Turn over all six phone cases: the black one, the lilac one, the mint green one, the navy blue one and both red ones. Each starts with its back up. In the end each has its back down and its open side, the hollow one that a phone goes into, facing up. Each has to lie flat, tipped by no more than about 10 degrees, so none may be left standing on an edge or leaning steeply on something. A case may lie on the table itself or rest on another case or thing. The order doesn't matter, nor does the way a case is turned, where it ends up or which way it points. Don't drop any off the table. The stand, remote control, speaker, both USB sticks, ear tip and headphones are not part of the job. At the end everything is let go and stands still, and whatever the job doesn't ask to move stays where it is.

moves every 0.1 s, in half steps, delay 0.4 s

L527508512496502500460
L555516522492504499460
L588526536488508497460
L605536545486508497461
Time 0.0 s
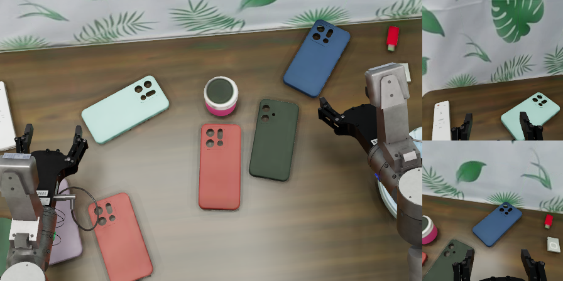C572 R554711340480556580596498526070e583706216 L436712326501526597600503498071e433702182

L613544547486510499473
L611548547486510499490
L607556545486508499500
L605558545486508499500
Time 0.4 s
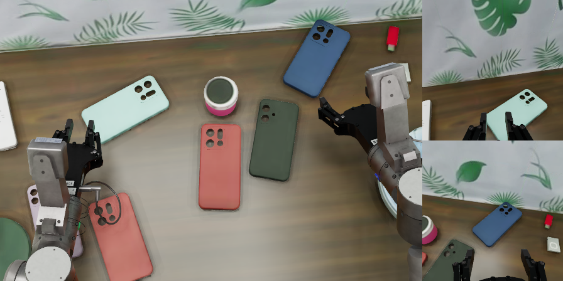C572 R554711340480556580596498526070e583706216 L446716330503531595600503496027e436704187

L586552536488508499500
L564540528492506499500e507500551
L531522516e494500530
L510506507
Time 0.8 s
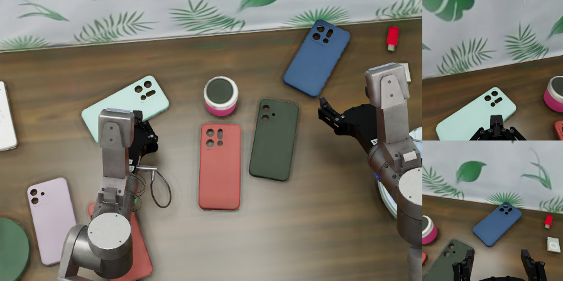C572 R554711340480556580596498526070e583706216 L467726339509541591599501490000e444708200

hold
hold
hold
L498518504
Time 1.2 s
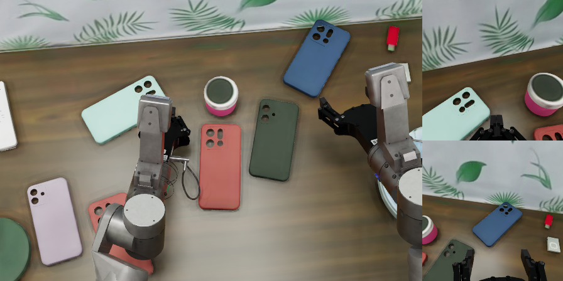C572 R554711340480556580596498526070e583706216 L481735344513547587599500486000e448709210

L496534506
L494538506
L494530506e479498513
L480514527e472496530
L467506546
L460500556
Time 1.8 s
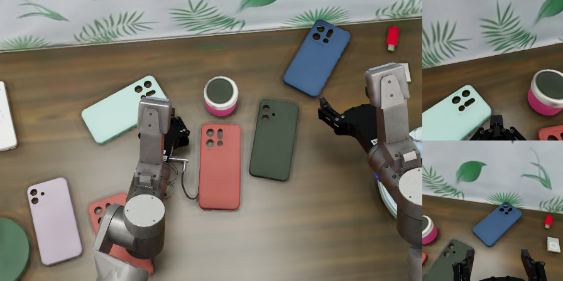C572 R554711340480556580596498526070e583706216 L480739345513547588599500486000e447709211

L458500553
L458500553
L458500553
L460500554e479484551
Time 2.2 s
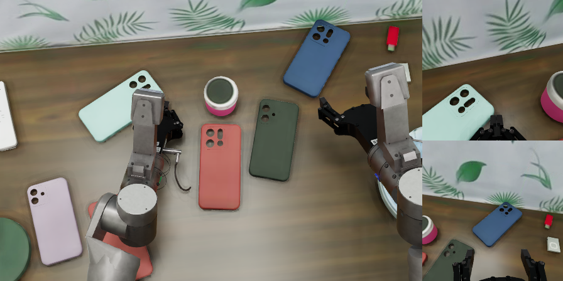C572 R554711340480556580596498526070e583706216 L477742351513547587599500485000e444708216

L462500554e479482553
L464500556
L468500556
L468500554
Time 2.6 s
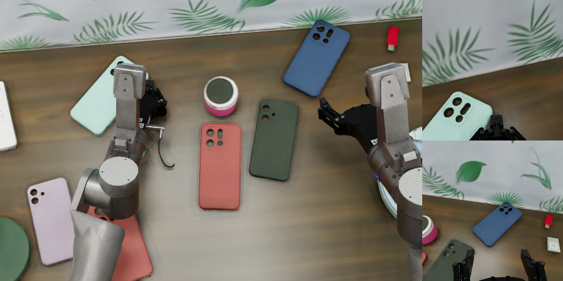C572 R554711340480556580596498526070e583706216 L469742362513547587599500485000e441706225

L469500552
L473500546
L475500542
L491492517
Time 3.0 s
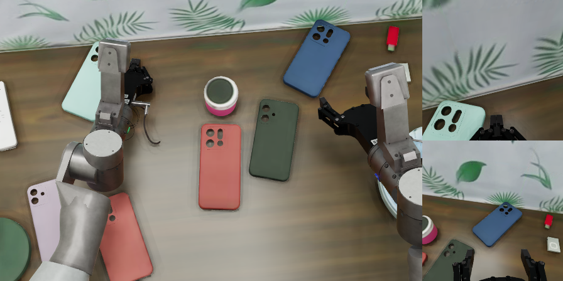C572 R554711340480556580596498526070e583706216 L463742371513547588599500485000e439703234

L503482492
L509464487
L507450488
L484458475494500498540
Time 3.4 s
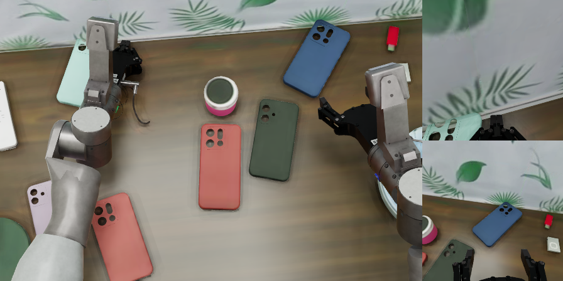C572 R554711340480556580596498526070e583706216 L458741381513547588599500486000e438698243

L463478455488500495540e456504469
L432494431485498487540e441508446
L421496415485500481539
L427508425489496487526
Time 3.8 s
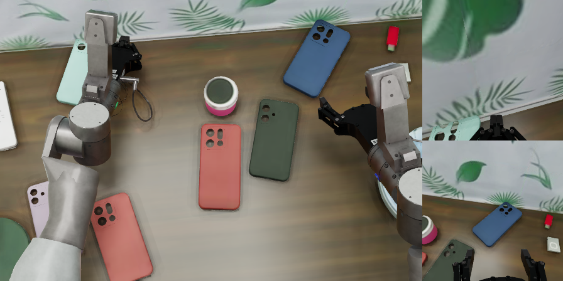C572 R554711340480556580596498526070e583706216 L458734379513548587599500485005e436699241

L442516442492494495513
L476514468494498498500
L491506487
hold
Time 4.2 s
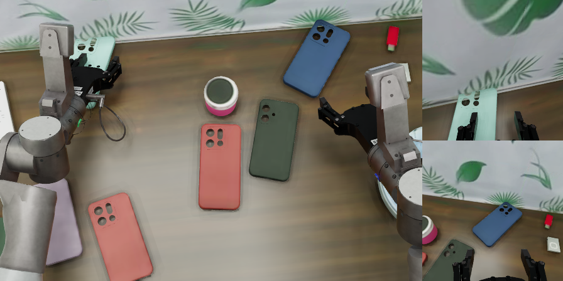C572 R554711340480556580596498526070e583706216 L446732366517555582598489487060e427700231

hold
hold
hold
hold
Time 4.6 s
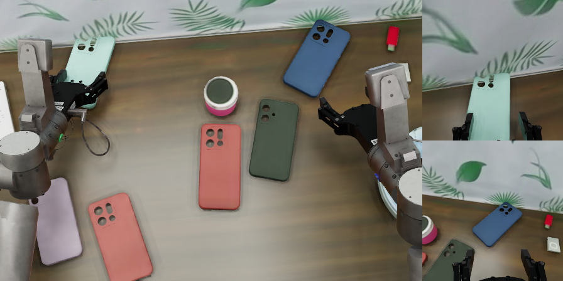C572 R554711340480556580596498526070e583706216 L440734360517557581599487489067e424701226

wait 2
L487500517500490504460
L474498536497478510460
L458496563493474514460
L445494581491474515464
L443496574491482511476
L458502559494488506492
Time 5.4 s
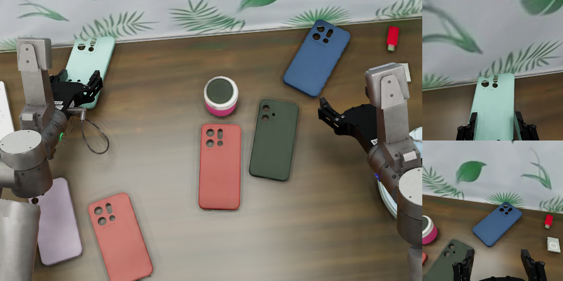C572 R554711340480556580596498526070e583706216 L439735361514558581599488492055e425701227

L472502532496494504500
L495498512
L502496504
hold
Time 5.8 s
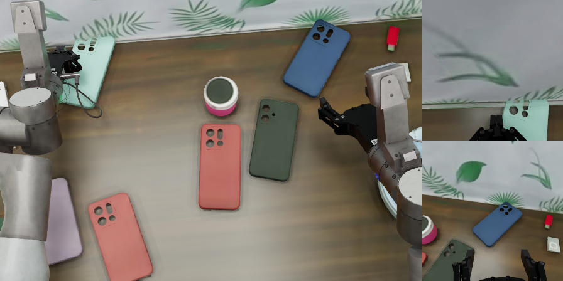C572 R554711340480556580596498526070e583706216 L427735375493563577599498510000e431697242

hold
L500514502500500502500
L500530500502500504500
L506534496
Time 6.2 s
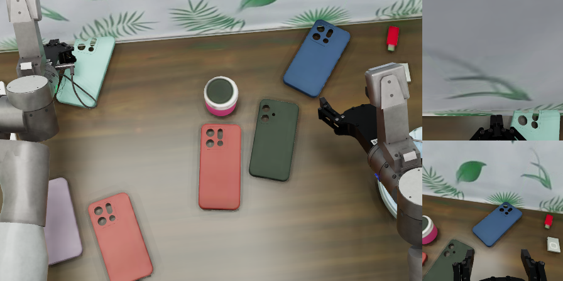C572 R554711340480556580596498526070e583706216 L425735377492564576599499511000e432694246

L509532491
L521520479
L532510468
L540504465
L540504467
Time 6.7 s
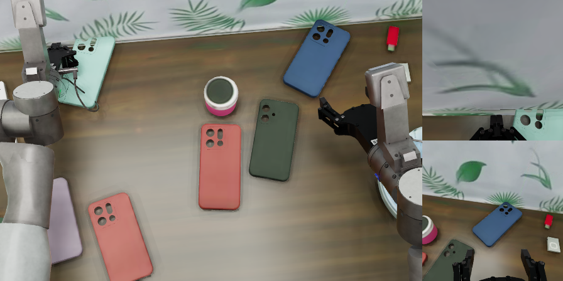C572 R554711340480556580596498526070e583706216 L426740377490563577599501512000e432695245

L538504468
L534504470
L513494489
L496486506
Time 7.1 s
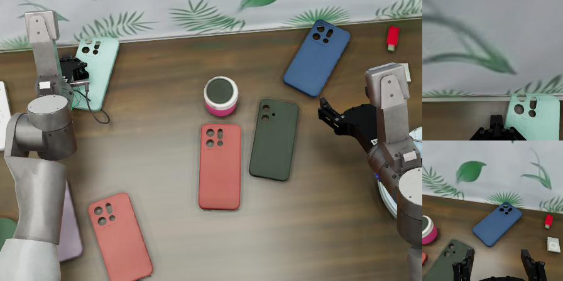C572 R554711340480556580596498526070e583706216 L431741372490563577599502512000e434698241

L489460511
L491444509
L510450501504506494540
L525468490509512491540
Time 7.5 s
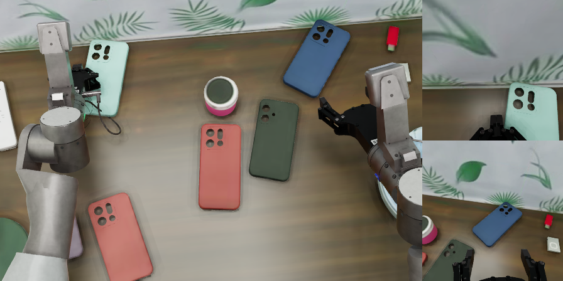C572 R554711340480556580596498526070e583706216 L435741368491564576599501511000e436701237

L538490474509520489540
L550502469509526485539
L542510473509520487526
L530518478507514490513
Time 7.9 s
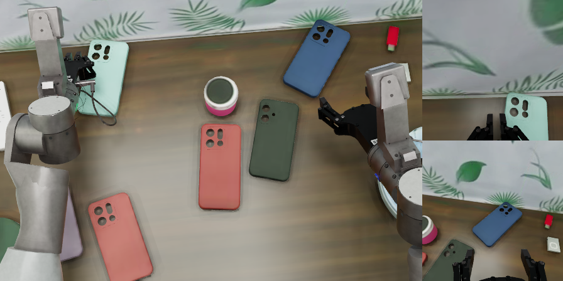C572 R554711340480556580596498526070e583706216 L436733369493563577600499509009e435700238

L517514485502508496500
L504506494
hold
hold
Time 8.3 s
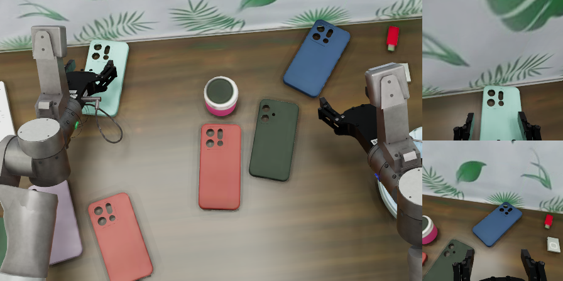C572 R554711340480556580596498526070e583706216 L445732364513557581599488493066e429701230

hold
L496518496
L493534491500502498500
L499538488
L509526493
L512526493
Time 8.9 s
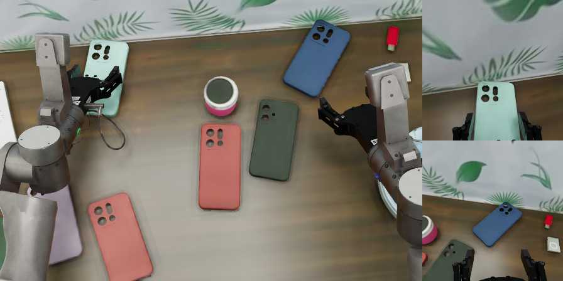C572 R554711340480556580596498526070e583706216 L447733363515556581599488490067e428702229

L507538488
L503530490498500498494
L503524490496500498494
L505518488495500512494
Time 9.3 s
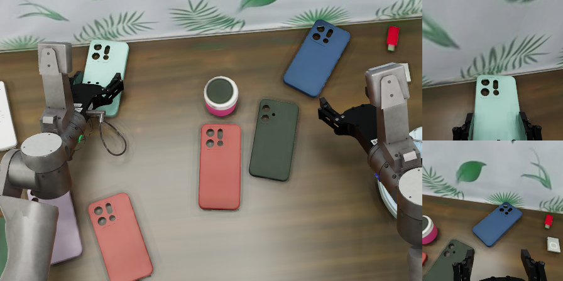C572 R554711340480556580596498526070e583706216 L447739361516556581599487489067e428702227

L507514488496500524504
L511508489498500536490
L513506489499500542490
L519504487499500546493
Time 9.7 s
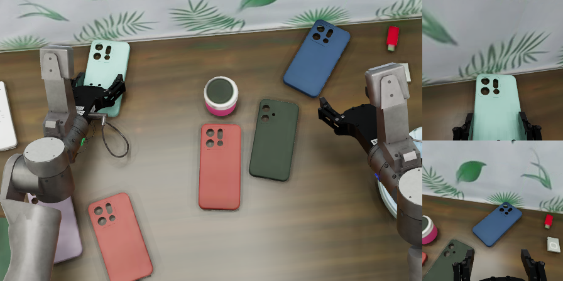C572 R554711340480556580596498526070e583706216 L447740362516554582599488489067e429702226

L523504487499500550494
L525504488499502550493
L527504490499502548494
L529506492499502550493
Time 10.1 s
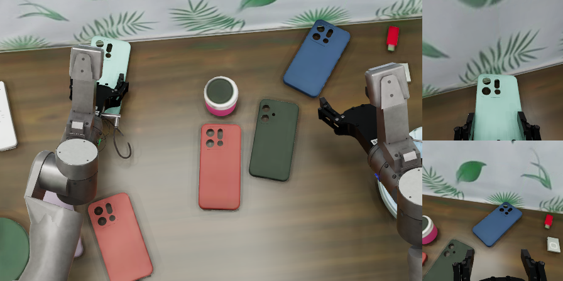C572 R554711340480556580596498526070e583706216 L448737361499554584598515491063e430703227

L531504492501502552494
L531504492501502550491
L530506494499502548492
L532502494496502528489
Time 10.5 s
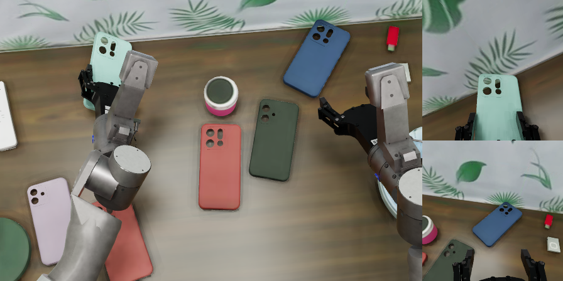C572 R554711340480556580596498526070e583706216 L451733361479547586586551493060e433703231

L536498494495502508491
L545496493496502494487
L551496493495502484490
L549498493495502480487
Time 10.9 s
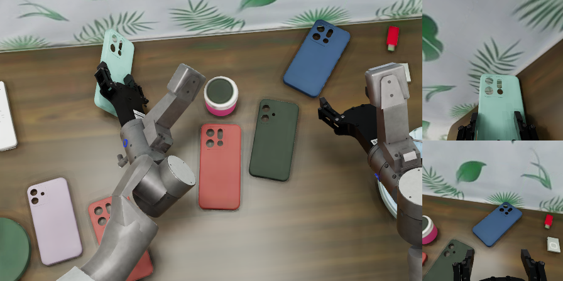C572 R554711340480556580596498526070e583706216 L455731360464534587563578496052e438702235

L545500493495502482491
L539504492495500490490
L536506494496500496493
L514502497498500498512
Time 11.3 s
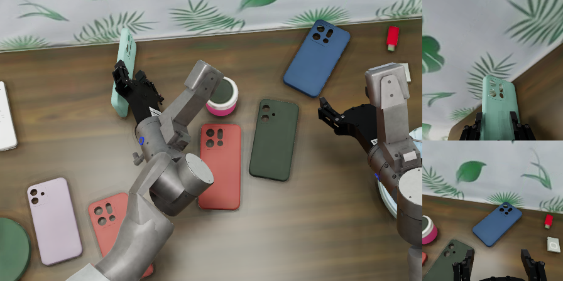C572 R554711340480556580596498526070e583706216 L463727360466536587566575495038e442702237

L496494500498500500514
L496502500499500492514
L504512500499500484506
L508522499497500478507e492500495
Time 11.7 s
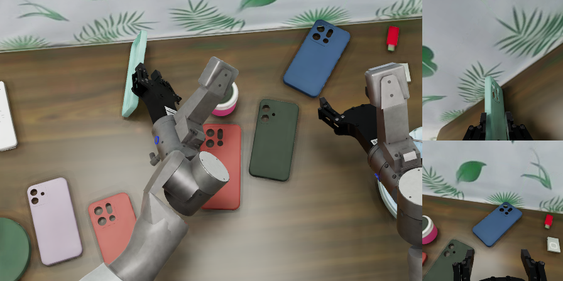C572 R554711340480556580596498526070e583706216 L470727359468540586570571493028e446703237

L508526497496500472505e490500495
L504520500500500476500
L504522500500498476500
L512520497496498476507
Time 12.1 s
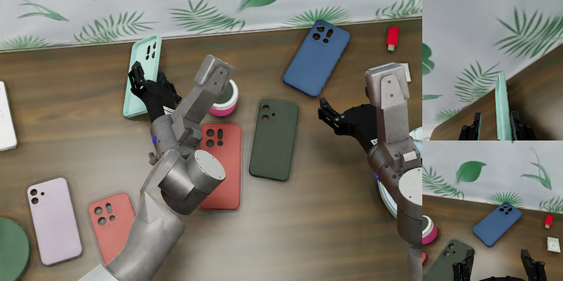C572 R554711340480556580596498526070e583706216 L470727359471542586574567492045e446703236

L518508495496500476507
L518476497498500470500e490500497
L512454499496500464500e486498501
L500460504501500480500
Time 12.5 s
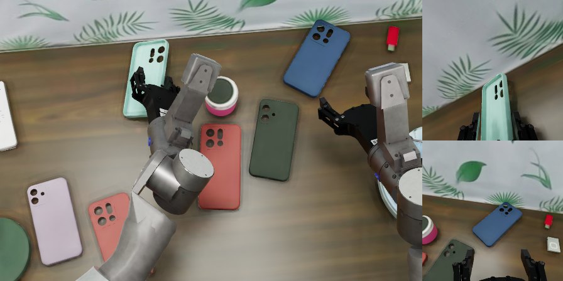C572 R554711340480556580596498526070e583706216 L473733359480549585586550491051e445703235

L496480504502498494500
hold
hold
hold
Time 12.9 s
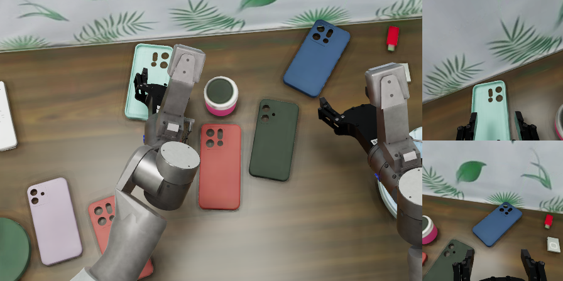C572 R554711340480556580596498526070e583706216 L476729358492555583595530490056e444704234

hold
R499494510493502488490
R499490522487504477490
R495492544492508471494
R492494534487510479500
R486496537473514476500e619412676
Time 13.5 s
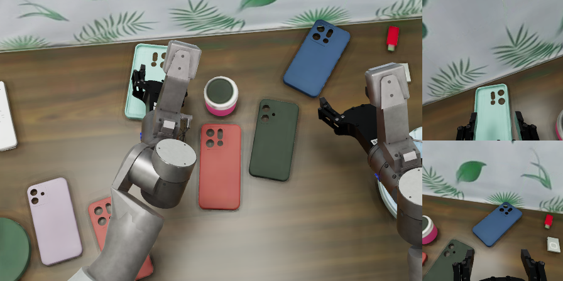C572 R554711340480556580596498526070e583706216 L476727358492555583595529490056e444704234

R500518554474528474500e561428672
R507550571472542474500e498446660
R511572579481552485507e466462628
R505578578492556493507e442478592
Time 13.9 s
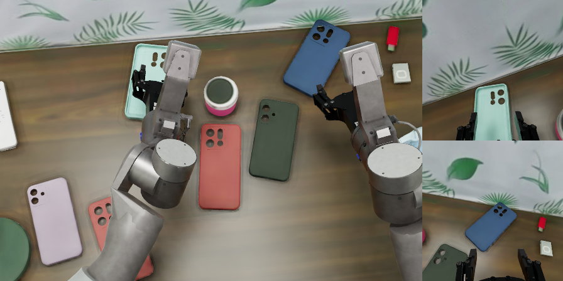C572 R552712346491562578597487522062e587705229 L476727358492555583595529490056e444704234

R488568563506546502505e425498549
R479554551514538507500
R477550543516540503500
R479542543516542499500
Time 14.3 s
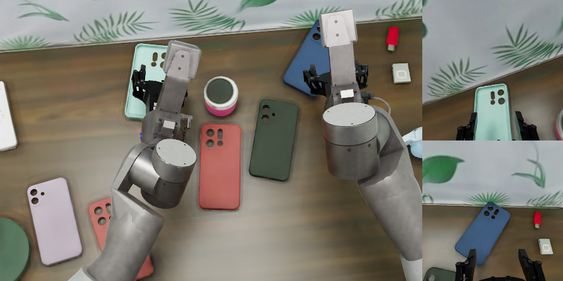C572 R552719358514569571598482498065e588699250 L476727358492555583595529490056e444704234

R476530534512532497500
R480518527508526495500e418478529
R487506515504514496500e449486515
R490504503
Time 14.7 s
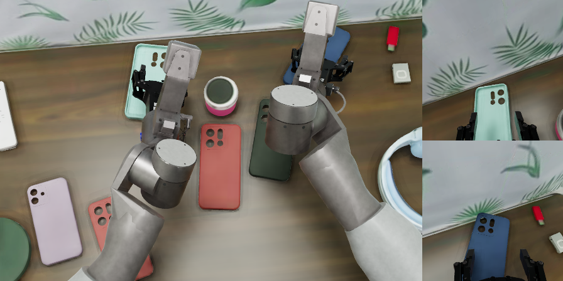C572 R550730369536561570593486465068e573698258 L476727358492555583595529490056e444704234

hold
hold
hold
hold
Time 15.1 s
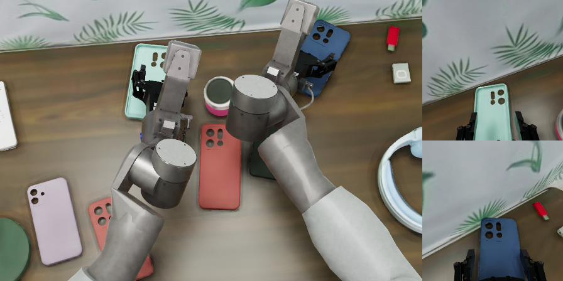C572 R547734373547557567586486451068e560695262 L476727358492555583595529490056e444704234

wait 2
R500516498
R502534496
R507532492
R513524487
R515522489
R513528489
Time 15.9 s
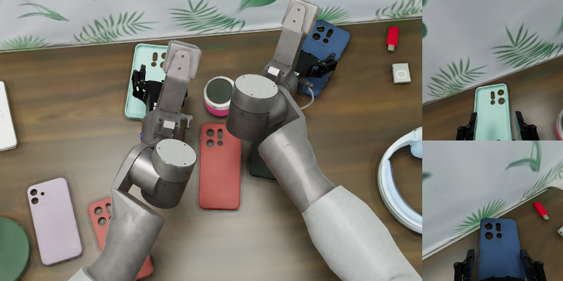C572 R547735374548556568586487450068e560695262 L476727358492555583595529490056e444704234

R509520491498500500494
R509516491496500500494
R509512491501500510494
R511508491509500519495
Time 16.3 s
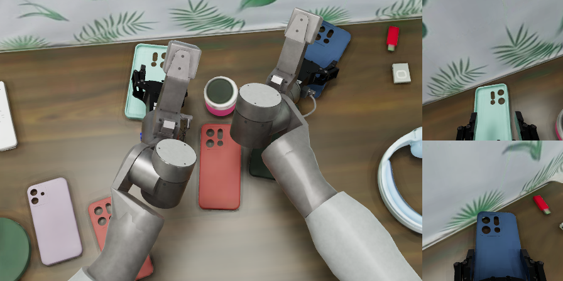C572 R549739372547556568586487450068e561696261 L476727358492555583595529490056e444704234

R513504489514500529494
R517502487518500537504
R519502483521500541490
R521502481521500541490
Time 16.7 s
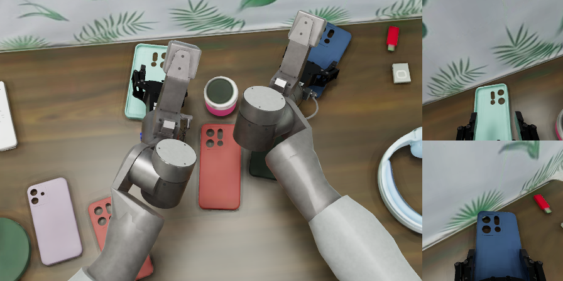C572 R549739372544556570587493450066e563697259 L476727358492555583595529490056e444704234

R523504479519500541493
R526508478519500541495
R526508478521500543494
R528508476521500545495
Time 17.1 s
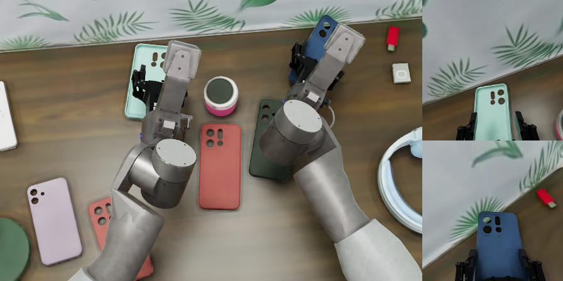C572 R550736371528554579584526453062e571702250 L476727358492555583595529490056e444704234

R528510476519502543490
R528510478519502539493
R530508476509502523490
R534504476500502506492
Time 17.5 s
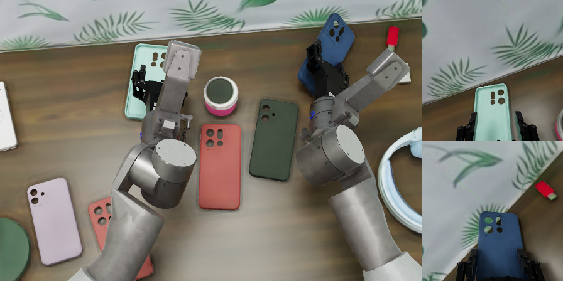C572 R553732370510544589570561462058e578705238 L476727358492555583595529490056e444704234

R536502474492500493488
R538502474489500487491
R540502475487500483488e517498483
R538500474487500483491e515498483
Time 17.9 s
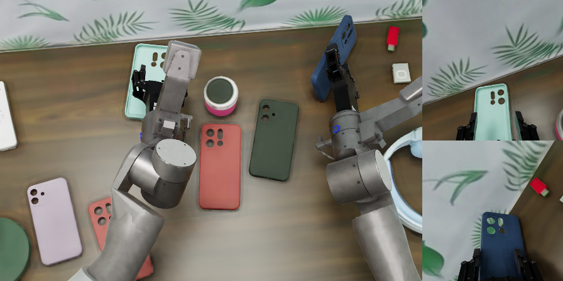C572 R558729367501533594553580471049e581707228 L476727358492555583595529490056e444704234

R536504476493500491489
R531506480498500498493
R513500491498500498512
R494492500498498498515
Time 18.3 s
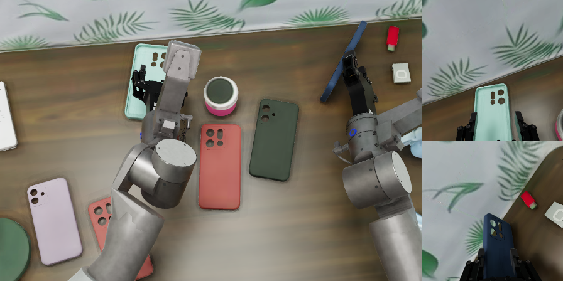C572 R565727363504538592559573467036e585706226 L476727358492555583595529490056e444704234

R500504500498498498490
R516524493498498496482
R516524493498500498472
R508514495498500498482
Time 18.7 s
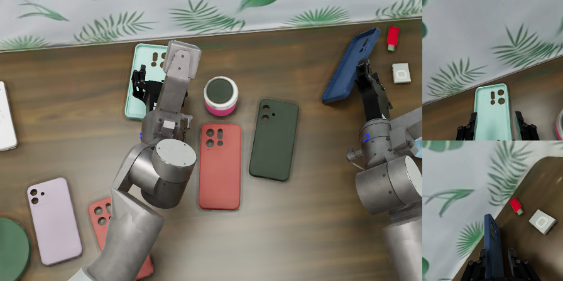C572 R570727360506541591561571464033e587706223 L476727358492555583595529490056e444704234

R500502498500500500491
hold
hold
hold
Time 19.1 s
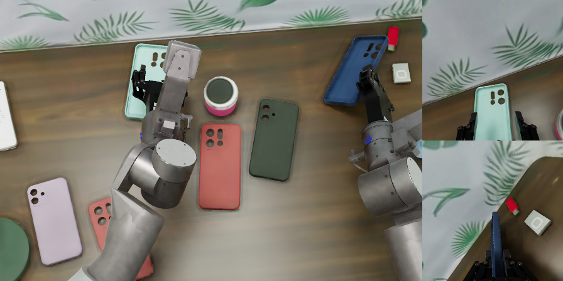C572 R571729360506541591562570464017e588705223 L476727358492555583595529490056e444704234

R500502498500498500504
hold
R488488507
R475476514
R458478523
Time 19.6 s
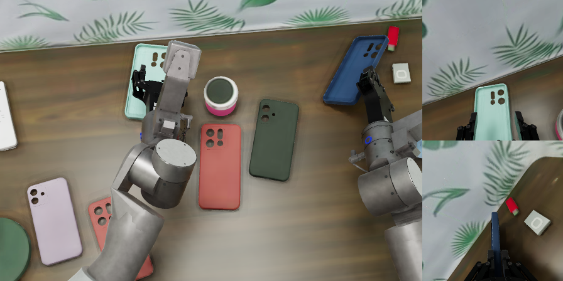C572 R571730360506541591562570464011e588705223 L476727358492555583595529490056e444704234

R452486529
R456506525
R462516524
R469506514498500494536
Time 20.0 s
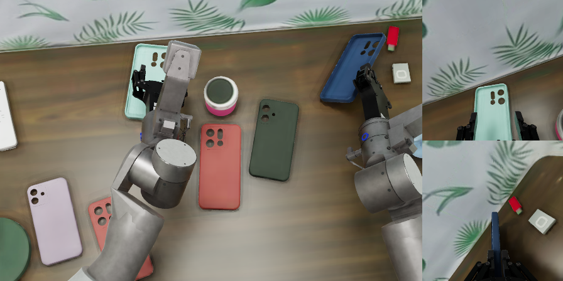C572 R568728361506542591562569464011e587706225 L476727358492555583595529490056e444704234

R473488510495500490536
R484496505491498483529
R496508502489498479511
R504520498487500479500e491498515
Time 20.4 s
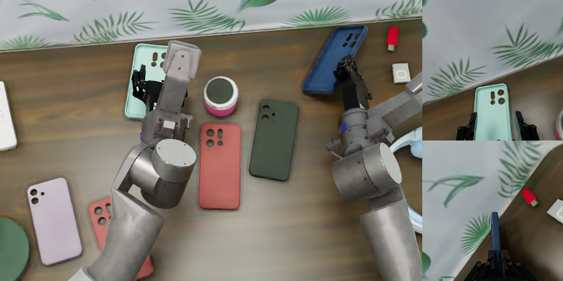C572 R562729365506542591562569464011e582706229 L476727358492555583595529490056e444704234

R506522500489500479500
R506512496489498481506
R510500495489498479506
R512468497488500473500
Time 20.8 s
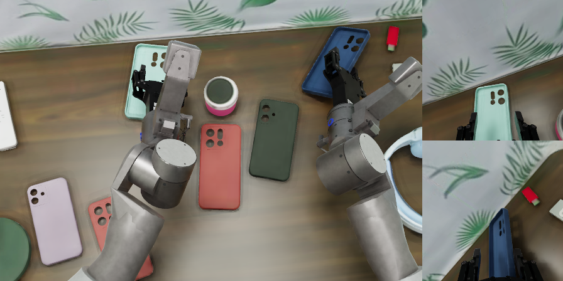C572 R559730366511547588570559459050e580706233 L476727358492555583595529490056e444704234

R506448498484498469500
R500454506493498484500
R497478510
R498496504
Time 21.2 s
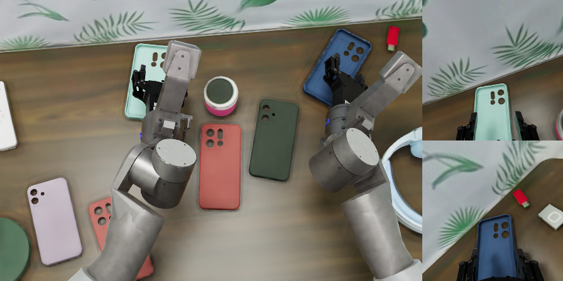C572 R562734364521554582579540453055e580705236 L476727358492555583595529490056e444704234

R498498502
hold
hold
hold
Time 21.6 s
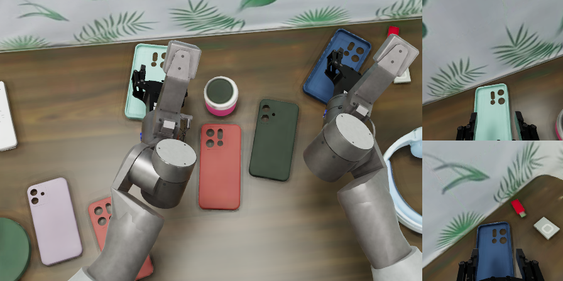C572 R563728364526555579583529452056e580704241 L476727358492555583595529490056e444704234

R481494487498496494513
R466490470495496486513
R445492452493492480508
R432494441492488475500
R426500435490484475500e458514461
R426504437491482477500e453514455
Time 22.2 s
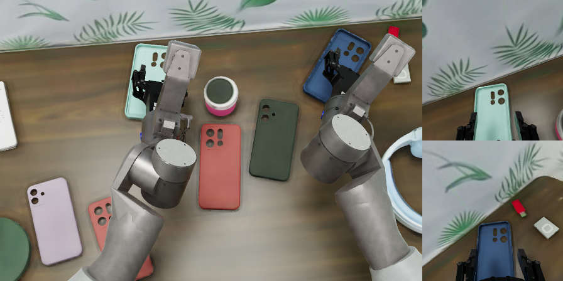C572 R561727362528555579584525452064e579705240 L476727358492555583595529490056e444704234

R424518435491480481500
R426522437491478479500
R426528441491478481500
R422532443491476485500e471506458
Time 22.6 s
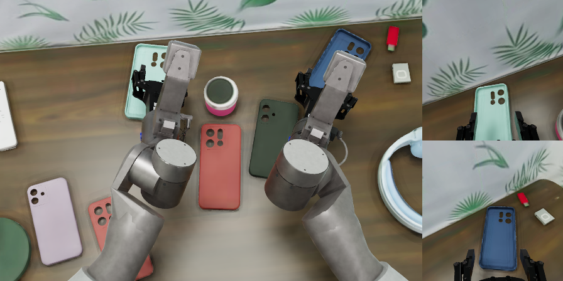C572 R549725351531554578591506459068e574706236 L476727358492555583595529490056e444704234

R437532454491480491500e469506458
R450536461490486497500
R477518482496494498500
R492508493
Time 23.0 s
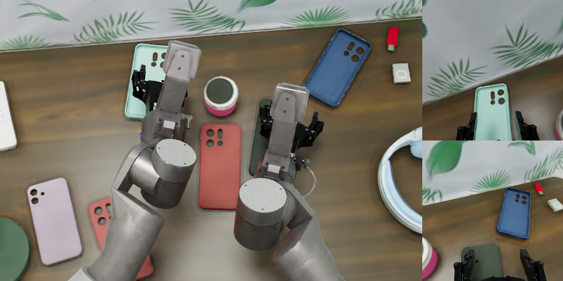C572 R536728340527554580596493472068e571707231 L476727358492555583595529490056e444704234

hold
hold
R502522496
R504542494498502498500
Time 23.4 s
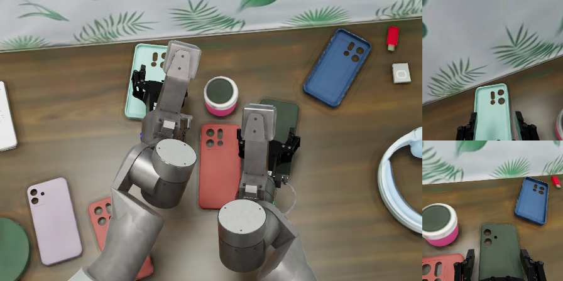C572 R526733334521557580598487483068e567708226 L476727358492555583595529490056e444704234

R514540493
R518524495
R516522495e505500482
R512526493e501500480
R509522491498502500494
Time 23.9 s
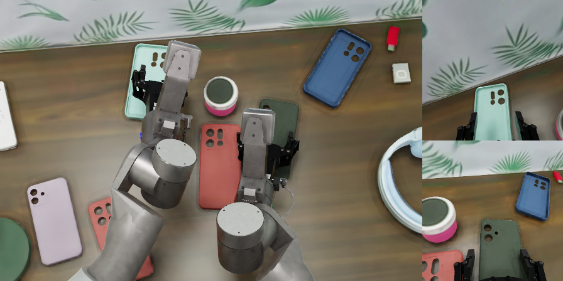C572 R526738333522557579598487482068e567708225 L476727358492555583595529490056e444704234

R509520491496500500494
R511516491497500510493
R513512491499500522504
R517508489502500534490
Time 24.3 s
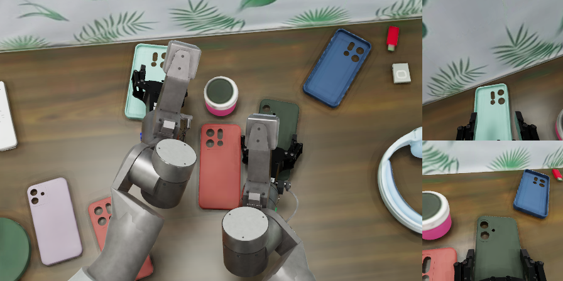C572 R528740333522555580598487482068e569708223 L476727358492555583595529490056e444704234

R519504489503500540490
R523504487503500544492
R527506486503502546494
R529508484503502546493
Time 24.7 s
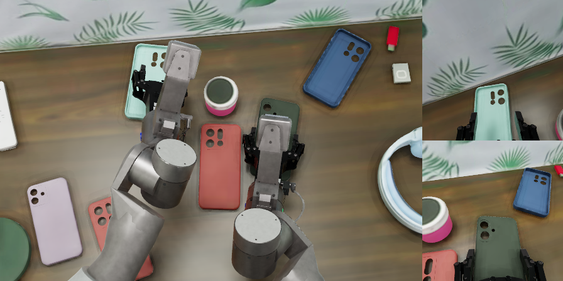C572 R528739333517556581598496482067e570708221 L476727358492555583595529490056e444704234

R531508484503500544493
R533510484503500546490
R535510484503502548493
R537512486503502544491
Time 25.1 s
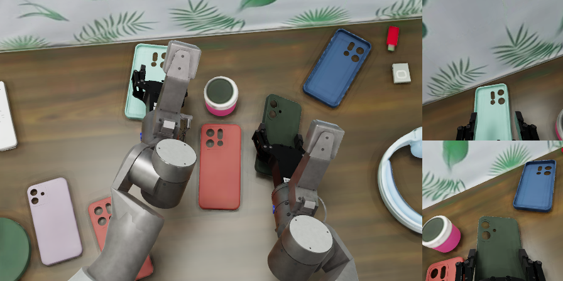C572 R530736333497553585594531484064e579707213 L476727358492555583595529490056e444704234

R535512486503502542492
R539508489500502524489
R543504489498502506491
R547502489495502492487
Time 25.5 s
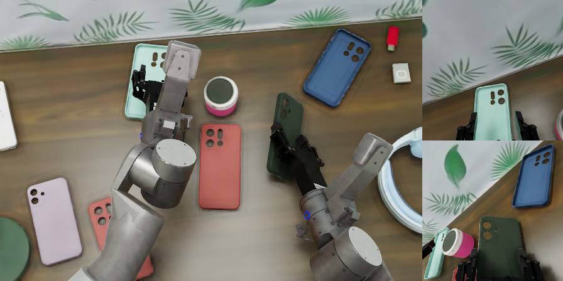C572 R533732332477542588575565488058e586704203 L476727358492555583595529490056e444704234

R549502489493502484490
R549504489491502479487
R549504489491502479491
R543506489495500488489e513490487
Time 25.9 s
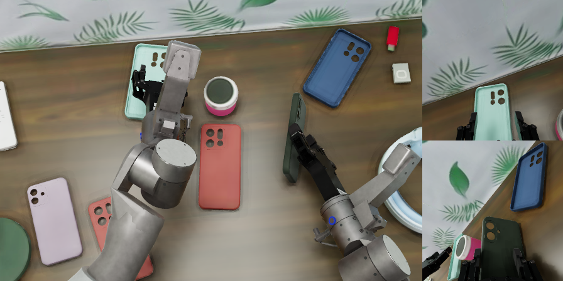C572 R539729330469533589560579491047e590701197 L476727358492555583595529490056e444704234

R539508491496500494492e509490485
R518502495498500498511
R496494498498500500514
R498500500499500492514
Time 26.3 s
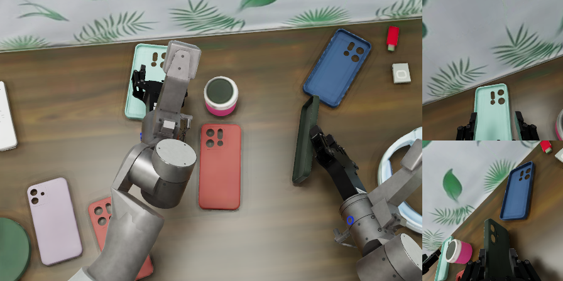C572 R547727329474539588568572488033e594699196 L476727358492555583595529490056e444704234

R504510500497500486506
R508518499495500478507
R508520501496500474505
R504520500496498476500
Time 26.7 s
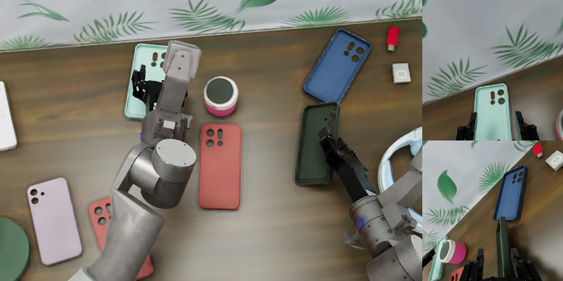C572 R551728328475542588571570487042e595698195 L476727358492555583595529490056e444704234

R506522500498498476500
R512512499498498476507
R516502497495500478507
R514472501496500472500
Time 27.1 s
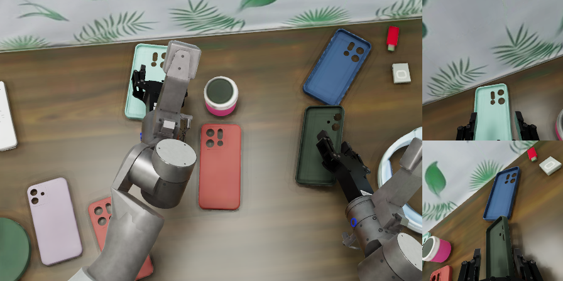C572 R552732328483548586581557484049e595698197 L476727358492555583595529490056e444704234

R510452501494498466500
R502458506499498480500
R497480508
R500496502
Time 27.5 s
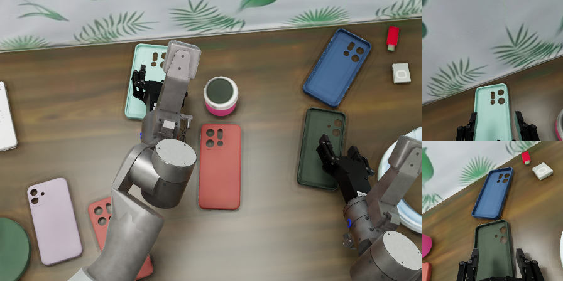C572 R555734327491553585589543483055e596699199 L476727358492555583595529490056e444704234

hold
hold
L515494483494500498512
L530486464488500495512
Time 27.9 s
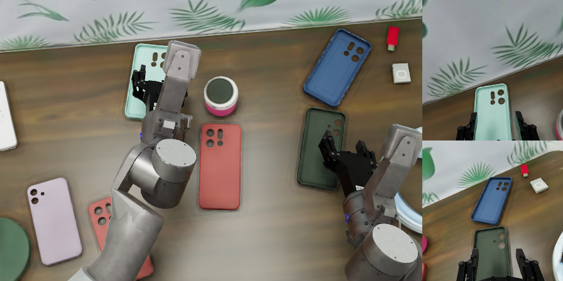C572 R556729327498556583594529482056e596700203 L476727358492555583595529490056e444704234

L550478447483500491508
L556478436475500490500
L563486426477500490500e518498507
L563496424479500491500e479492521
L557516420492498497500e470502492
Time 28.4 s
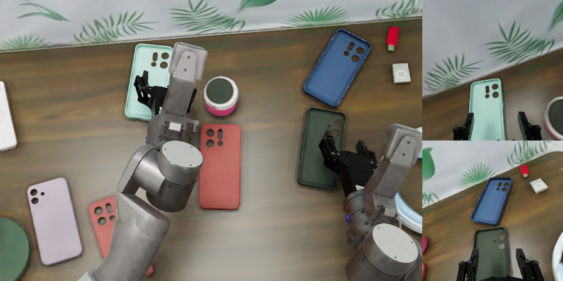C572 R556728327498555583594529482056e597700203 L480726353493560579596527489067e447704233

L566524416506496494500
L565540420516496493500
L555544431524492494500
L546540445520494493500
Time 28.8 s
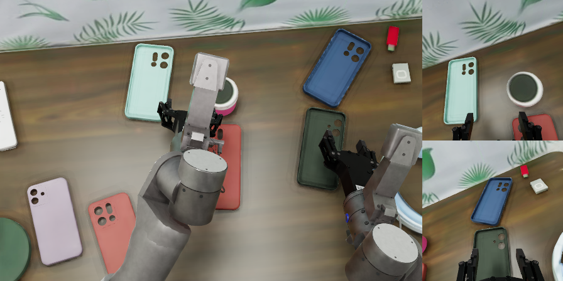C572 R556728327498555583594529483056e597700203 L490725341497572569597518486068e452704233

L537536454516496497500
L518518477508498499500
L507512488e507502484
Le507502490
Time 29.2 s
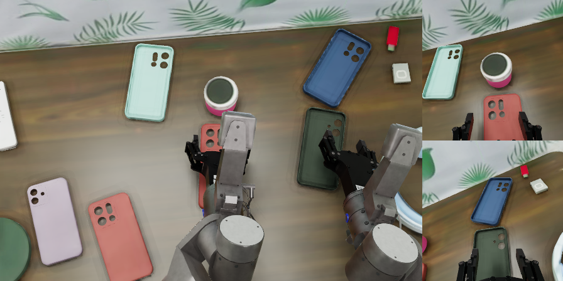C572 R556728327498555583594529483056e597700203 L503730325495561579599514495068e449707223

hold
hold
hold
L498518500502500502500
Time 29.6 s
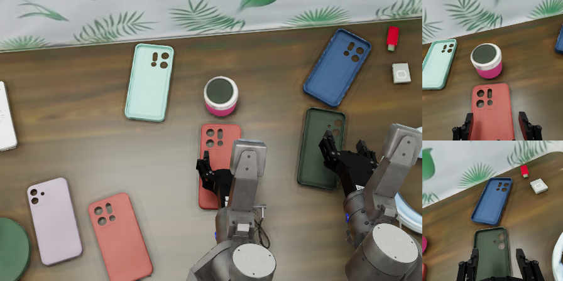C572 R556728327498555583594529483056e597700203 L506734321495557582599513497068e449708219

L496534502
L486536499
L480522501
L484522497e495502486
L488528495e499502484
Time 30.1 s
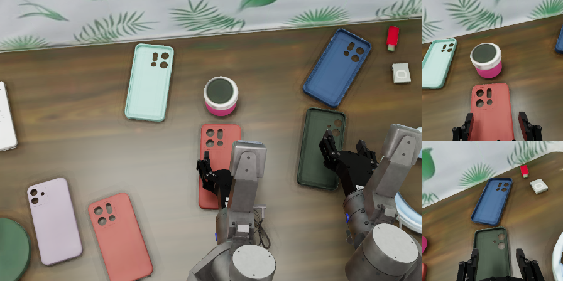C572 R556728327498555583594529483056e597700203 L506735321495556582599512497068e449708218

L492524493498498502493
L492518493496498504493
L490514493497500492493
L488510493495500480494
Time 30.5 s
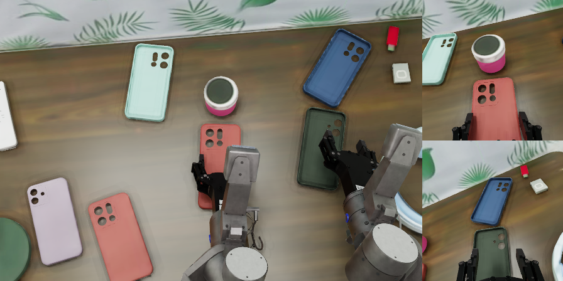C572 R556728327498555583594529483056e597700203 L504740322495555583599513497068e447708217

L484506493494500466493
L480502493495500458490
L476502492495500454490
L472504492495498454493
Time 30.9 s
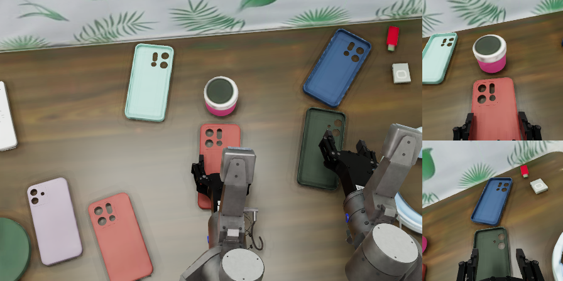C572 R556728327498555583594529483056e597700203 L504739322498555583600508497066e445708215

L470506492495498454493
L468508492493498455493
L466508494493498453492
L464508494495498452493
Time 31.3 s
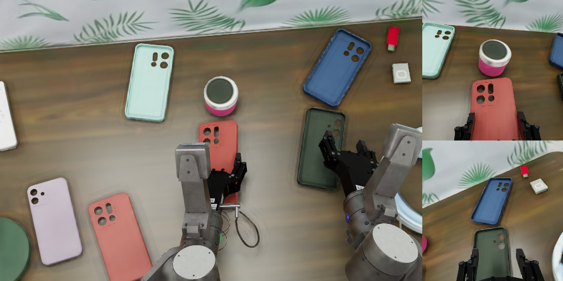C572 R556728327498555583594529483056e597700203 L502736322517553583597474496062e437707209

L462508494495498454490
L462510496493498455492
L460506497494498476489e492492473
L456502499496498494492e493494482
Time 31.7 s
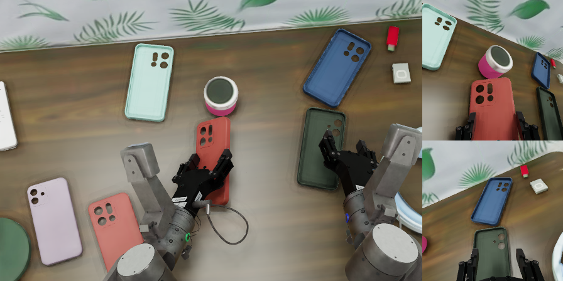C572 R556728327498555583594529483056e597700203 L499733322537544582580440496059e430705201

L454502499497496508488
L450502499497496518491
L452502499497498522487
L452500501497500520491
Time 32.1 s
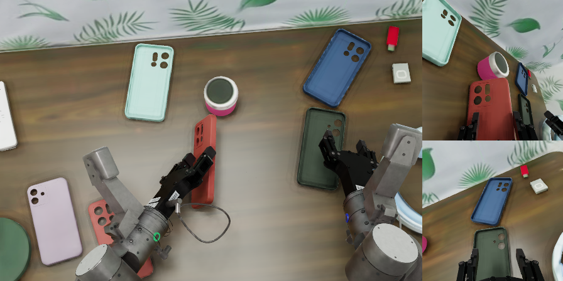C572 R556728327498555583594529483056e597700203 L495730321548534581561421496050e427703196

L458504501497500512489
L462506502500500506492
L484500499500500502511
L502492498498500502515
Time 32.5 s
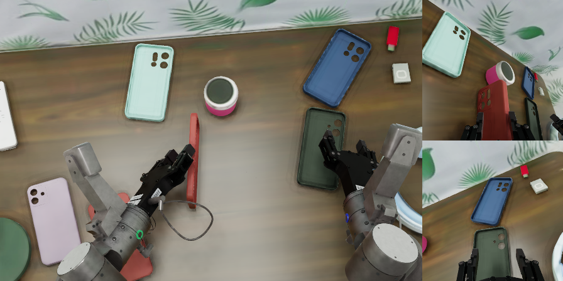C572 R556728327498555583594529483056e597700203 L486727322544538581568427498036e423702194

L496506502500500502490
L482524507502500502482
L480526505500498504473
L490510501498498504482
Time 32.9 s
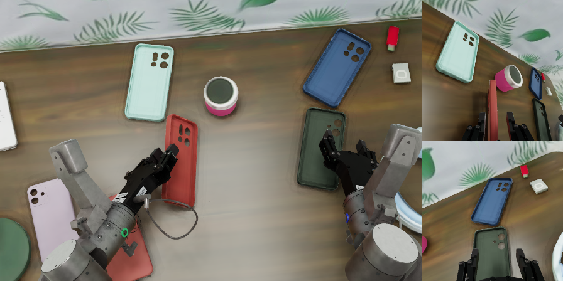C572 R556728327498555583594529483056e597700203 L481727322542541581571430498036e420700194

L498502502500500502491
hold
hold
hold
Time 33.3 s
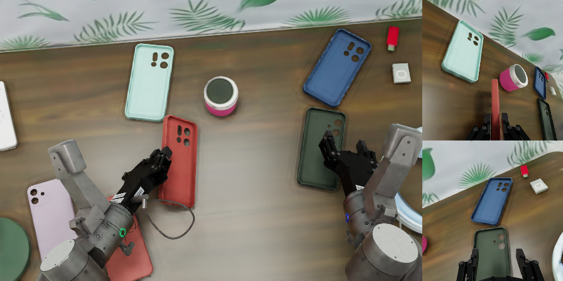C572 R556728327498555583594529483056e597700203 L479730322541541581572431498013e419700195

hold
hold
L516488497
L534476494
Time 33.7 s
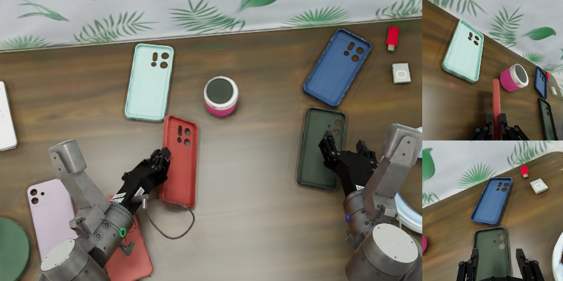C572 R556728327498555583594529483056e597700203 L479730322542541581572431498011e419700195

L559476492
L569484492
L571494491
L571496491
L561508492
L553518493
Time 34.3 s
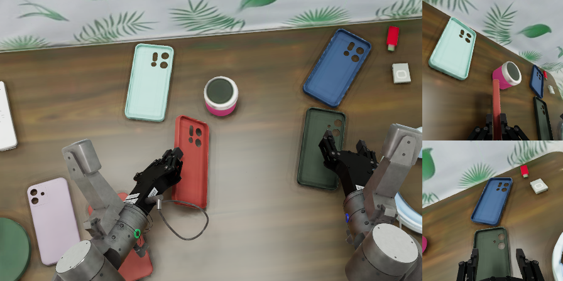C572 R556728327498555583594529483056e597700203 L484728322541542581573432499011e422702195

L537508492500500504535
L527492492499500510535
L512496497501500518528
L502510500502502524511
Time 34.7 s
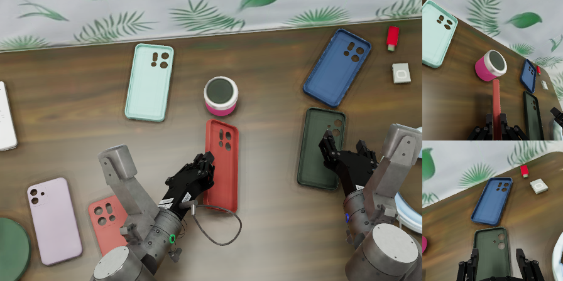C572 R556728327498555583594529483056e597700203 L498728320541541581573431498011e430705197

L496520500500502524500
L496524500501500522500e512504507
L490514499501500522507e510504507
L486506497499502522506
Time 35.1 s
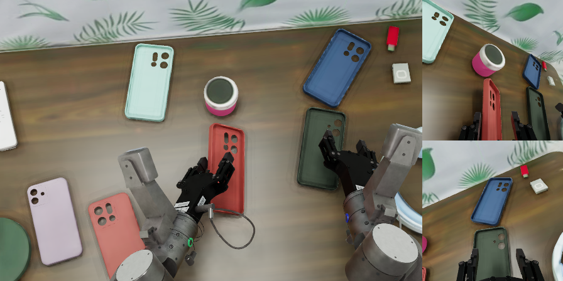C572 R556728327498555583594529483056e597700203 L502729319537545581578438499046e433706199

L488474501500502528500
L490450501502500534500
L504456504505500518500
L508480503
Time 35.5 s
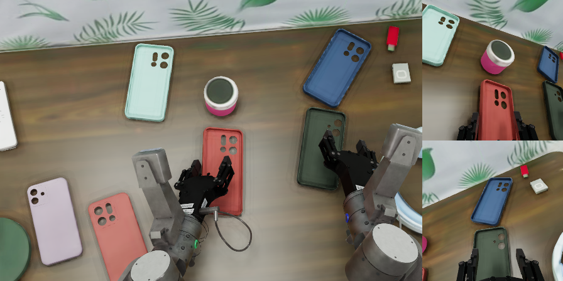C572 R556728327498555583594529483056e597700203 L500734319528551581588453498052e434706201

hold
hold
hold
R477500486500490500460 L482490495500492506515
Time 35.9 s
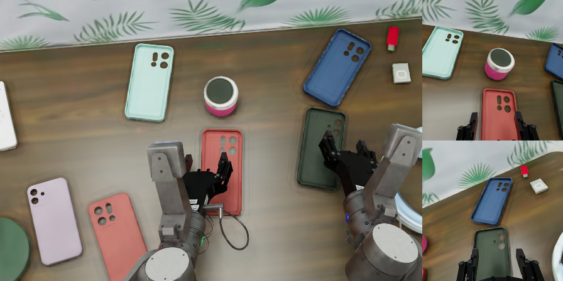C572 R556728327498555583594529483056e597700203 L497728319518554582596471498055e436707205

R456498475498480498460 L464482492499484514515
R435500458496468496460 L449474485497478518509
R421498449498462496476 L435468482497474520500
R418502443496460494491 L427466481497472520500
R416504440496460494500 L423468481497474520500e550504473
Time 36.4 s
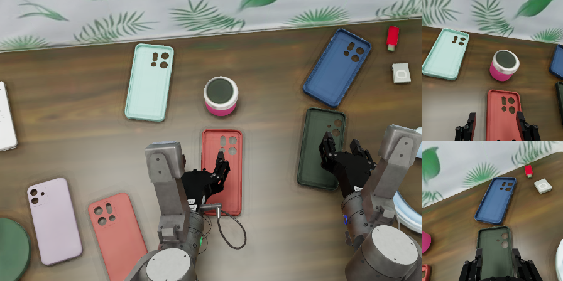C572 R555728327496555583595529485044e597699203 L495727319515555582596474501060e436707205

R418502443498460494500 L415472482495478520500e546502465
R418504443498460494500 L407480478493478516500
R419502445500460494500 L395482487495486514500
R419500445500460494500 L390486493495494512500e484494471
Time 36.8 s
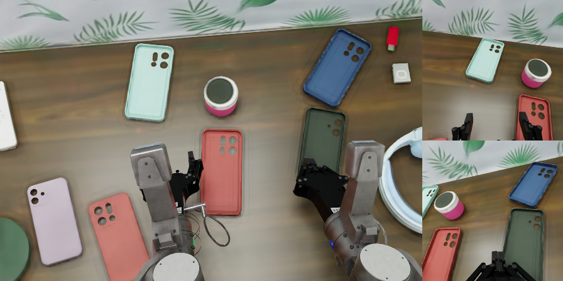C572 R537727316475557578596525512000e604695203 L479720316487556582597491521069e442708203

R419502445503458492500e506502526 L383496504498502506500e456490465
R419502445503458492500 L387508509498510500500
R422506443502460494500 L386514521500518500500
R421504445504460494500 L394520527502524496500
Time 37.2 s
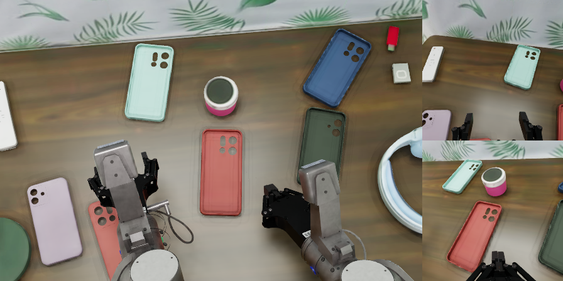C572 R520728304456559567589521540000e609693207 L460715313472557577595504532069e444708198

R421508445505460492500 L412520524500520496500
R421506445504460494500 L431518518498514498500
R419506445506460494500 L465510510500508498500
R419508447506462494500 L484506501
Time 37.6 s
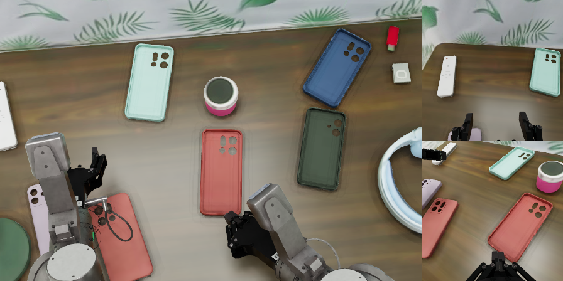C572 R504729292441561553574516565000e610694214 L440717317482557580598502520069e429703193

R417508445506462496500 L500504498
R417508445508460497500 L500504498
R418510443508460497500 L500504498
R417510445508462497500 L500504498
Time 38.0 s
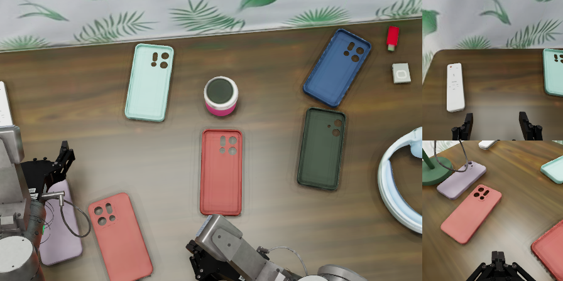C572 R490731282432563539556510582000e608696223 L429719320491557582599500511069e415697191

R433510456508470499500
R446506466506476498500
R471504482502486498500
R488498495
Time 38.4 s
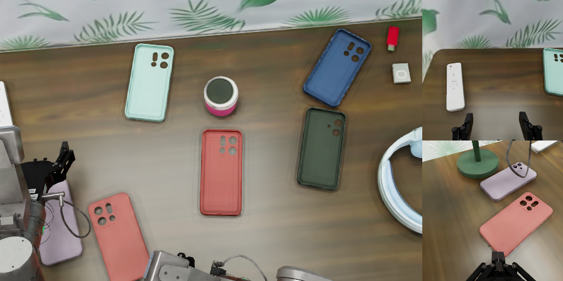C572 R472734268425564519528503596000e599699236 L429720320491557581599500511069e415696191

hold
hold
hold
hold
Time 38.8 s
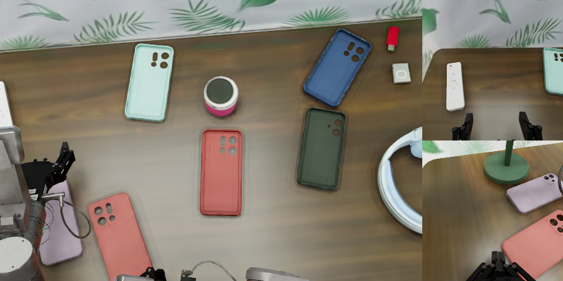C572 R463735262424564511514500599000e593700243 L429720320491557581599500511069e415696191

R494516496
R490534493
R492536497
R496530504
R488516527
R481506549
R478496565
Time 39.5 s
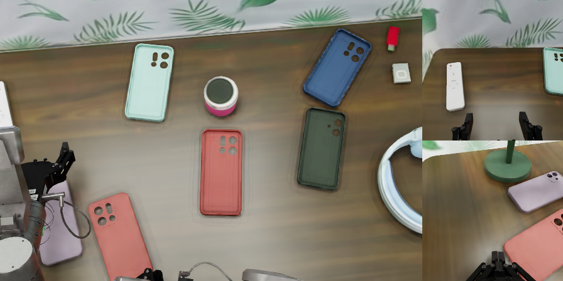C572 R462739262424564511514500599000e592700243 L429720320491557581599500511069e415696191

R480496567
R480496563
R478496563
R478496561
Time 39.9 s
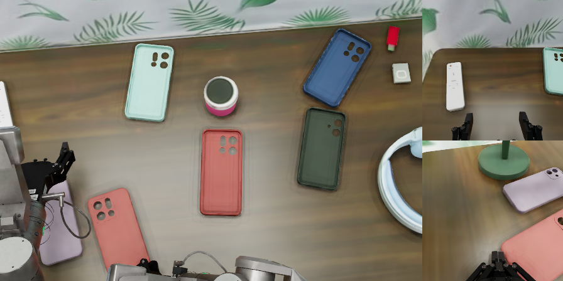C572 R460742266424565510513501599000e589701245 L429720320491557581599500511069e415696191

R480496561e473496520
R482498557e475496518
R482496555
R483496549
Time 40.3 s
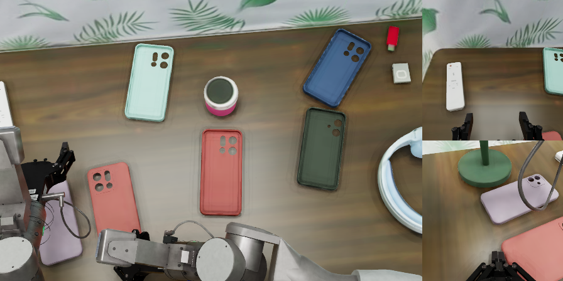C572 R456742278424565510513501599000e584699251 L429720320491557581599500511069e415696191

R485496547
R495486520
R502476496
R505460486
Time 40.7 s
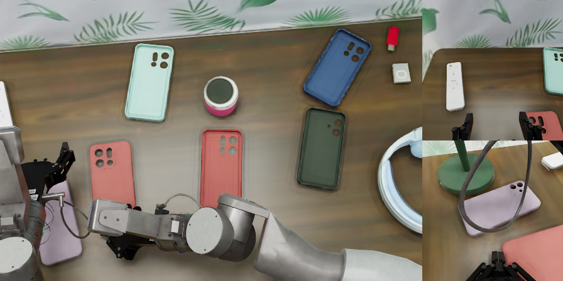C572 R452742290424565510513500599000e578698256 L429720320491557581599500511069e415696191

R507450490
R502464498
R500484504
R502498504
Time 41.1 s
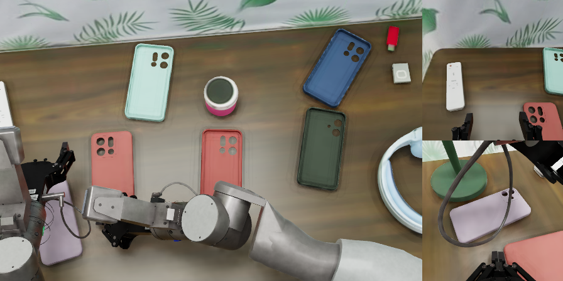C572 R451739292424565510513500599000e577697259 L429720320491557581599500511069e415696191

hold
hold
hold
hold
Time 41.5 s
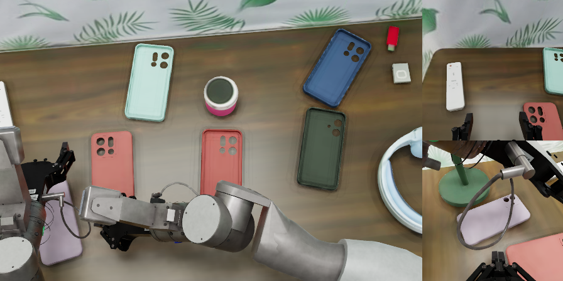C572 R451733291424564510514500599000e578697258 L429720320491557581599500511069e415696191

hold
R517494513500514502540
R532486524500526504540
R552482527497536508540
R564478534497544508540
R574480535497544508529
R576478533497542508515
R584480536500542506500 L526512502506500496500
R584480534500540506500 L552524503510502493500
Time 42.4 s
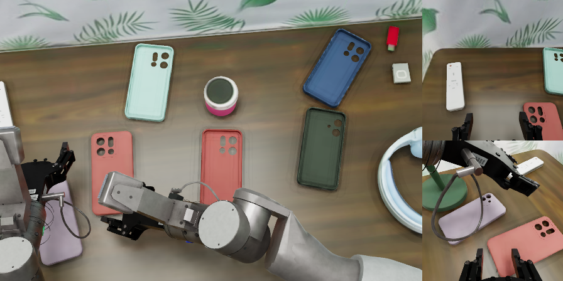C572 R459729299426561528535500594049e581700250 L429720320491557581599500511069e415696191

R590484532500538504500 L586550502513504489500
R594484534502538502500 L600560505519502487500
R598486532502536502500 L592562500513502487500
R600486533502534502500 L570554497509502491500
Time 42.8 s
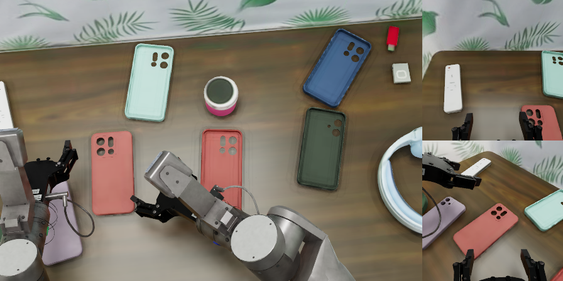C572 R476724308436558550562501578070e585704235 L432721321492554584599498511069e416697190

R606490533502532500500 L536526500504502494500
R608490531500530500500 L514512497
R612494529500528498500
R616496530500526498500
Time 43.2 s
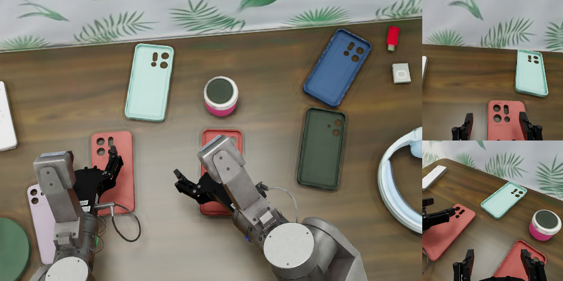C572 R493720315449555565579501561070e588705225 L448730322496546589599489510069e422700188

R621502526498522498500
R625504526496520498500
R603506519496514498500
R581508513496508498500
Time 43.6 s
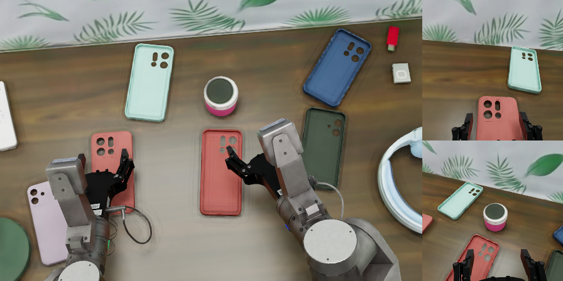C572 R518717323466555577592500540070e592704216 L452733322498544590599487509069e424700188

R544506505
R516504501
R500504498
R498504498
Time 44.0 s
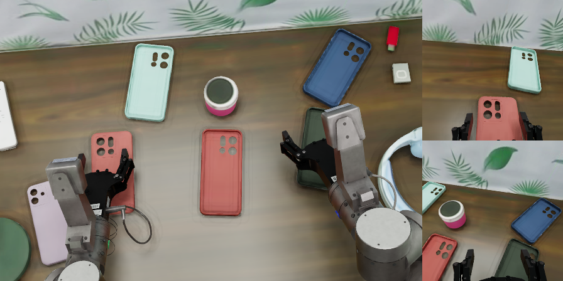C572 R540717328476557579596500529070e598701212 L452733322498544590599487508069e424700188

R498504498
R498504498
R500504498
hold
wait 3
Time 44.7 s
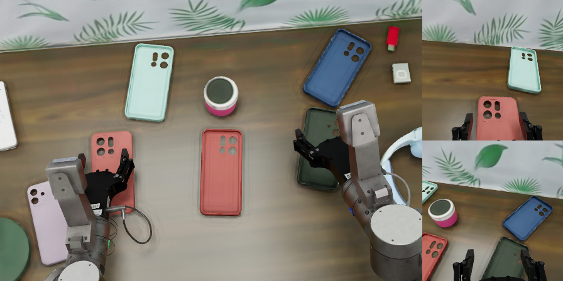C572 R544718329477557579596500528070e600700211 L452733322498544590599487508069e424700188

L500520500502500502500
L500538500
L508538499
L516522501
L512522499
L504532494
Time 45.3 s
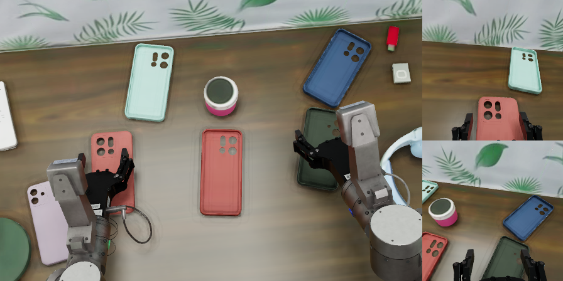C572 R544718329477557579596500528070e600700211 L452735322498543590599487508069e424701188

L503524492500498500493
L503522490496500500492
L505516490493500512492
L507512490492500524493
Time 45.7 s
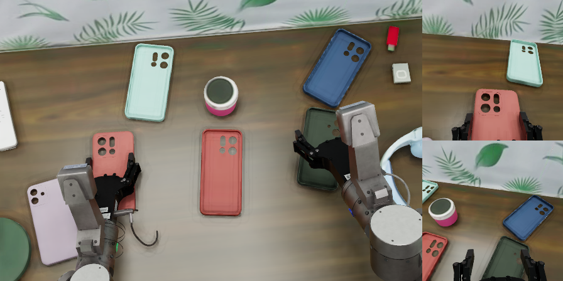C572 R544718329477557579596500528070e600700211 L454740322498543590599487508069e425701188

L513508491492502536493
L516504493491502544494
L522502493491502548493
L524502496491502548493
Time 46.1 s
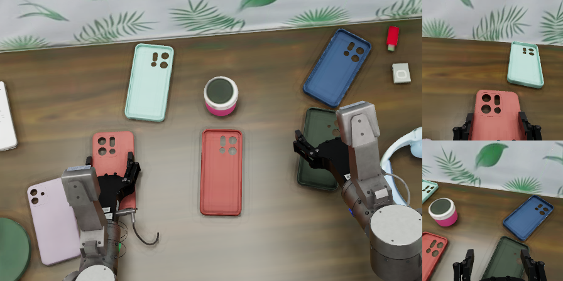C572 R544718329477557579596500528070e600700211 L454739322494541591599492510066e426702189

L526502496489502549493
L528502498489502549494
L530502498491502550493
L532502498491502551504
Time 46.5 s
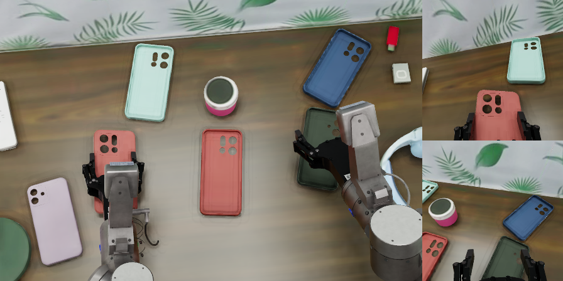C572 R544718329477557579596500528070e600700211 L456736322480540590596525511063e429704194

L532502500491502551490
L532502500493504548492
L534498502494504528489
L538494502495502510491e532506508
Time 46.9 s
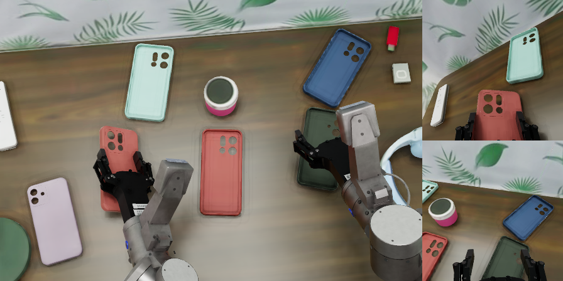C572 R544718329477557579596500528070e600700211 L459733322465533587580559510059e434707202

L544494503496502494487e534506500
L542496501497502484491
L542498501499502482488
L542498501499500482492
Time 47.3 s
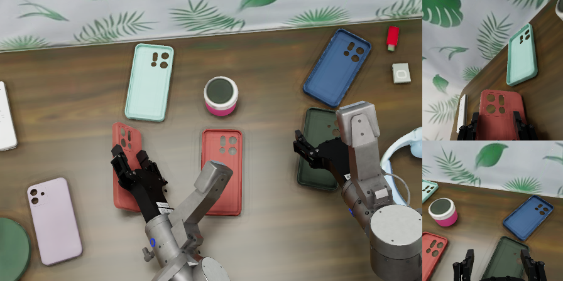C572 R544718329477557579596500528070e600700211 L463730322457525587561579508051e438708208

L538500500499500490489
L534504502498500496493
L514500501498502500512
L496494498498502502515
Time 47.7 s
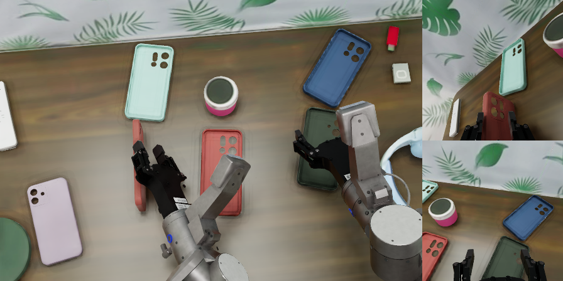C572 R544718329477557579596500528070e600700211 L472727324460528587567574507037e445709208

L496500500502500494513
L506514500503500484506
L508524499501500478507
L508526499502500474505
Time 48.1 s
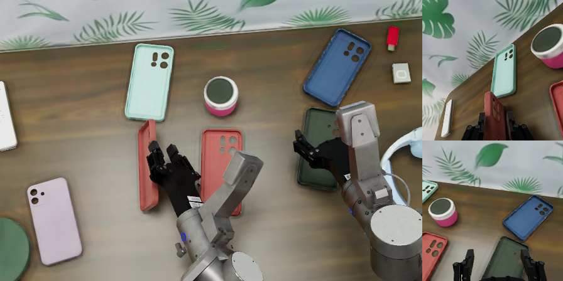C572 R544718329477557579596500528070e600700211 L477727324461531587570571506036e450709209

L508526499502500474500
L506528498502500476500e488500497
L510518501502500476507e490500501
L514500503503500478507
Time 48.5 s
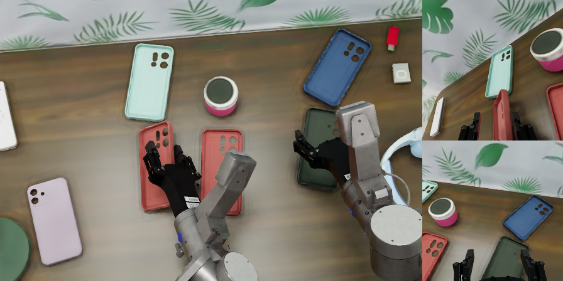C572 R544718329477557579596500528070e600700211 L478729324466534588579561507048e449709207

L516472503504500472500
L514456501502500464500
L504466500503498478500
L498488500502498494500e492500501
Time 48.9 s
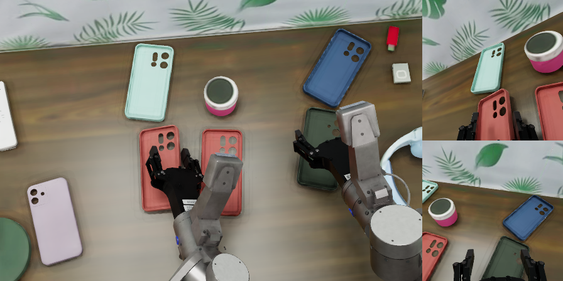C572 R544718329477557579596500528070e600700211 L481734324472539588589546508053e448709206

Le492500505
hold
hold
hold
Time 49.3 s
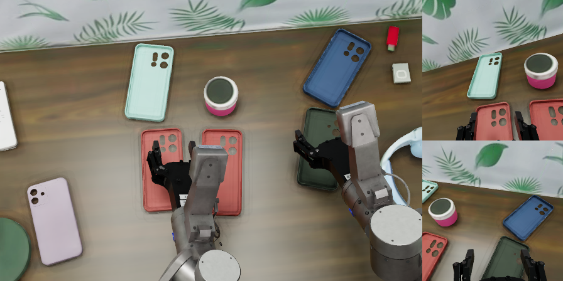C572 R544718329477557579596500528070e600700211 L483728324479542588595529509056e448709204

L477496480500496498460
L455492459500492494460
L430494433499486490460
L415494418499480488476
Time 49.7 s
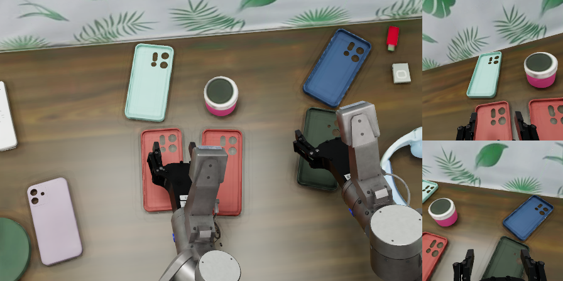C572 R544718329477557579596500528070e600700211 L483728324479542588595529509056e447709204

L410498412499478486490
L412502412499478486500
L414508412501476486500
L416514412501474486500
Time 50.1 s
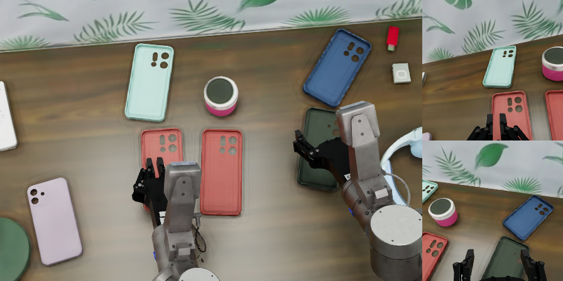C572 R544718329477557579596500528070e600700211 L475726317476542587596526514010e444708197

L418520410501474486500e492448407
L418522412503474486500e500442410
L418532410501472488500
L420536413501472488500
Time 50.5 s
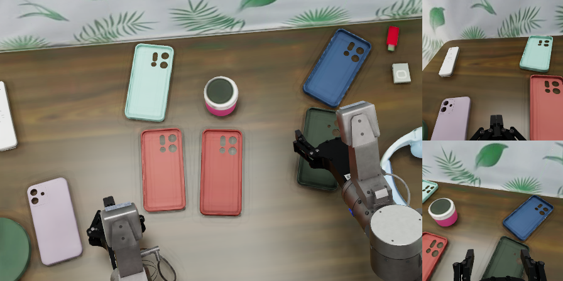C572 R544718329477557579596500528070e600700211 L456725300466543583594515530000e437702179

L437532428501476492500
L452526443500482496500
L476518468500490496500e514480477
L491510487e513490487
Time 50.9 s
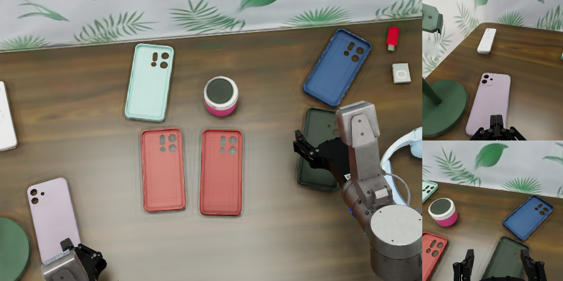C572 R544718329477557579596500528070e600700211 L440729283455545577587505548000e435691162

L498502496
hold
hold
hold
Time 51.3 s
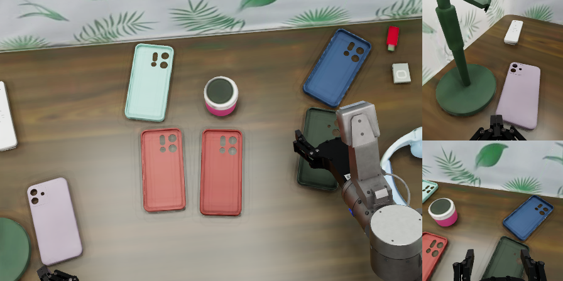C572 R544718329477557579596500528070e600700211 L430734273447546571580500559000e435684155

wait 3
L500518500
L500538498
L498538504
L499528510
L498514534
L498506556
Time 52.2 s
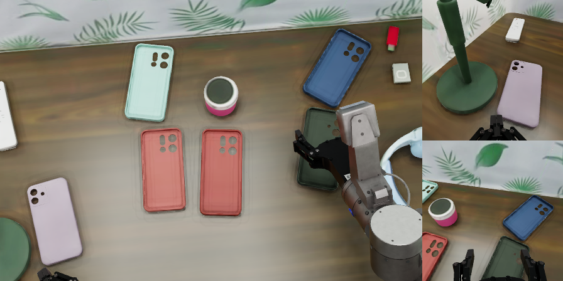C572 R544718329477557579596500528070e600700211 L430737272447547571580500560000e437684155

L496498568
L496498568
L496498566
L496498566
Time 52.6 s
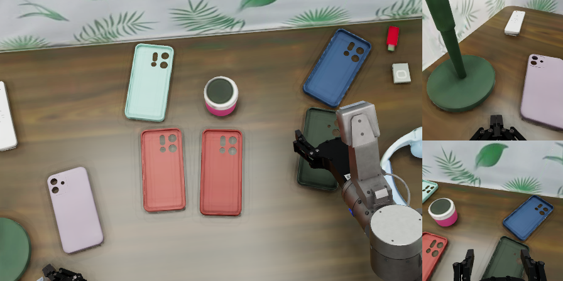C572 R544718329477557579596500528070e600700211 L430742274447547571580500560000e438687157

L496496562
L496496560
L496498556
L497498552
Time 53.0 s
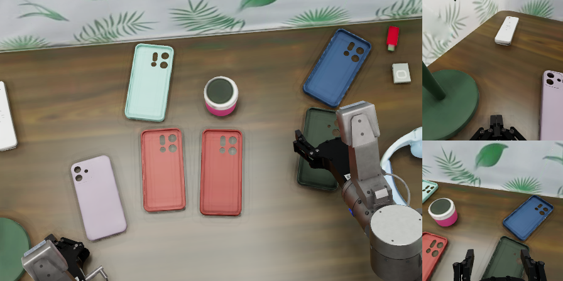C572 R544718329477557579596500528070e600700211 L429742288447547571580500560000e441696168

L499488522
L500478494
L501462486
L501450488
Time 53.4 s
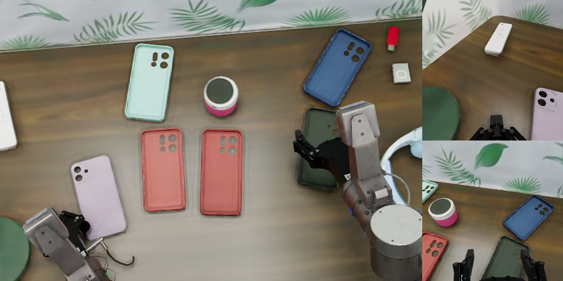C572 R544718329477557579596500528070e600700211 L429742299447547571580500560000e442701176

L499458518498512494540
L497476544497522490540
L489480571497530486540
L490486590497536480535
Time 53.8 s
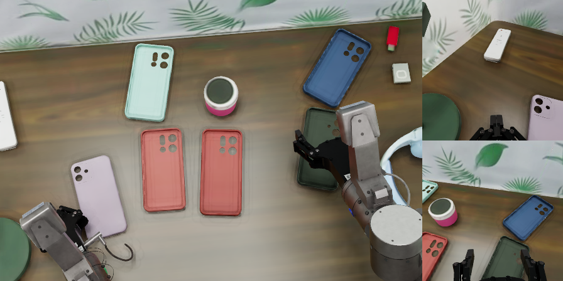C572 R544718329477557579596500528070e600700211 L429736299447547571580500560000e442702177

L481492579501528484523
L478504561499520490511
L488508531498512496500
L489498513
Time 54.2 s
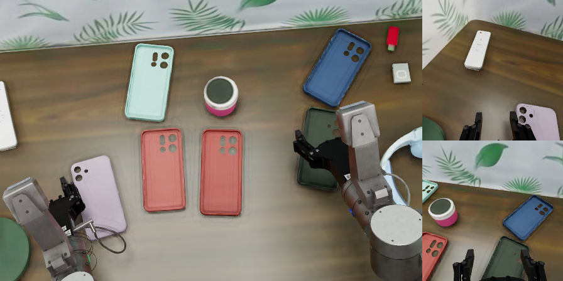C572 R544718329477557579596500528070e600700211 L430734307463554576588494547041e437702179

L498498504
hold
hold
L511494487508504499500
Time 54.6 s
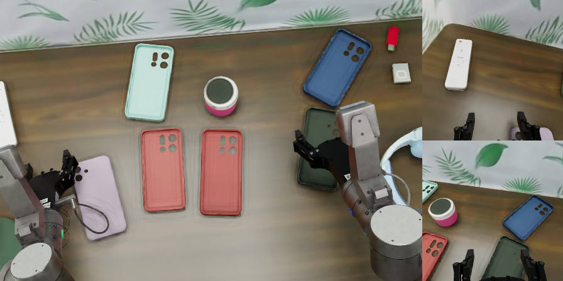C572 R544718329477557579596500528070e600700211 L428734319481557580594486532064e429702187

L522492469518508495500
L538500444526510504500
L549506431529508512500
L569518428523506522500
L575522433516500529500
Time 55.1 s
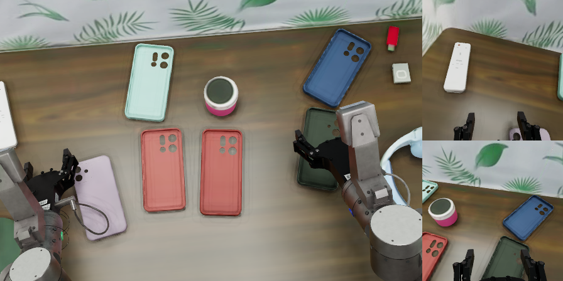C572 R544718329477557579596500528070e600700211 L428732319482554582594485530064e428701186

L581522449494496528500
L583520463476490527500
L565498488475488516500
L548494501476490504500
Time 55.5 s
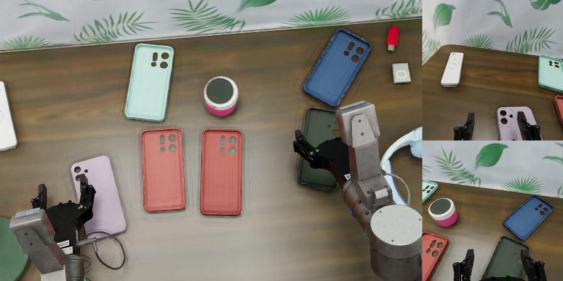C572 R544718329477557579596500528070e600700211 L438730307481531593597492523064e428695171

L522488505488494501500
L510492505
L500498502
hold
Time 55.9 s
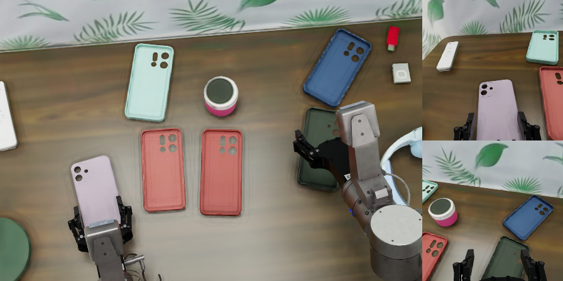C572 R544718329477557579596500528070e600700211 L452734300469541586595513528064e439698171

hold
L500518500
L498536500
L492534497
L484520495
L487522491
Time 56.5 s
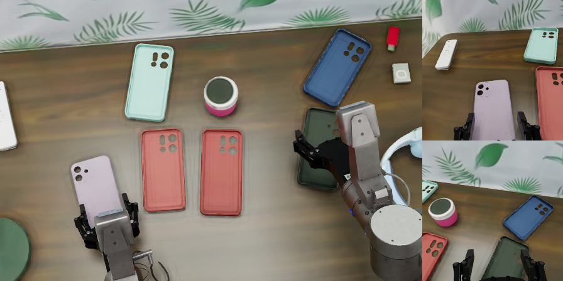C572 R544718329477557579596500528070e600700211 L453733300467543584594514530064e443700173

L495532488
L499524490498502500494
L499518490496502500494
L497514490499502490494
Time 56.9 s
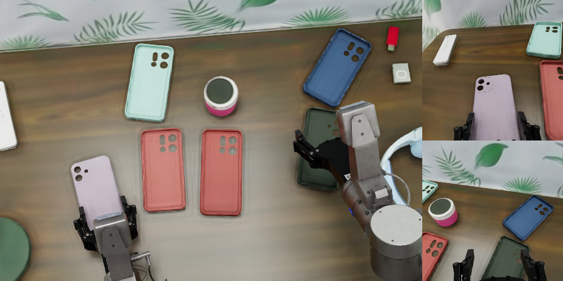C572 R544718329477557579596500528070e600700211 L452739300467543584594514530064e442699173

L495510490501500478504
L491506487506500466490
L487502485509500458490
L483502483509500456490
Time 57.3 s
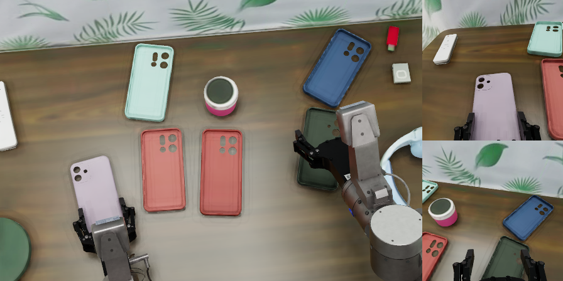C572 R544718329477557579596500528070e600700211 L451740300468541585595512530063e440699172

L479504483509500454494
L477504480509500454493
L475506480507500454494
L473506480509500454493
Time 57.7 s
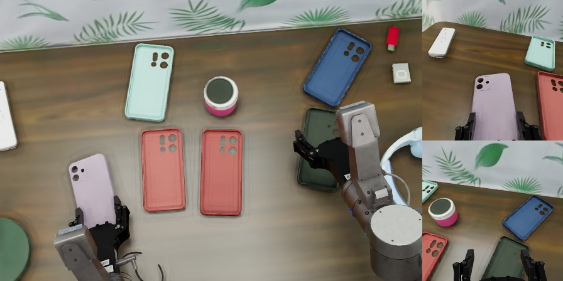C572 R544718329477557579596500528070e600700211 L450737300478541589595488529060e438696168

L471506482509500452490
L469508482509498454491e499478478
L469508482509498458494e503482480
L467506482504498474491
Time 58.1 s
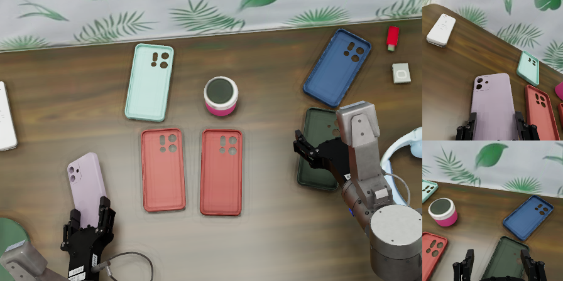C572 R544718329477557579596500528070e600700211 L447734299496535594582448523056e433689161

L465500484499498490493
L461500483494498504489
L459500483491498513492
L459500483491500517489
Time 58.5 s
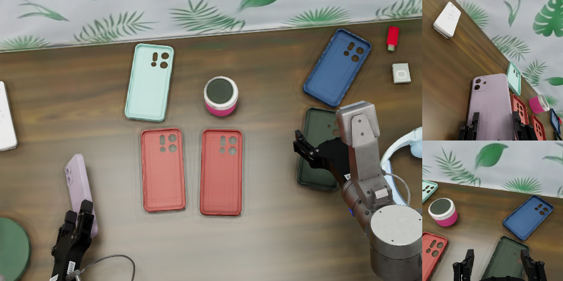C572 R544718329477557579596500528070e600700211 L443731297506525597561422516048e432685157

L461498483491500517492
L465502484493500510490
L471504486496500504493
L486494493498500502512
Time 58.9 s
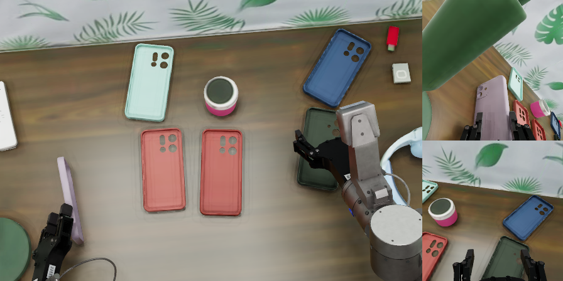C572 R544718329477557579596500528070e600700211 L436728295505527596563424518037e429682155

L504484500498500500515
L498502502500500500490
L482526499500500504482
L482526499498500504473
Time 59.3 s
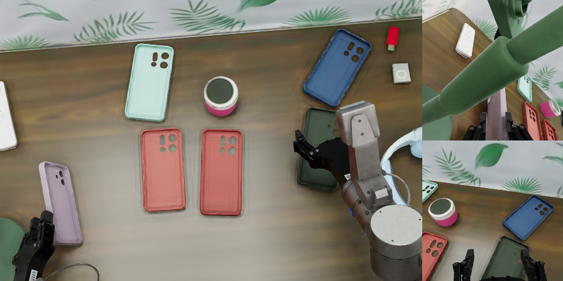C572 R544718329477557579596500528070e600700211 L430728293503530595568429521029e426678154

L494508500500500500483
L500498502500500500492
hold
hold
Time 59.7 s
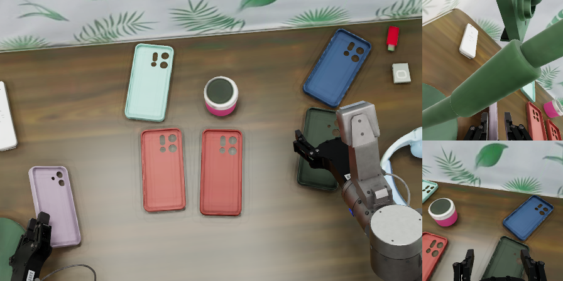C572 R544718329477557579596500528070e600700211 L428730293502531595568430521020e426678154

hold
hold
hold
L516486499
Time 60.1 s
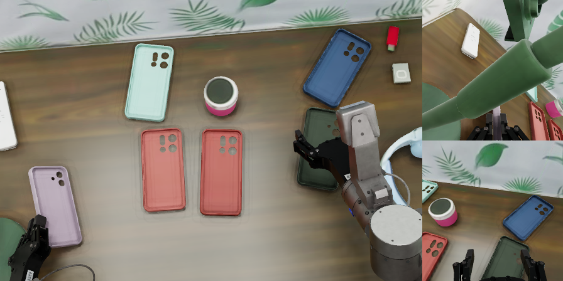C572 R544718329477557579596500528070e600700211 L428730293502532595569430522011e426679154

L532474498
L548482495
L553496493
L551512493
L544522495
L530510496498500504535
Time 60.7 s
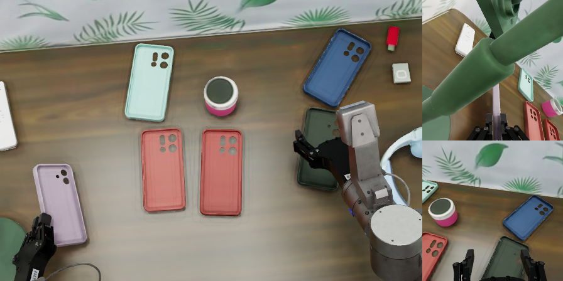C572 R544718329477557579596500528070e600700211 L432727293502531595569431521011e427678154

L522494497497500510535
L510498499497500518528
L500516496492500524511
L494524498492500524500
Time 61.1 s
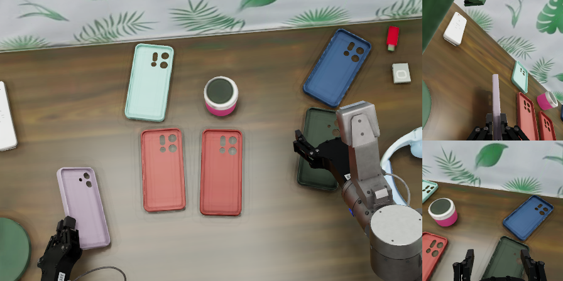C572 R544718329477557579596500528070e600700211 L441729292502532595570432522016e430680154

L494528498493500522500
L488518495493500522506
L486506493493500520506
L488478495490500527500
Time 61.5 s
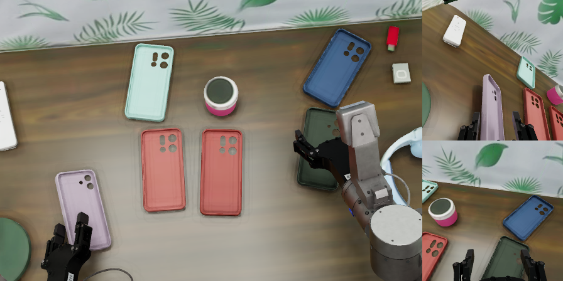C572 R544718329477557579596500528070e600700211 L442730291497535593579443524049e431681154

L492456495490500533500
L500464500497502518500
L504490500
L502504496
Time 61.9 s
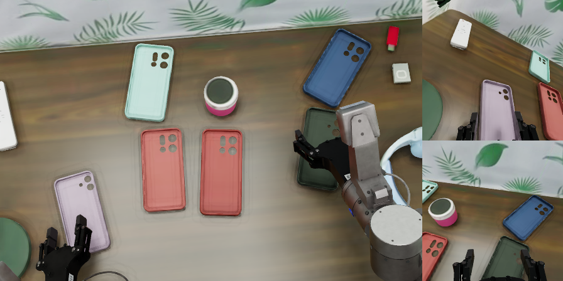C572 R544718329477557579596500528070e600700211 L439733291491539592586456527054e430682155

L500502496
hold
hold
hold
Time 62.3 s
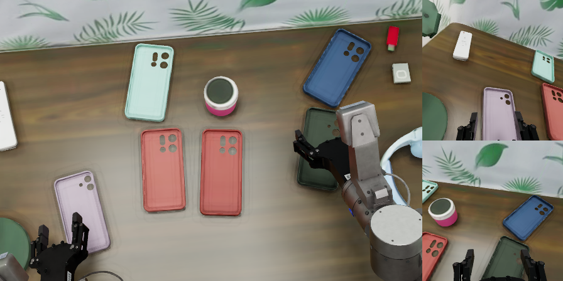C572 R544718329477557579596500528070e600700211 L438727291486541590591470528055e428681155

hold
L509488521499500508515
L515476543501498516515
L530456564500502526509
L542452569494506534500
L538454561494506528500
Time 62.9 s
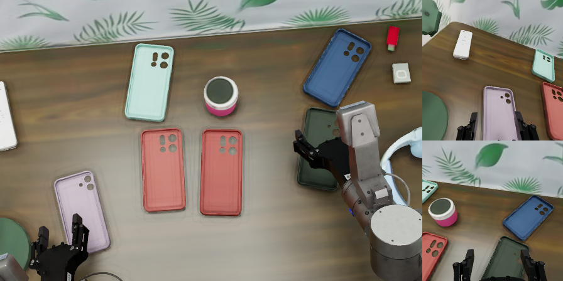C572 R544718329477557579596500528070e600700211 L438728290486541590591470528055e428681155

L529460548495504520500
L514478527497502512500
L507486512
hold
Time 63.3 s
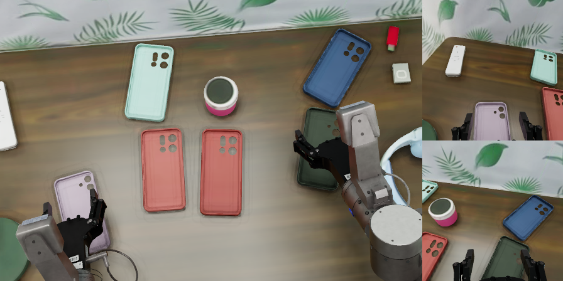C572 R544718329477557579596500528070e600700211 L442723299479542588596491528069e431692166

hold
hold
hold
hold
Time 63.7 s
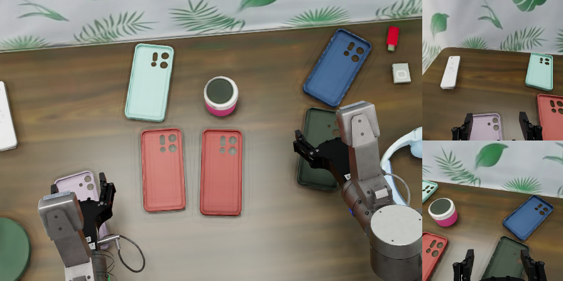C572 R544718329477557579596500528070e600700211 L446718305477543587597500526069e433698174

hold
hold
hold
hold
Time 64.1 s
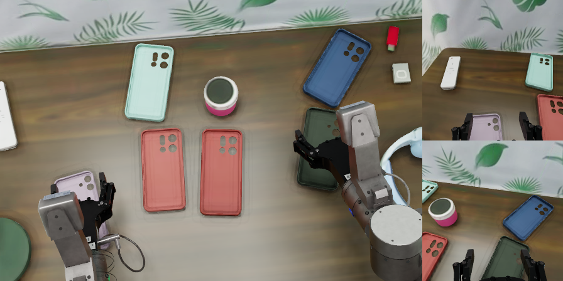C572 R544718329477557579596500528070e600700211 L446718305477542587597500526069e433698174

hold
hold
hold
hold
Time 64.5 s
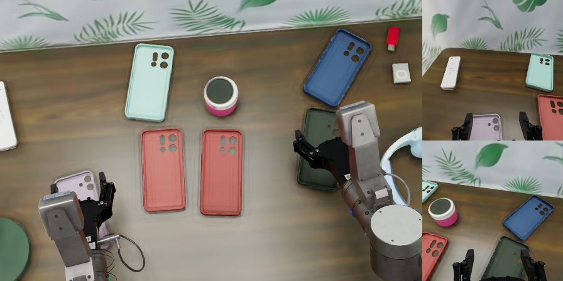C572 R544718329477557579596500528070e600700211 L446718305477542587597500526069e433698174

done
